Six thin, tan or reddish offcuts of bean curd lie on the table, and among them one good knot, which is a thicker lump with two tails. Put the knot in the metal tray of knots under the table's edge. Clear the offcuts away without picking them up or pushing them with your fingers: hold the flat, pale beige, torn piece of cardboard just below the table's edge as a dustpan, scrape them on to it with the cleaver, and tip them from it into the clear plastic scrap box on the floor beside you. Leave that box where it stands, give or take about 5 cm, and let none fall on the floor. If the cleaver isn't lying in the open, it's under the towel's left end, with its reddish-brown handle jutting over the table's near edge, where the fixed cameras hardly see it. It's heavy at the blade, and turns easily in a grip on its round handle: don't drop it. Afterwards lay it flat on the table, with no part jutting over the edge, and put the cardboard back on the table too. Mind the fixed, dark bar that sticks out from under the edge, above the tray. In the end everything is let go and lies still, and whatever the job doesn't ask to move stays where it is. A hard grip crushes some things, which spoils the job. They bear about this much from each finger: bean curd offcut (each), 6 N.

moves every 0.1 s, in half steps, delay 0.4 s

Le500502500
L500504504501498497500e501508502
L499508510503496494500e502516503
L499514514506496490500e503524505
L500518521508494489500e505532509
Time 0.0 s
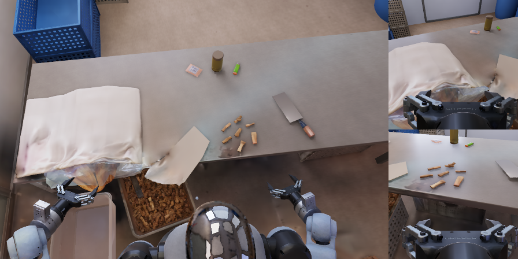C565 R584802332473560575594499534104e585758186 L389760319526558577595500468104e405733178

L503522526508494486500e507540512
L508526530508494482500e507546517
L508532539509492479500e507552521
L514536545511492478500e509558525
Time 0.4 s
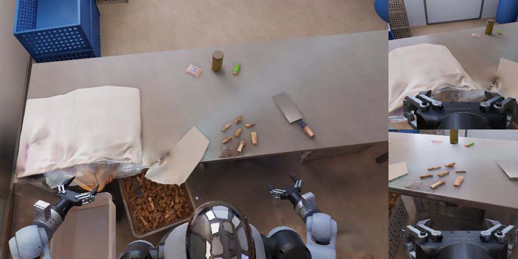C565 R584802332473560575594499534104e585758186 L388762321527555579596496471104e406736179

L522538552512492475500e510564531
L531540560511492474500e510568538
L540542569510494472500e509570545
L554544577510498472500e508572552
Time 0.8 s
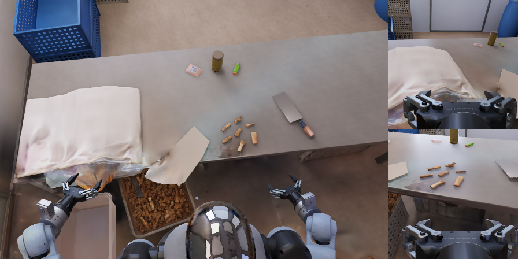C565 R584802332473560575594499534104e585758186 L389768328528547584596486475104e407745183

L565544585509498470500e509572561
L581540592508500468500e510572568
L595536598509504470500e510570577
L610530604507506471500e510566584
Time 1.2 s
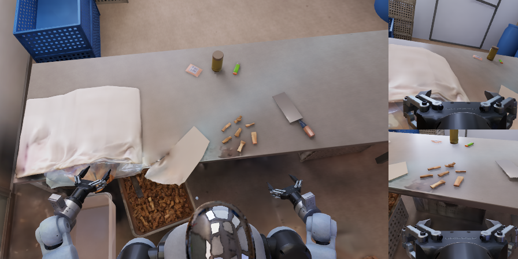C565 R584802332473560575594499534104e585758186 L394775338531537588594473479104e408756189

L627526606505508472500e509562591
L646516607504512475500e510558600
L660510603502516478500e511552606
L672500599501518481500e510544613
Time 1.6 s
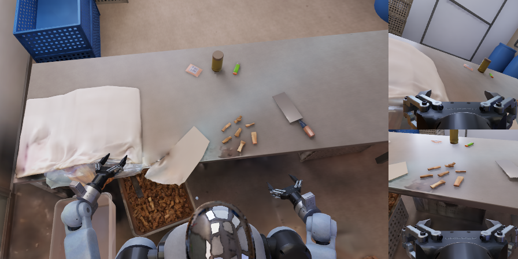C565 R584802332473560575594499534104e585758186 L411785358537524590585453477104e411772204

L681492592500520484500e509534616
L691488582499522489500e510526620
L695482568500524496500e509516623
L697480555500526500500e510506625
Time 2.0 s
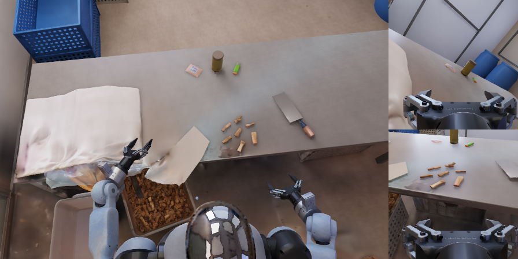C565 R584802332473560575594499534104e585758186 L440789379547515587574440470104e413782223

L694482541500526504500e510496625
L686484530500524509500e510488622
L676490517501524513500e510478620
L664498507501524518500e510470618
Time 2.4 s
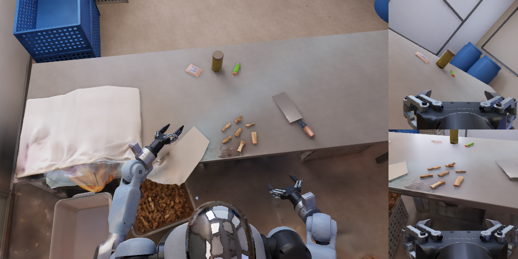C565 R584802332473560575594499534104e585758186 L477788395560513579565435461104e415787247

L647506501504522523500e510462613
L629512497505520525500e509454607
L609520495507518528500e510448600
L589528496508514530500e508444594
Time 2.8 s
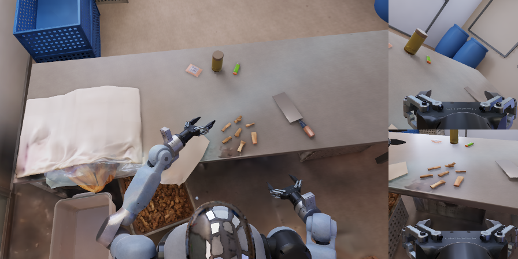C565 R584802332473560575594499534104e585758186 L513786400571518568562439451104e417784270

L570532498508512532500e509440586
L551534501508510532500e510438579
L532534508508508532500e509438570
L518534513510506531500e509440561
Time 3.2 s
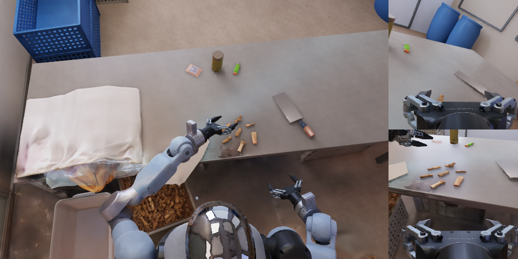C565 R584802332473560575594499534104e585758186 L537789400575530559565452441104e419775291

L505532518512504530500e509442554
L496528518511502528500e507444546
L489524522510502526500e506448540
L487518521510502522500e507454533
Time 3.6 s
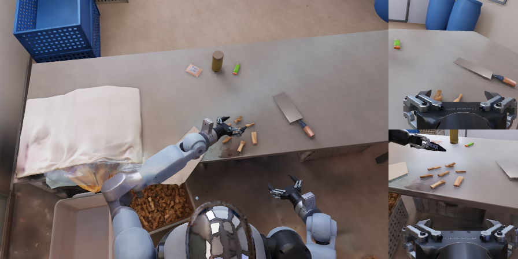C565 R584802332473560575594499534104e585758186 L547795401571542557570471435104e420764305

L484514520510500517500e505462525
L485512518508498514500e504470520
L489508513506500510500e503478514
L493504508504500507500e502486508
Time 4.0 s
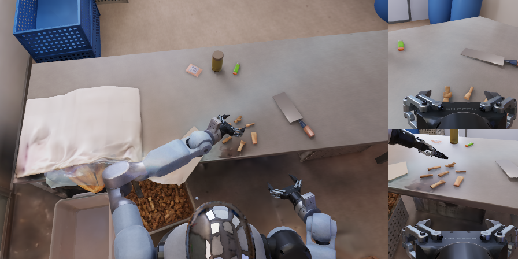C565 R584802332473560575594499534104e585758186 L546800404563551559573489432104e422754314

L496500505e502494503
hold
hold
hold
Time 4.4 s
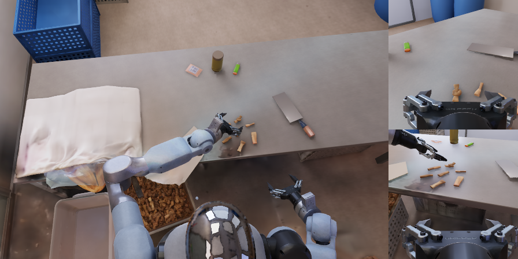C565 R584802332473560575594499534104e585758186 L544802407558553562574498432104e422748318

hold
L507508505500502500494
L513518511500502500494
L513522516500502500488
L512524514500502500488
L511528512500502500488
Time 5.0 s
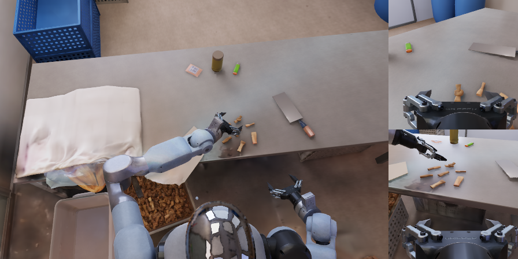C565 R584802332473560575594499534104e585758186 L543803408557553562574500432104e423748318

L511530512498502501488
L511530512498502501488
L509524513500500500488
L509528511500500500488
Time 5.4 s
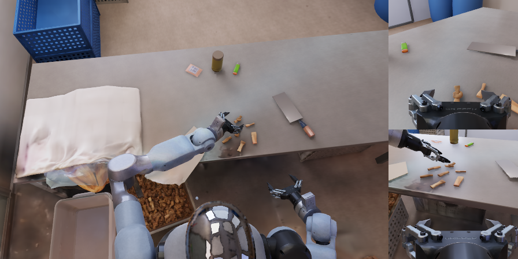C565 R584802332473560575594499534104e585758186 L546806410559553561572500431091e427748320

L509532509500500500488
L508532510498500501488
L503522505498500501488
L499510503500500500488
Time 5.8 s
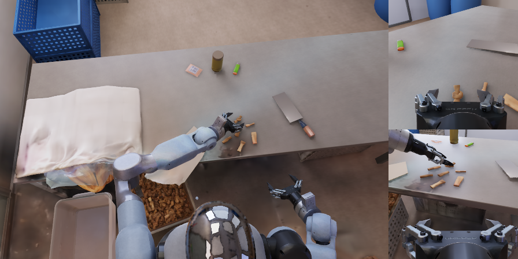C565 R584802332473560575594499534104e585758186 L549810413559553560572499430076e431749320

L497506499500500500488
L499506498500500500488
L499504498500500500488
L499504498500500500488
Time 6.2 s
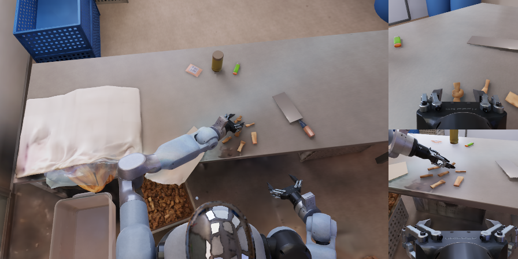C565 R584802332473560575594499534104e585758186 L551814414559554560571499430061e434751321

L499502498500500500488
L500502500500500500488
L498502501500500500488
L500500500500500500488
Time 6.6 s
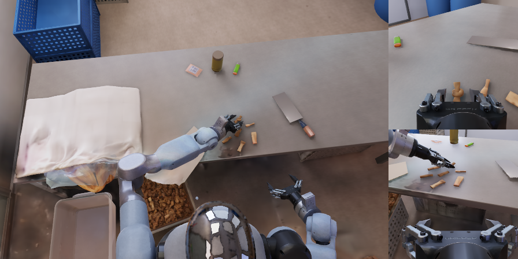C565 R584802332473560575594499534104e585758186 L551815414559554560571499430046e434751321

L500500500500500500488
L500500500500500500488
L500500500500500500488
L500500500500500500489
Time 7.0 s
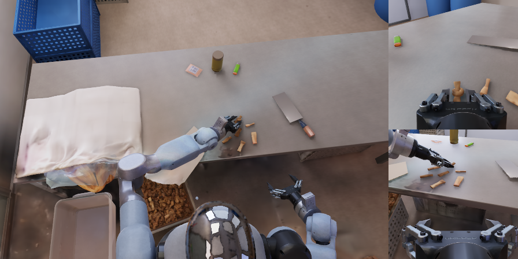C565 R584802332473560575594499534104e585758186 L550815414559554560571499430033e434751321

L500500500500500500490
L500500500500500500491
L500500500500500500491
L500500500500500500495
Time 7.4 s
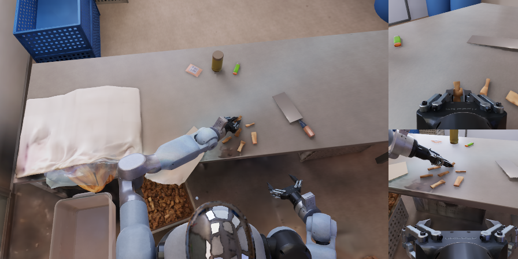C565 R584802332473560575594499534104e585758186 L550815414559553560571499430019e434751321

L500500500500500500495
L495472496500500500494
L493444492500500500504
L486424487
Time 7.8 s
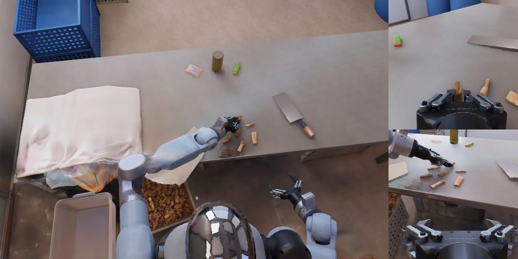C565 R584802332473560575594499534104e585758186 L551815414559553560571499430016e434751321

L485422481
L490454485
L502476495
L502492499
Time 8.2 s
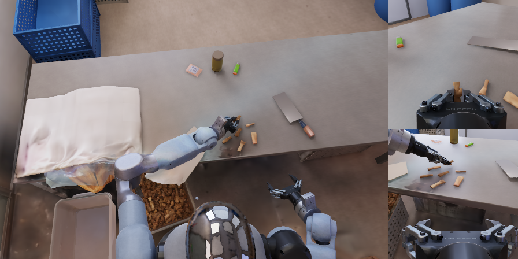C565 R584802332473560575594499534104e585758186 L549810413559554560572499430016e431749321

L501494502
L499496503
hold
hold
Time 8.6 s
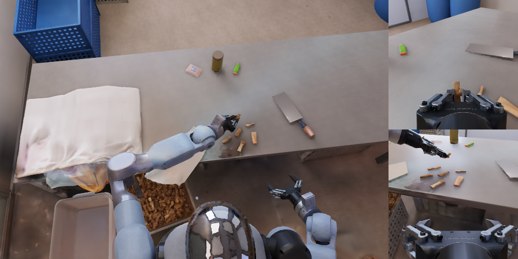C565 R584802332473560575594499534104e585758186 L547803410559554560571499430016e426747320

hold
L497500499e495502496
L485502494504502495500e480512484
L468504483508506489500e457526467
L449514469509508488500e434538447
L434512454515512485500e421542427
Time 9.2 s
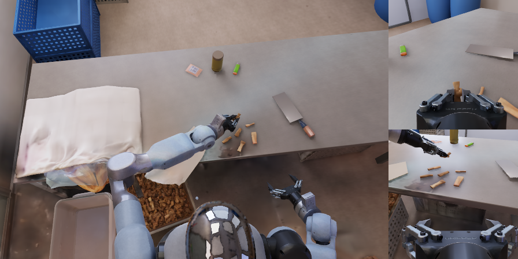C565 R584802332473560575594499534104e585758186 L547802410559554560571499430016e425747320

L426508433519516485500e409542411
L413512409521520488500e401536392
L414510381524526494500e402524381
L412512357525532500500e402508372
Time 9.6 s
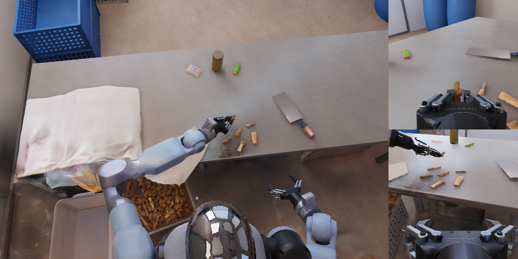C565 R584802332473560575594499534104e585758186 L541802408564547561569500427016e418750315

L416516332524538507500e409490368
L420522311523544512500e417472370
L429528297520548516500e426458379
L431532293519550522500e436446389
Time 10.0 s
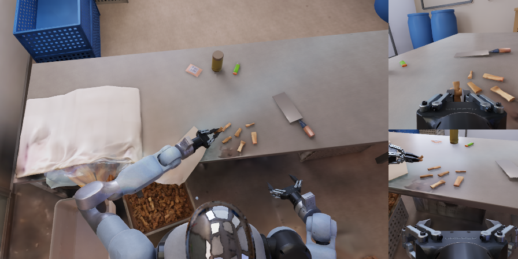C565 R584802332473560575594499534104e585758186 L522802388578530555554511417016e397756291

L434534299515548524500e449438405
L439532315510546522500e459436422
L447530342506540519500e472444440
L457522382504530516500e481456458
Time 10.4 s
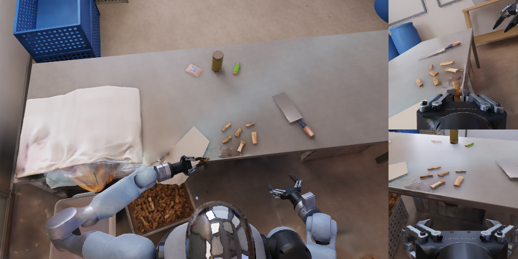C565 R584802332473560575594499534104e585758186 L506807350589531532522531408016e380750267

L475512427501518511500e489472476
L492502470500508504500e495488491
L500498491
hold
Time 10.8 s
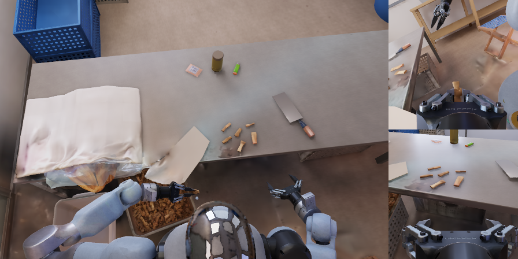C565 R584802332473560575594499534104e585758186 L495813316590544507488539409016e373739252

hold
hold
hold
L497520502500498504500e503506501
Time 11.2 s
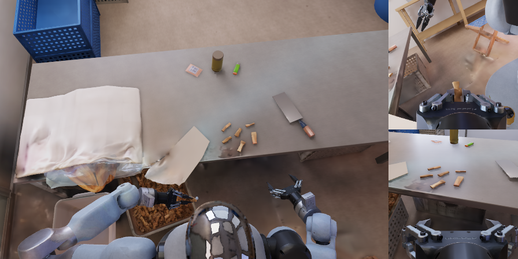C565 R584802332473560575594499534104e585758186 L493814310588547502482539410016e372736250

L483574514502490515500e506520503
L462642523501482531500e513538507
L441696521504476544500e521552509
L424716519510476551500e525562509
L414712509517480555500e531564506
L415686504522486552500e531562503
L427648497523492546500e530556501
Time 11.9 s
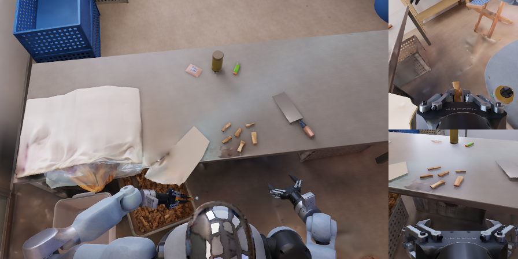C565 R584802332473560575594499534104e585758186 L489828314582557509483539410016e373740251

L444604494522498536500e525544500
L470558491513500520500e517526498
L486526492502500508500e506512499
L497508495
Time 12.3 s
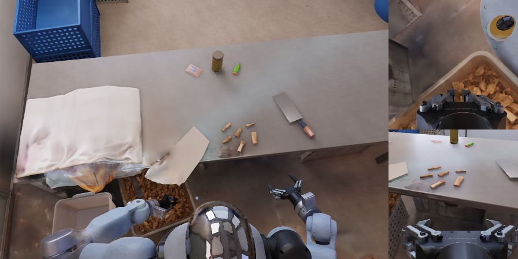C565 R584802332473560575594499534104e585758186 L471872320549581532479547414016e379753252

hold
hold
hold
L500502500500500500525
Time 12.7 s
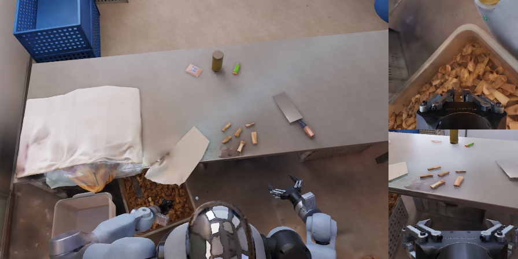C565 R584802332473560575594499534104e585758186 L466882319538584539473550418016e382758252

L500502500500500500525
L500502500500500500520
L502500499500500500507
hold
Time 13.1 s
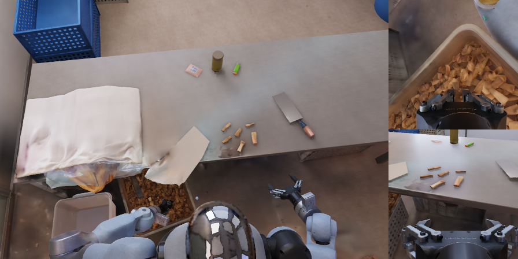C565 R584802332473560575594499534104e585758186 L466882319538584538473550418018e382758252

hold
hold
hold
L499472498
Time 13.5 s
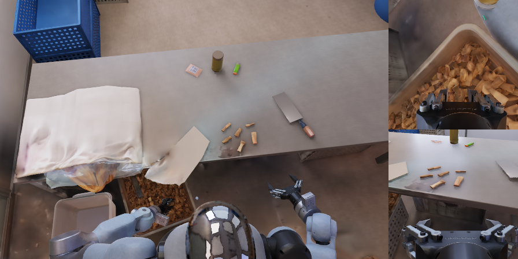C565 R584802332473560575594499534104e585758186 L466883319538584538473550418040e382758252

L495446496
L494412497508498498510
L496390500513494495510
L501390497521490488508
L503396498528486485500
L500410491529486486500
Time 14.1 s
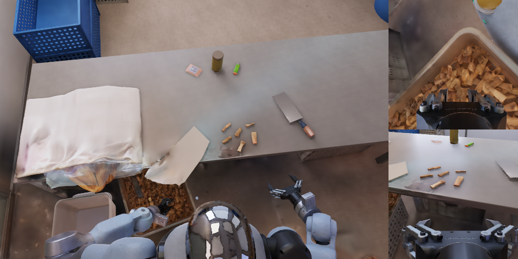C565 R584802332473560575594499534104e585758186 L465876318538584539473551418041e379753250

L499414494529486486500
L497416495531486485500
L497418495531484485500
L496420493529484486500
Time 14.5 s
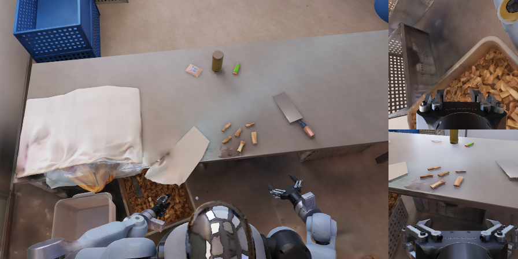C565 R584802332473560575594499534104e585758186 L464854319540572557484566427049e373741244

L496420493529484486500
L494420494527486487500
L497422495527486487500
L496434497524488489500
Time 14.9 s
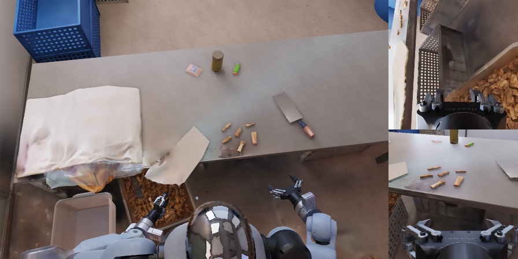C565 R584802332473560575594499534104e585758186 L463838320539554574497581442049e372736240

L498450497518490492500
L497474499509494495500
L500494500
hold
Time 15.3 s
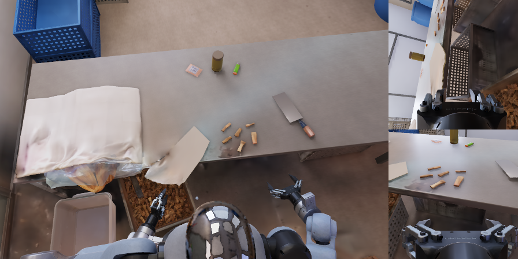C565 R584802332473560575594499534104e585758186 L462818319534530589512592464049e372735237

hold
hold
L503502510506500503491
L507502521514502508491
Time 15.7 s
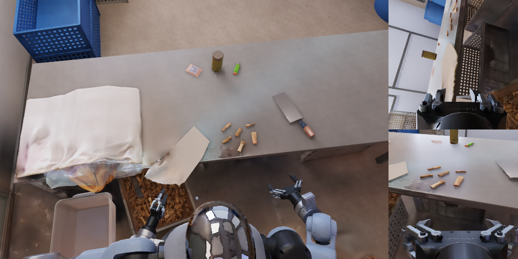C565 R584802332473560575594499534104e585758186 L461813319532524592516594470049e372736236

L508502530519502510493
L504502532519502510500
L506504531519500510500
L503502526514500508500
L504502523513500507500
L504502523513502507500e513524491
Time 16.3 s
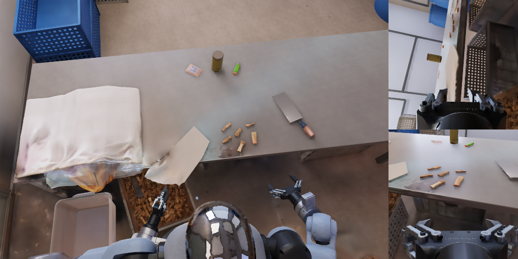C565 R584802332473560575594499534104e585758186 L463813322532517593512597479042e374742236

L504502523513502507500e515526490
L499504519510500506500
L502506517507500505500
L502504517507500505500
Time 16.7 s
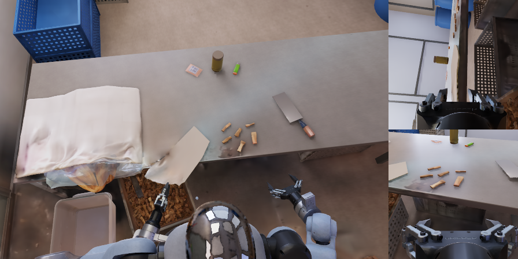C565 R584802332473560575594499534104e585758186 L465813327532508594507599489042e377748236

L501500513507500505500
L500500512
L502500512e508510486
L502500512e509510484
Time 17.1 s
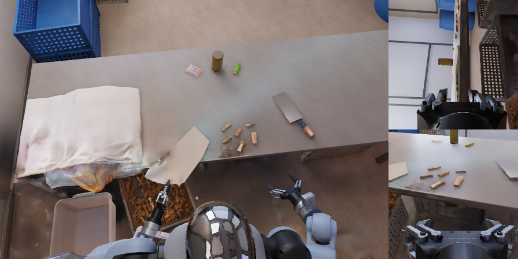C565 R584802332473560575594499534104e585758186 L466814330533503594503600495042e379752235

L500502509
L500502509
L503502510
L502500512503500501500
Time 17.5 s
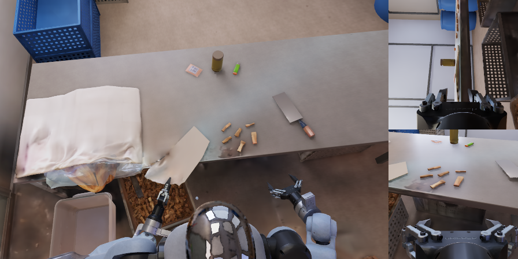C565 R584802332473560575594499534104e585758186 L467814333533501594501600498042e380754235

L502500512e509512488
L502500512e510510485
L500502509
L502502508
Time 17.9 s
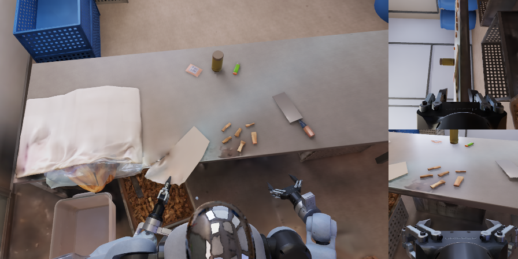C565 R584802332473560575594499534104e585758186 L467814334533502594502600498042e381755234

L503502510501500502500
L502500508
L498500505503500501460e506506490
L499500503501500502460e505504488
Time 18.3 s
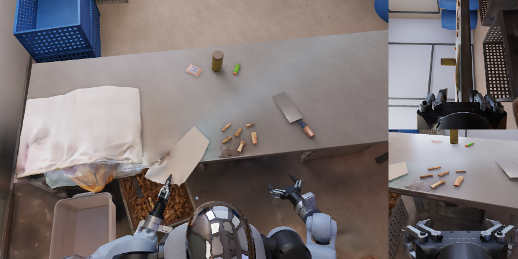C565 R584802332473560575594499534104e585758186 L468814336533501594501600499042e383757232

L498504501498500501469
L500500500500500500487
L500500500500500500487
L500500500500500500487
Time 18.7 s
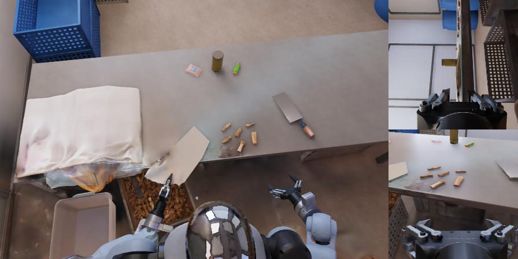C565 R584802332473560575594499534104e585758186 L468814338533500594501600500023e383758232

hold
hold
hold
hold
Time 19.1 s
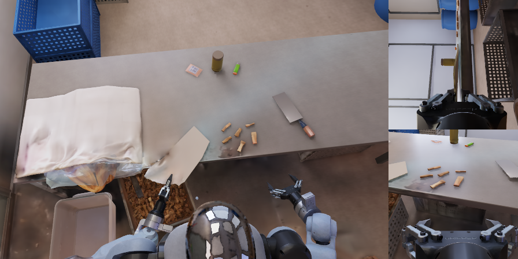C565 R584802332473560575594499534104e586758187 L468814338533500594501600500015e384758231

R502504503e505504504
R510514515501498502500e516514516
R523526533503494505500e535526535
R537538550502492508500e551538554
R554546564502492508500e562542571
R567544580504492507500e570542585
R583542589503494505500e575536598
R596532595505496504500e577528606
R608518600505496504500e575516611
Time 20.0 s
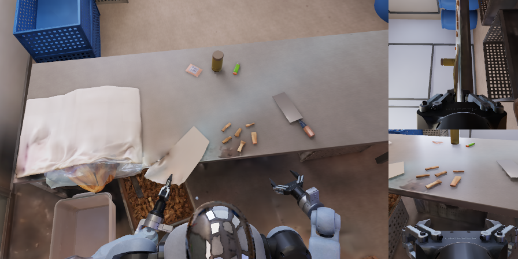C565 R589807340467558575592502538104e593763195 L468814338533500594501600500015e384758231

R617502600505498502500e574506612
R625486598507502501500e569494608
R623476585506502499500e559484598
R617468570504504500500e551478584
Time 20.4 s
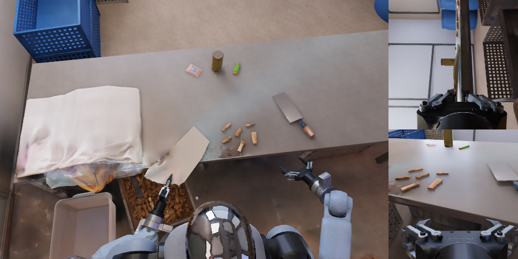C565 R605813358461554575590504544104e608769213 L468814338533500594501600500015e384758231

R602462556504506500500e540478569
R579470539504504500500e529480548
R547482522e516488530
R521494509e507494512
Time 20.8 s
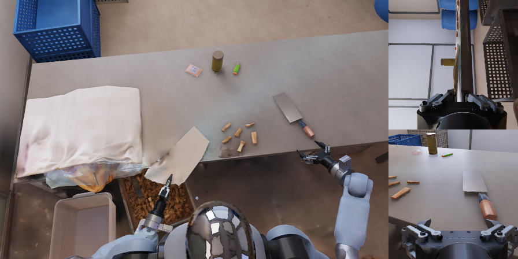C565 R628809376461550577590502544104e621768233 L468814338533500594501600500015e384758231

R504500503
hold
hold
hold
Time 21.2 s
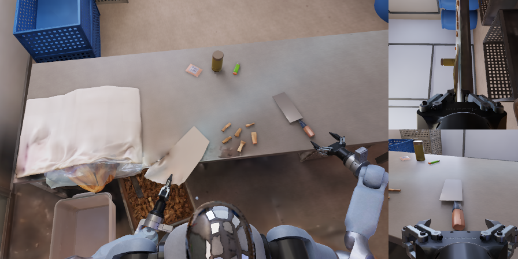C565 R641803383463548579591500543104e626764243 L468814338533500594501600500015e384758231

R492508518503500501460
R482518537505500502460
R474528553505500502460
R474534560506500503469
R476528556506500503481
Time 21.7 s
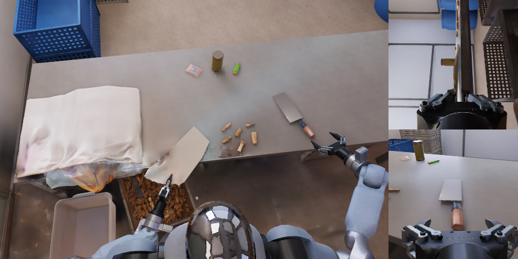C565 R641803383463548579591501542104e626764243 L468814338533500594501600500015e384758231

R480532550504502503491
R481528545504502503500
R481526540
R486522533502500503500
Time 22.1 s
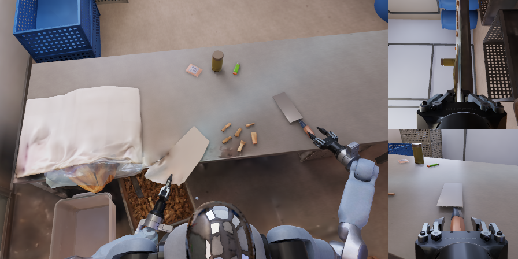C565 R637807393461544581590499543054e624768250 L468814338533500594501600500015e384758231

R492514523
R493516516
R492516514
R492514514
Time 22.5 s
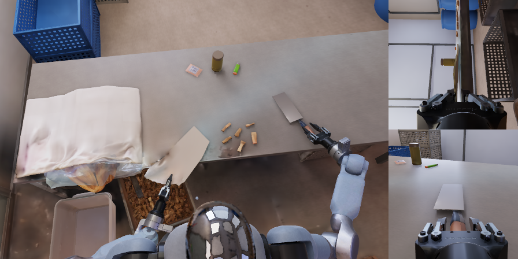C565 R633813403461541582590500543045e621771259 L468814338533500594501600500015e384758231

R494512510
R496510509
R496510509
R496510509
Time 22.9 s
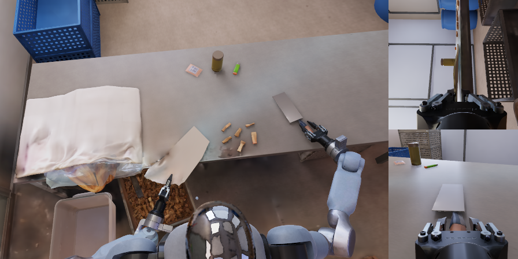C565 R631816406461540582590500543045e620772263 L468814338533500594501600500015e384758231

R496510509
R496508505
R499504503500500500460
R498502501500500500460
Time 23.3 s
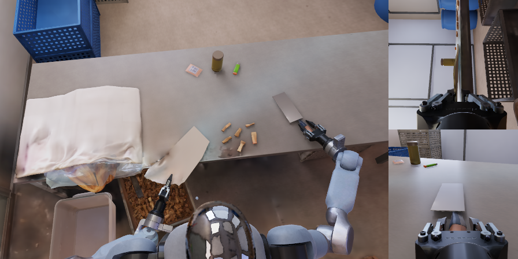C565 R630817408461540583590500543045e619772265 L468814338533500594501600500015e384758231

R498502501500500500466
R497502499500500500470
R497502499500500500470
R499502498500500500470
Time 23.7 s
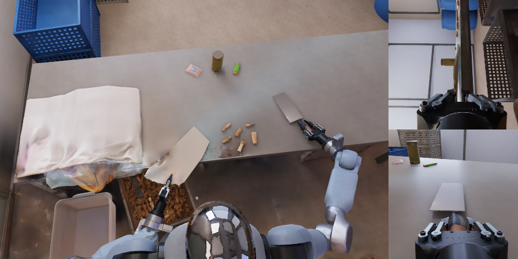C565 R630818409461540583590500543032e619772266 L468814338533500594501600500015e384758231

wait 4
L503496498502502499490e501502497
L517488498508508498490e505506493
L531478494514516497490e512512484
L539474488519524497490e517516477
L543476479520530496490e520518471
L544488464518534499490e526520465
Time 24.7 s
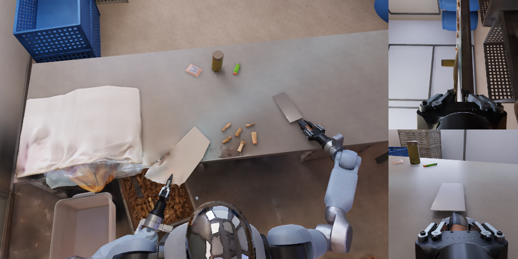C565 R630818409461540583590500543030e618773266 L469814337534500594501600500015e384758231

L542504452515536503490e528520459
L532526439510538506490e531518458
L521546431502538508490e533518457
L508564427494534510490e532514455
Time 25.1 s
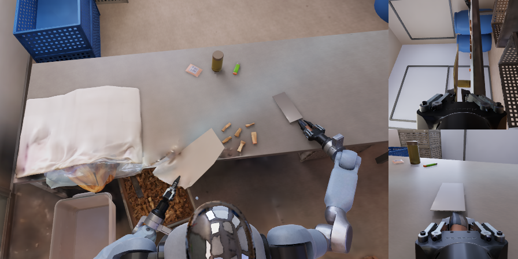C565 R630818409461540583590500543030e618773266 L479808332553485584506599514015e388762226

L499572428491530512490e531512458
L491572430488526511490e529508461
L483566441485518510490e526506468
L483552452486512508490e518502474
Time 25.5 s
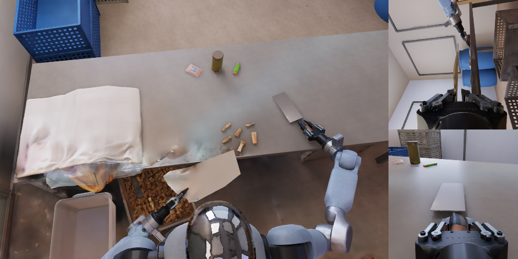C565 R630818409461540583590500543030e618773266 L487812320574483565507598518015e393765219

L488532470490508503490e512502484
L492512490e506502494
L497502502
hold
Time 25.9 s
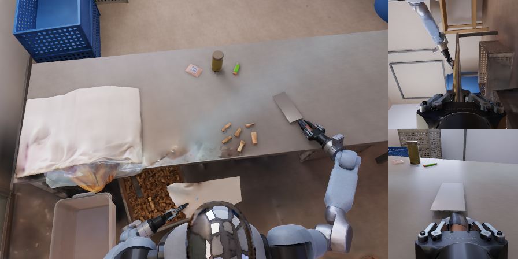C565 R630818409461540583590500543030e618773266 L486827304587495549502600508015e399767211

hold
hold
L514504517500498500490e509512504
L551516563498494501490e536542519
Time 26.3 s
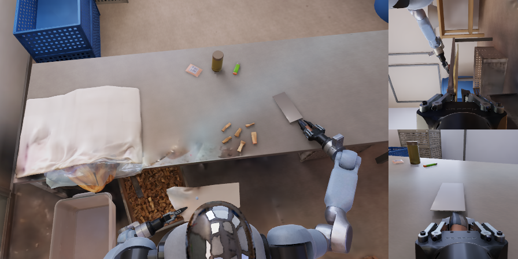C565 R630818409461540583590500543030e618773266 L485830302588497547501600505015e401768210

L603520617496492500490e567578547
L645504651495494498490e589596574
L663482654e597592593
L650466630500504496490e587572591
L606468583e557542567
L544484538e522516531
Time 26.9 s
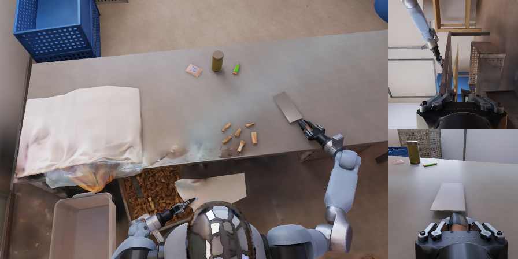C565 R630818409461540583590500543030e618773266 L499834317586501551499600500015e410777215

L508498507
hold
hold
hold
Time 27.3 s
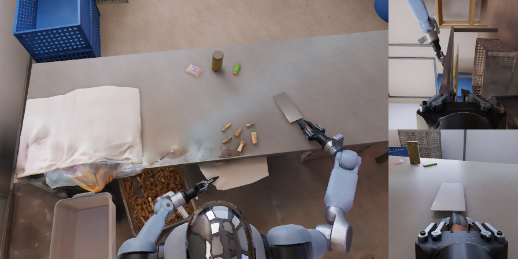C565 R630818409461540583590500543030e618773266 L524829338587499550501600500015e424790229

R497498506e501500502
R488490520503500496490e504496507
R475478541506498490490e508490514
R459462557508496486490e513484523
R446444571513496486490e515478528
R435430581516496484490e520472532
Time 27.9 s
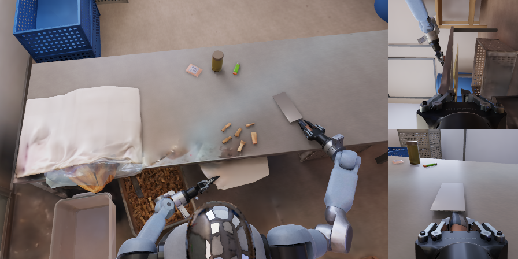C565 R630818409461540583590500543030e619772266 L524830339587500550501600499015e425790230

R425426583520496482490e522466536
R416426579520496482490e522462536
R411430567517496481490e523458538
R411434558517496481490e524454535
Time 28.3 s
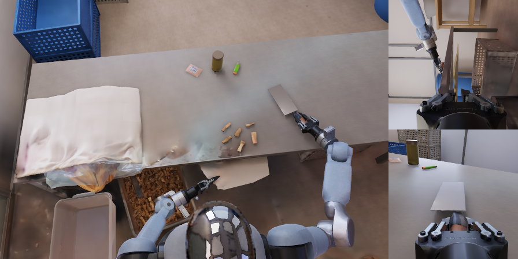C565 R622813420464540585590490543030e621769270 L524830339587500550501600499015e425790230

R416442546516498484490e525452532
R422454532516500487490e524452530
R433466519514502488490e522450524
R447476507511504487490e522450522
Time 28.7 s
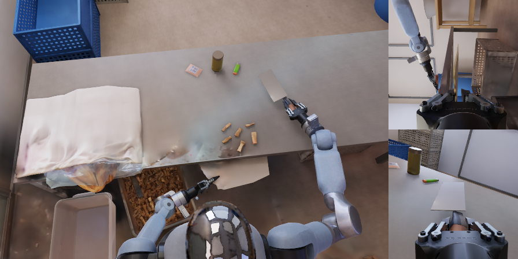C565 R610804433468535588588476541030e625763276 L524830339587500550501600499015e425790230

R460484497508504489490e521452518
R472490490507504492490e517456514
R484496488507506492490e515462510
R494500485505508493490e514466508
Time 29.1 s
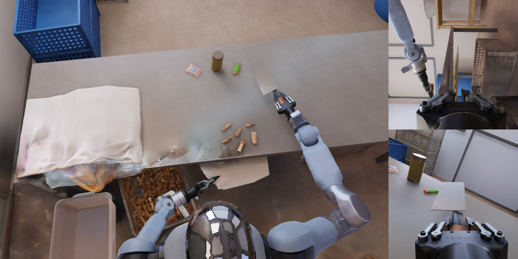C565 R596797440474530592585463537030e629754282 L524830339587500550501600499015e425790230

R497498486504506495490e512470505
R500494488503504498490e508478502
R499490494e505486502
R497486499e503492501
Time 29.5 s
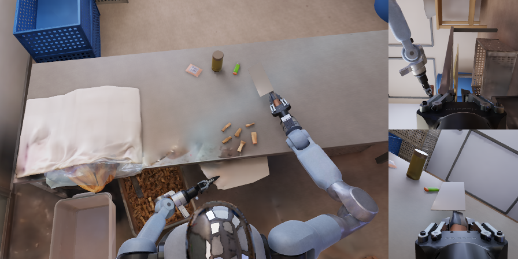C565 R592799437482529594584455530030e633745284 L524830339587500550501600499015e425790230

R497484504
R500484504
R500484504
R500488504
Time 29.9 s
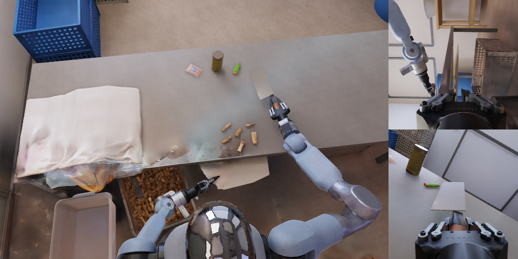C565 R593801434485529595584453527030e635741285 L524830339587500550501600499015e425790230

R499492503
R498496501
hold
hold
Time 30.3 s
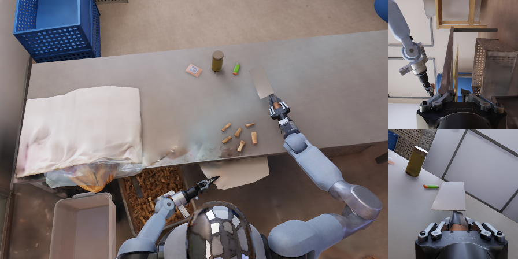C565 R593800435485528595584453527030e635741285 L524830339587500550501600499015e425790230

hold
R501500502501500497490e499500503
R499502503503500494490e497498506
R495508503507496487490e496496514
R489514504510494481490e493494520
R485514506514492476490e490494528
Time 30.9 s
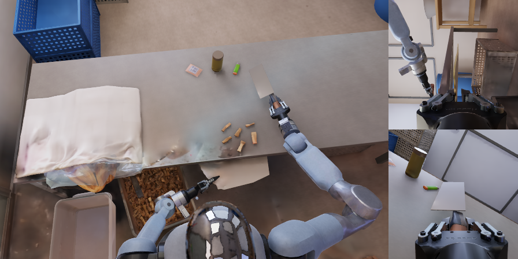C565 R592799435485527595584453527030e635741285 L524830339587500550501600499015e425790230

R476512506517488472490e488490532
R472510504519484469490e488486536
R468506500521480468490e486482537
R463504495522476465490e487478539
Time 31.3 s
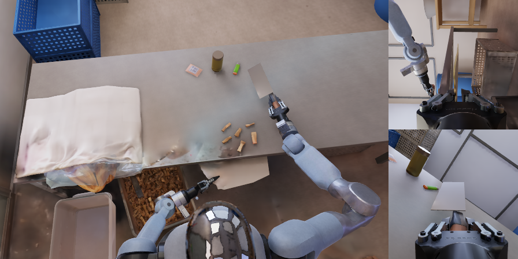C565 R591799436485522596578443526030e634740288 L524830339587500550501600499015e425790230

R459500488524474464490e486474540
R456500483523470467490e485470543
R457502476521466468490e484468541
R465502469519464469490e485464538
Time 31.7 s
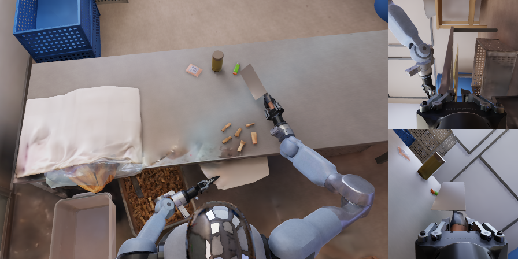C565 R584799436476512596560424524030e632737295 L524830339587500550501600499015e425790230

R473502464518464470490e485462536
R481506462514466472490e486462533
R490506462512468475490e486464528
R498506463508470477490e488466525
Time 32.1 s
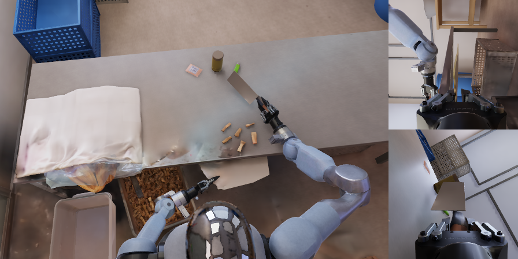C565 R574799431456504590536409521030e629731303 L524830339587500550501600499015e425790230

R505506468505474479490e490468519
R509504475502480483490e493472516
R508502482500486488490e493480513
R505502488501492493490e495488507
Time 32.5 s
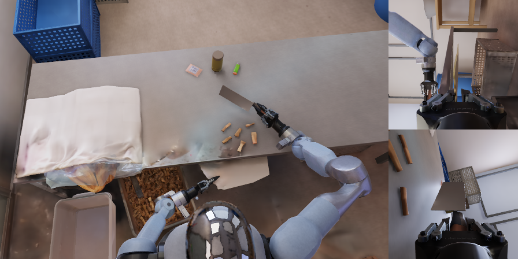C565 R569799423438505578516403518030e626724308 L524830339587500550501600499015e425790230

R503502496e497496504
hold
hold
hold
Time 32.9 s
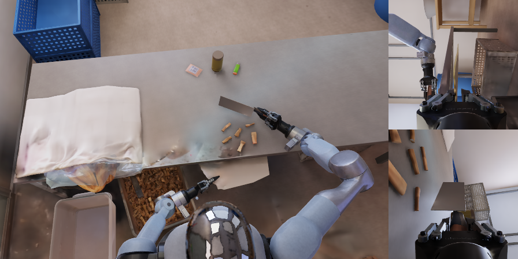C565 R570800417427511567502402518030e625719311 L524830339587500550501600499015e425790230

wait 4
R502506499
R501510497
R500514496
R500514496
R501514497
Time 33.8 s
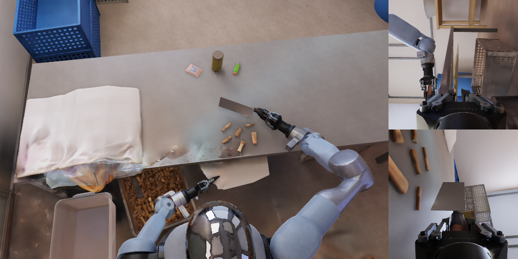C565 R570800417427512567501402518030e624719312 L524830339587500550501600499015e425790230

R502512499
R502512499
R500512500
R499512498
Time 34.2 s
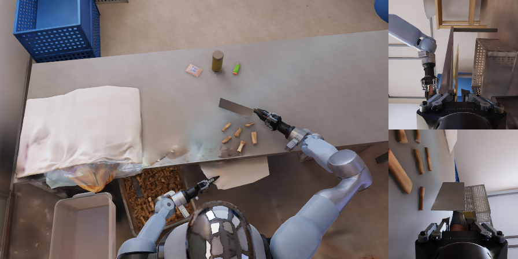C565 R570802416427512567501402518030e624720312 L524830339587500550501600499015e425790230

R499510498
R500510500
R500514500
R501514497
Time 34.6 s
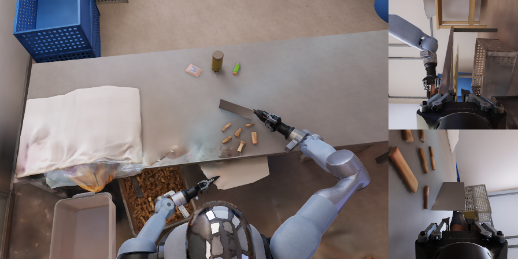C565 R571804416427512567500402518030e623721313 L524830339587500550501600499015e425790230

R502512495
R500500500500500500490
hold
hold
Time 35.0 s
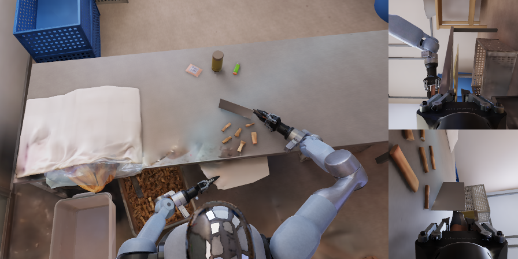C565 R570804417427511567501401517030e622722313 L524830339587500550501600499015e425790230

hold
R504502475497496499490
R508500452496492497490
R515502437496490497490
R512502431497488499490
R510502431498486501490
R510500431498486501490
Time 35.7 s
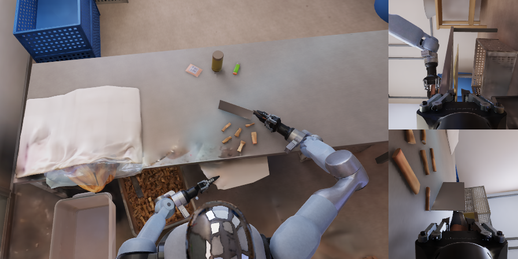C565 R570804415426511566501401517030e623722313 L524830339587500550501600499015e425790230

R508500432500488500490
R507500430500488500490
R504500429498488501490
R507500430498488501490
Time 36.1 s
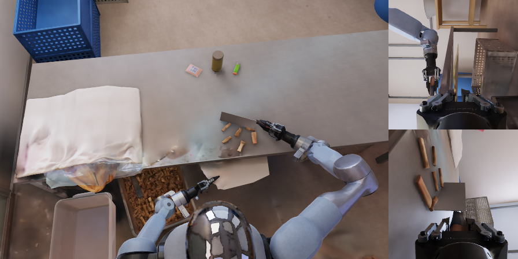C565 R573805400419513558498402518030e628719308 L524830339587500550501600499015e425790230

R507500430498488501490
R508500432498488501490
R508500436500490500490
R510500440500492500490
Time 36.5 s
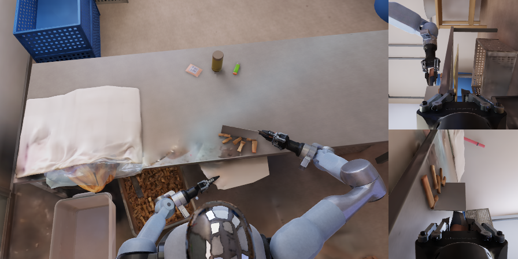C565 R574805386414513550496402518030e631717303 L524830339587500550501600499015e425790230

R507500443498492501490
R507500446498492501490
R506500449500492500490
R507500455500494500490e515500469
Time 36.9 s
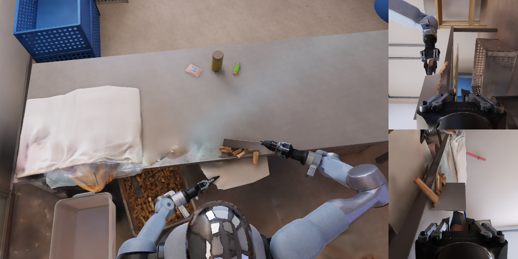C565 R575805374411513543494402518030e634716299 L524830339587500550501600499015e425790230

R503500469e514502472
R503474485
R498446492
R498454501
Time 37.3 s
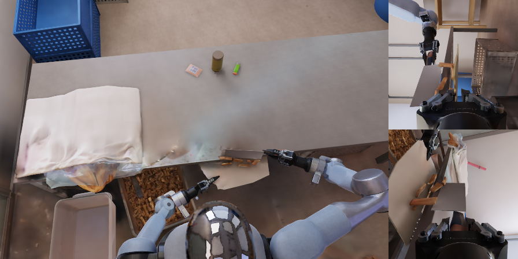C565 R576805363408513538493402517030e636714295 L524830339587500550501600499015e425790230

R496480500
R496498497
hold
hold
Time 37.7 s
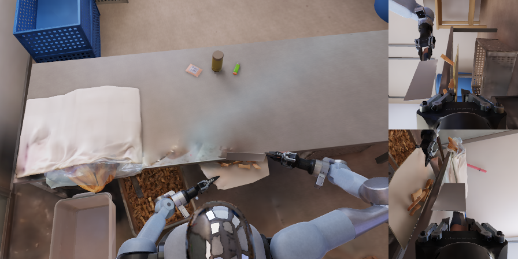C565 R578799359408514537492402518030e640711287 L524830339587500550501600499015e425790230

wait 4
L498502497e493498504
L491510487501502497490e473492513
L472522474499502494490e448482526
L445544462499500494490e425470537
L412562453e411458542
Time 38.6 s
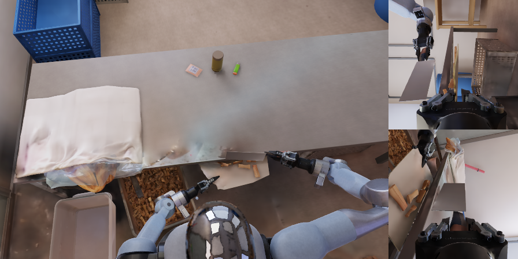C565 R577798359408513537493402517030e641711285 L524830339587500550501600499015e425790230

L375576448498496505490e404446546
L336578451501490511490e403436544
L312574449505490518490e410430540
L305560453505490522490e421430535
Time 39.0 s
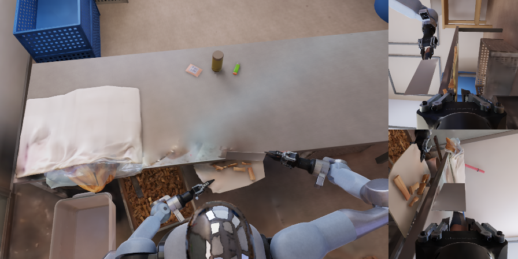C565 R577798359408513537493402517030e641711285 L516833334586494550507600500015e413785235

L317538462508492523490e435434527
L352522468508494518490e453448519
L407512481505496513490e475468512
L463508491501500506490e490486506
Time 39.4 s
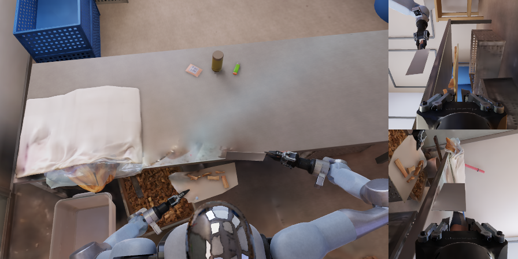C565 R577798359408513537493402517030e641711285 L482846325582498557500600504015e395773243

L495500498
hold
hold
hold
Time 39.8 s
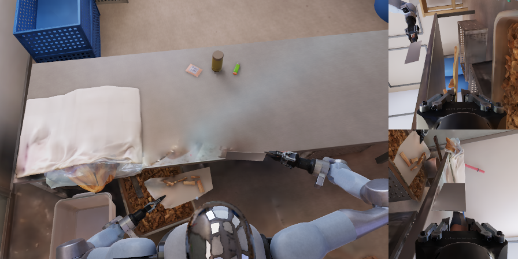C565 R577798359408513537493402517030e641711285 L457850319579504561489599508015e386764246

L503500501499498498490e503502496
L506498503500492496490e508510486
L511496503501486490490e520522471
L511496499503478485490e531532453
L499496494502468483490e539538435
L482502485499460482490e546536418
L459506472499452482490e554530404
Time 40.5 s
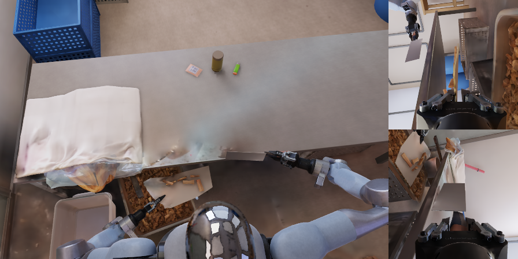C565 R577798359408513537493402517030e641711285 L457849320578502563491599508015e387765244

L437512457497446486490e563524390
L409522434492442490490e567510378
L383524409491438496490e570496374
L365526385489436501490e573482375
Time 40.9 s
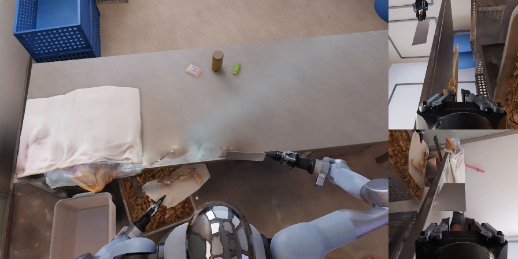C565 R577798359408513537493402517030e641711285 L457848319561492579501600509015e395771231

L355524358488438507490e573468380
L352516340484442513490e568456387
L359506331482448517490e563448399
L374494334485454518490e556446414
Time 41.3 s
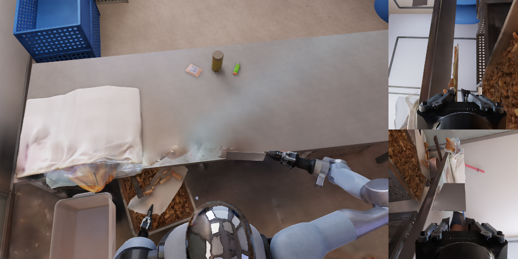C565 R577798359408513537493402517030e641711285 L439851306523492597505600507015e408773209

L395484355486462517490e547452433
L421484386487472514490e535460451
L450488427491484509490e519474471
L479494470497494504490e508490489
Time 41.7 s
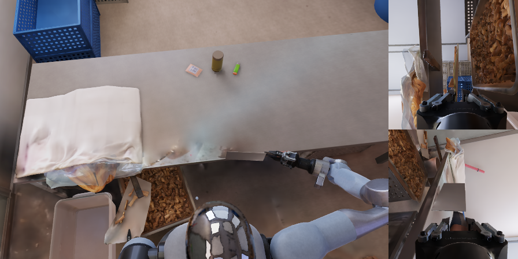C565 R577798359408513537493402517030e641711285 L415854280489502599497600498015e420766189

L493498492
L496498497
hold
hold
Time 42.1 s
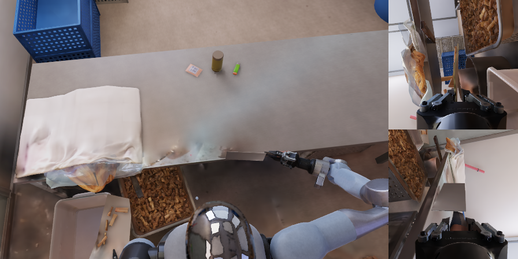C565 R577798359408513537493402517030e641711285 L399851258469507595490599489015e428759179

hold
hold
hold
hold
hold
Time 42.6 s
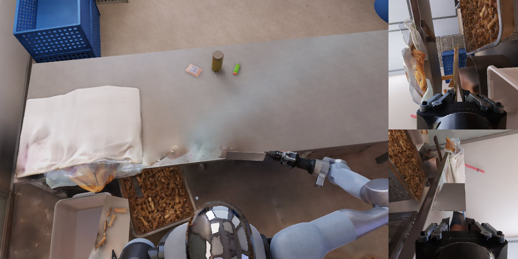C565 R577798359408513537493402517030e641711285 L399851258468507595489599489015e428758179

L493504499501496497490e503502501
L470512500502486487490e504504500
L442522502503472473490e507504501
L425530505507462459490e510506501
L426534507513458449490e512508500
L435534511521458443490e513510502
L449530519528460439490e514510504
L464522529535464439490e515512503
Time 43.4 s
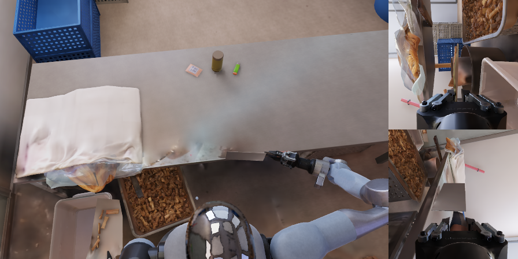C565 R577798359408513537493402518030e641711285 L390855257456512589505599490015e429759179

L478508539540470444490e515512503
L486494544542476452490e514510504
L490484544540482462490e511508503
L494482538533488473490e508508502
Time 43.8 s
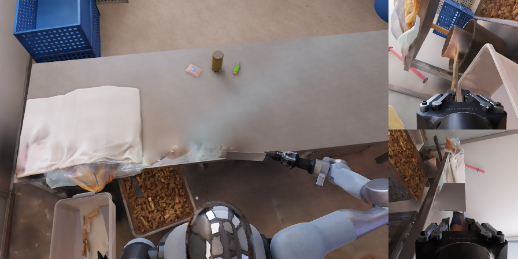C565 R577798359408513537493402518030e641711285 L376862257439522576546588512015e431760179

L497486524519494485490e505504502
L500492512508498493490e503502501
L500498504
hold
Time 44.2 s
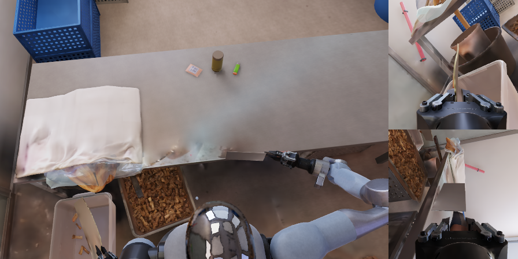C565 R577798359408513537493402518030e641711285 L373861264434523572567561542015e434762179

hold
hold
L516486484496506505490
L532472471494514510490
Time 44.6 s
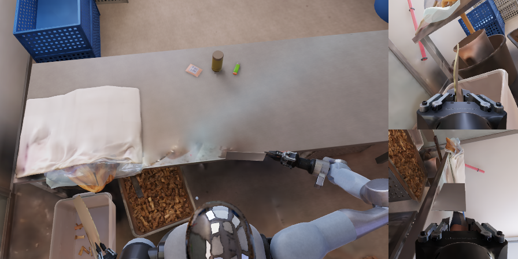C565 R577798359408513537493402518030e641711285 L372860267434522572569555547015e434762180

L551458447490522515490
L564450437487526518490e477430462
L570446429486528519490e469420465
L575446433486530519490
L574444432487530518490
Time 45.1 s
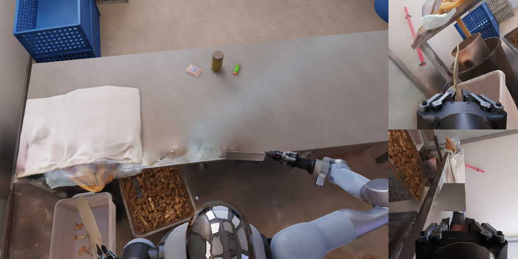C565 R577798359408513537493402518030e641711285 L375857264437521575569559542015e435759177

L571444431486528519490
L570442436486528519490e484422479
L573436446490530519490e486424483
L575430466495532519490
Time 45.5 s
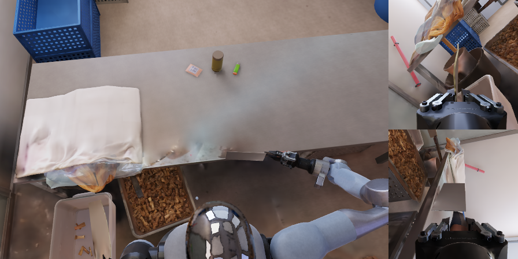C565 R577798359408513537493402518030e641711285 L389845253450519585566571523015e431745170

L572426478499530519490
L568420511507530517490
L564418533511530517490e509458491
L554420560518526513490e516476491
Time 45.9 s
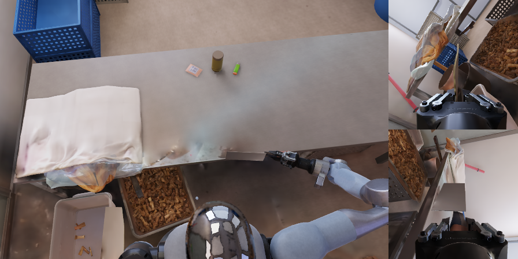C565 R577798359408513537493402518030e641711285 L406831240469519593556583502015e429729165

L539424570522520511490
L536428585525520509490
L536432590526520506490
L533432593528520505490e499526503
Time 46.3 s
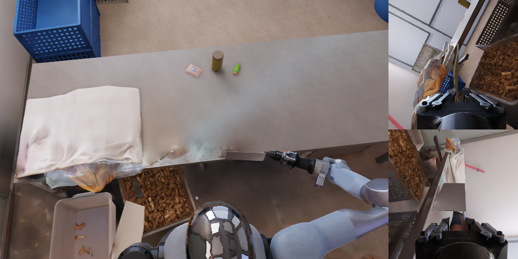C565 R577798359408513537493402518030e641711285 L421815243488511599546589495015e428720164

L534432595528520505490e502532503
L532432594528518505490
L533432593528520505490
L533432593528520505490
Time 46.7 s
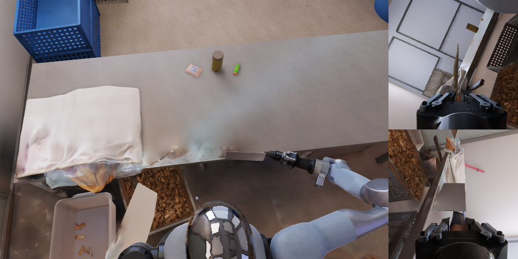C565 R577798359408513537493402518030e641711285 L427803256500497600541591502015e427719164

L535432593528520505490
L535432593527520503490
L534434591525520504490
L530444575523516504490e478552530
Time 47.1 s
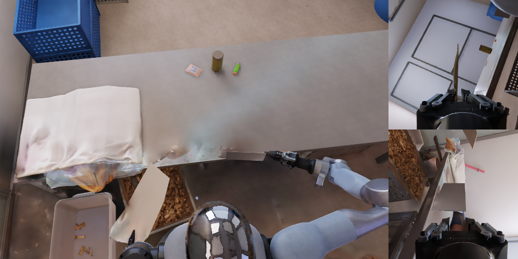C565 R577798359408513537493402518030e641711285 L435789276516477596539591515015e424727166

L524452560518512504490
L513476532510506501490
L504488511
hold
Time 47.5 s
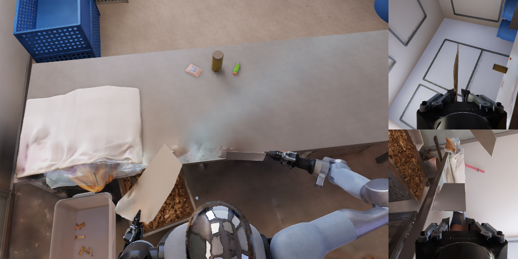C565 R577798359408513537493402518030e641711285 L442777293530462588539589525015e418737172

hold
hold
L507508508498500501490e497506504
L523528529497502506490e493522516
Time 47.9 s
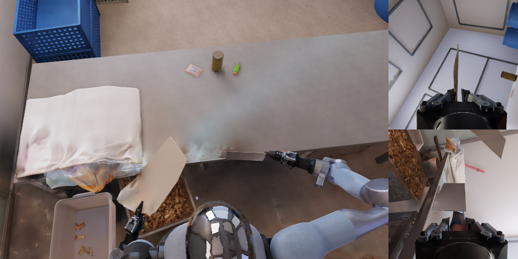C565 R577798359408513537493402518030e641711285 L444773299534457584539588529015e416742175

L543552556492502511490e487544530
L561572581489504517490e481562545
L574584596485504522490e477572558
L575592607484504525490e473574572
L574592610481504524490e472574582
L566590607482504526490e472566586
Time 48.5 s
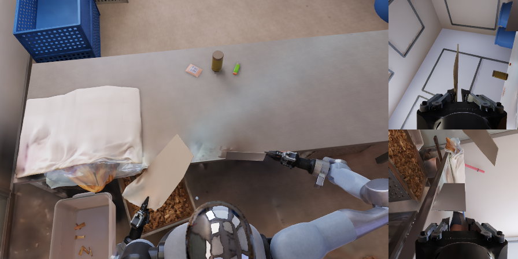C565 R577798359408513537493402518030e641711285 L450781307537464586534591524015e414748179

L556580597484504525490e475556583
L541568582486502524490e479544573
L528550562489500517490e484530557
L516528537494500510490e488516536
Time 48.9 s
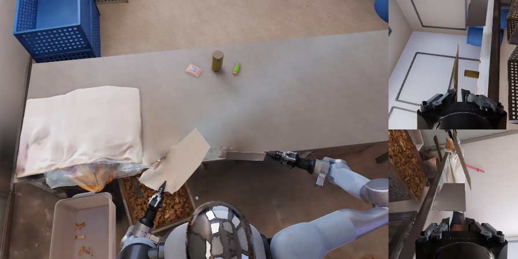C565 R577798359408513537493402518030e641711285 L465801328544484588516598510015e410762193

L506512515e495506516
L500504504
hold
hold
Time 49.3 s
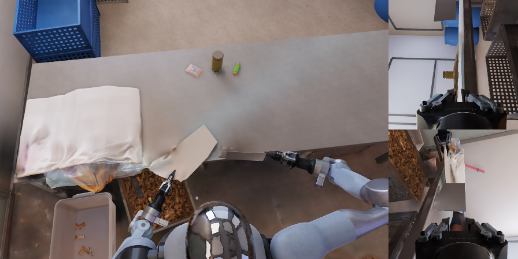C565 R577798359408513537493402518030e641711285 L472813343546499589502600500015e406770205

hold
L500500500498500501527
L500500500498500501527
L500498500500500500523
L499500498500498500508
hold
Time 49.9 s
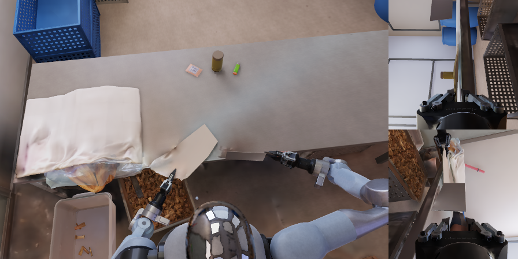C565 R577798359408513537493402518030e641711285 L473814344546500589501600500015e406771207

hold
hold
hold
L494500490
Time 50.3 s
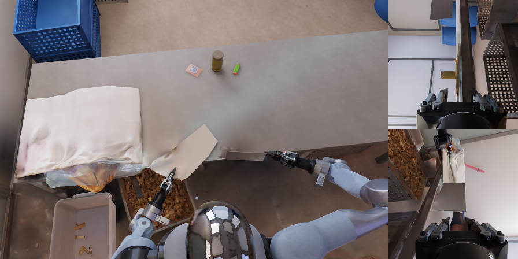C565 R577798359408513537493402518030e641711285 L473814344546500589501600500039e405770207

L488500479
L485502474
L488500482
L489500483
L488498482
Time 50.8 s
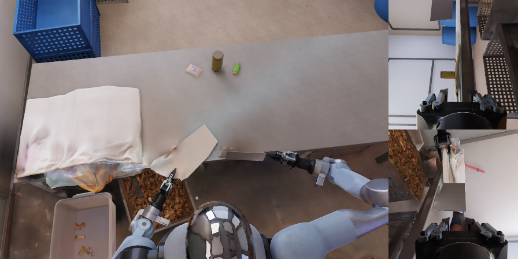C565 R577798359408513537493402518030e641711285 L472814343546500589501600499039e405770206

L487500480
L488500482
L489500483
L490500485
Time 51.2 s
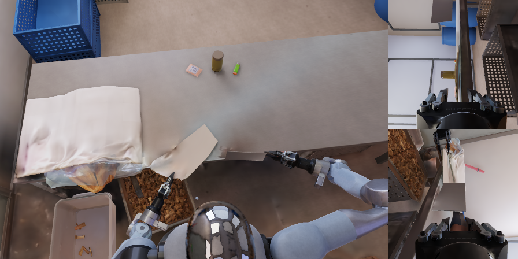C565 R577798359408513537493402518030e641711285 L470814338546500589501600499039e404767204

L491500487
L490498490
L491498491
L494498494
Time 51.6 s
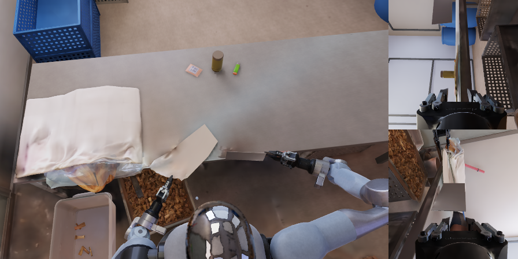C565 R577798359408513537493402518030e641711285 L469814335546500589501600499039e403764202

L494498494
L493498492
L493500492
L493500492
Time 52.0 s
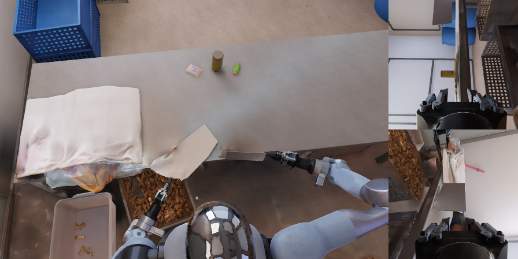C565 R577798359408513537493402518030e641711285 L467814333546500589501600499039e402762201

L492500493
L491500491
L492500490
L492500490
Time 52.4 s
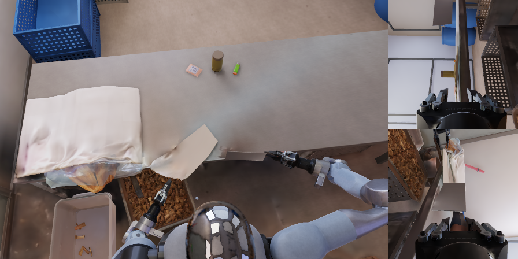C565 R577798359408513537493402518030e641711285 L467814331546500589501600499039e401761200

L493498492
L493498495
L494498497
L496500500
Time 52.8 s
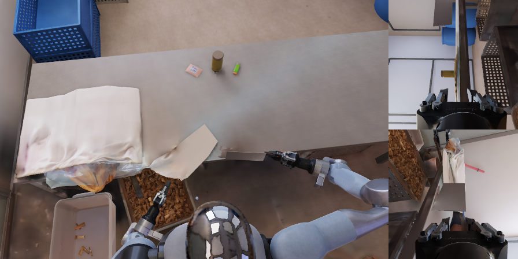C565 R577798359408513537493402518030e641711285 L466814329546500589501600499039e401760199

hold
hold
R499498503e497502504
R495496512502504503490e497504504
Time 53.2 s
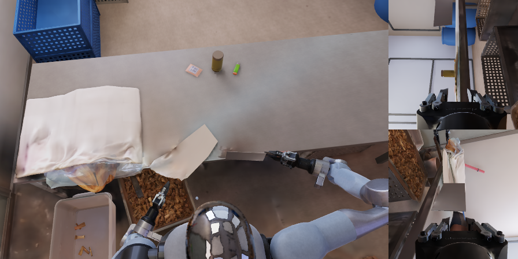C565 R577798359408513537493402518030e641711285 L465814328546500589501600499039e400759199

R488492527503508505490e498508505
R480490538504512507490e498512505
R477484549503516510490e497514504
R475482557502518512490e497518504
R474480565503522514490e497522504
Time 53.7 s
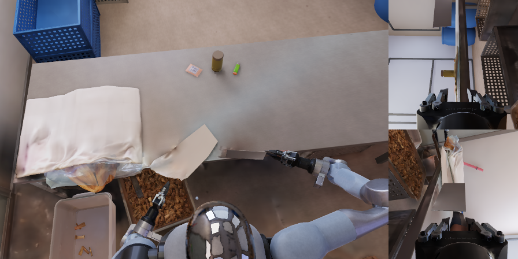C565 R577797361409512539495402517030e641711286 L465814328545500589501600499039e400759199

R478480572502528515490e497524502
R482482571496530518490e498524501
R486482574494532522490e497528499
R492486576490534524490e497530499
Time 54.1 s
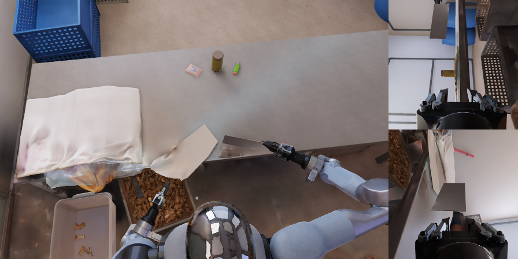C565 R574795370413506549502401515030e641713286 L465814328545500589501600499039e400759199

R499494572486534524490e498530497
R504502564482534526490e497532495
R508510560477536529490e498532492
R509522550474534531490e499534489
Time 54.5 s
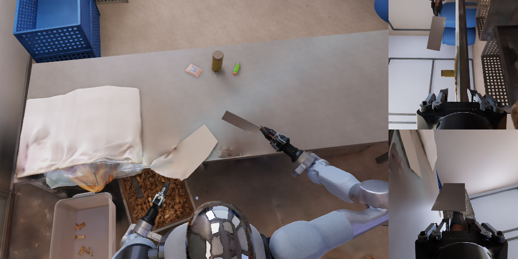C565 R572790386426496568518403514030e640718286 L465814328545500589501600499039e400759199

R508530539470532533490e498534488
R508540527467530535490e498532485
R502544517465526535490e499532482
R495546507466522537490e498530480
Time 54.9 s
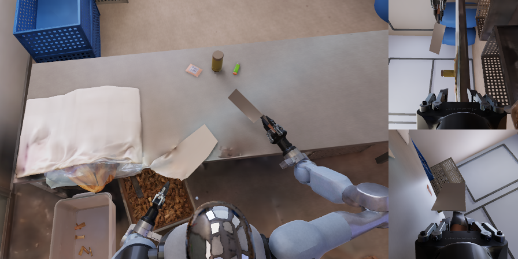C565 R576792403451496587543412520030e640725284 L465814328545500589501600499039e400759199

R490548499464520538490e498530480
R483548489464516538490e499526478
R474542482467514539490e499524478
R468536479468512538490e498524480
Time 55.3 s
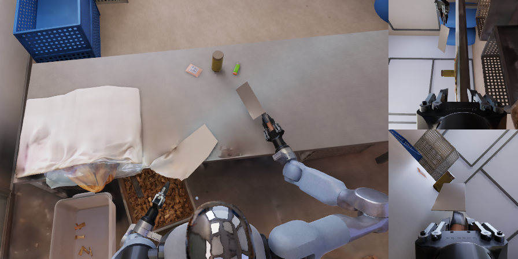C565 R580801408471510595568432527030e639731281 L465814328545500589501600499039e400759199

R464530476472508536490e498522480
R465522478477506533490e498518480
R465518478480504529490e499516482
R466510480482502526490e498512485
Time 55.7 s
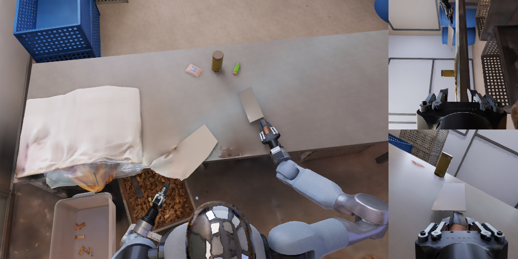C565 R578811406479528594587461531030e639736277 L465814328545500589501600499039e400759199

R472504483487502521490e499510487
R477502488491502516490e500508491
R484502491494500510490e499506494
R491502496e499504498
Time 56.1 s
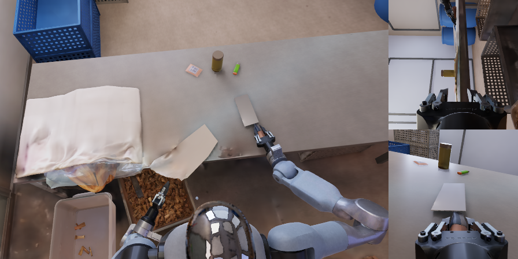C565 R571816402475538589594488531030e639739274 L465814328545500589501600499039e400759199

R495502498
R497502499
hold
hold
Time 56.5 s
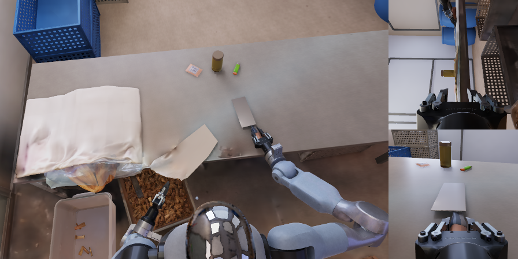C565 R568817400473541587595499531030e639740272 L465814328545500589501600499039e400759199

hold
hold
hold
hold
R500500500500500500519
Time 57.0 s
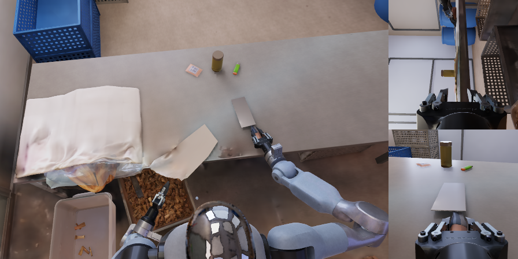C565 R568817399472541587595499531030e639741272 L465814328545500589501600499039e400759199

R500500500500500500519
R500500500500500500516
R500500500500500500505
hold
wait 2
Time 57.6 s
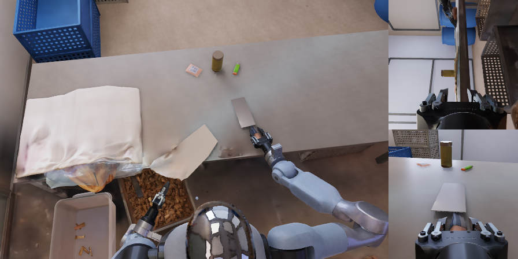C565 R568817399472541587595499531045e639741272 L465814328545500589501600499039e400759199

R504486486500500500523
R510472472500500500523
R517450452500500500516
R516438438
R513434433
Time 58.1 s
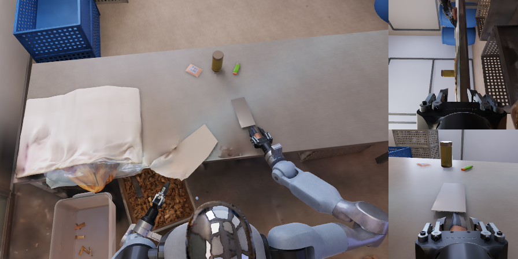C565 R568817399472541587595499531050e639739271 L465814328545500589501600499039e400759199

R511434432
R509446442
R507458455
R502482474
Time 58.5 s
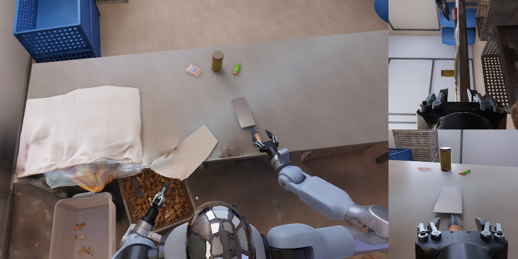C565 R572807390472541587595499531069e644727266 L465814328545500589501600499039e400759199

R499496489
R498502497
hold
hold
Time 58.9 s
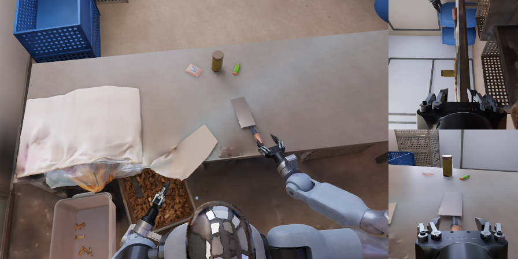C565 R574797380472541587595499531069e646712262 L465814328545500589501600499039e400759199

hold
hold
hold
hold
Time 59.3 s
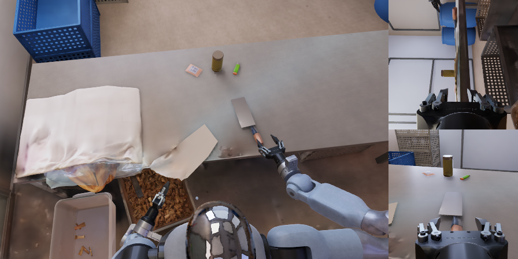C565 R574797379472541587595499531069e646711261 L465814328545500589501600499039e400759199

hold
hold
hold
hold
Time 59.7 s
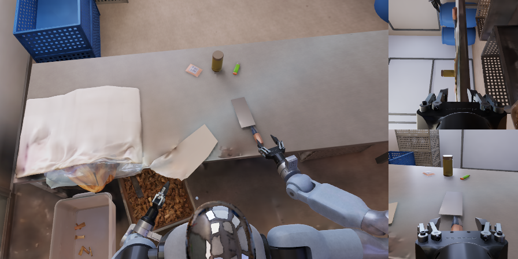C565 R574797379472541587595499531069e646711261 L465814328545500589501600499039e400759199

hold
hold
hold
hold
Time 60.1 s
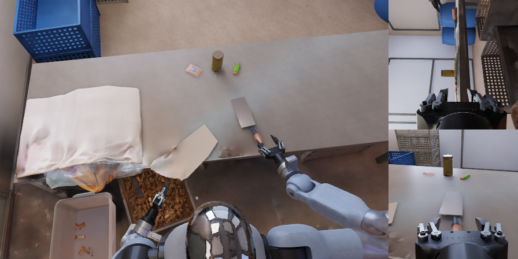C565 R574797379472541587595499531069e646711261 L465814328545500589501600499039e400759199

done
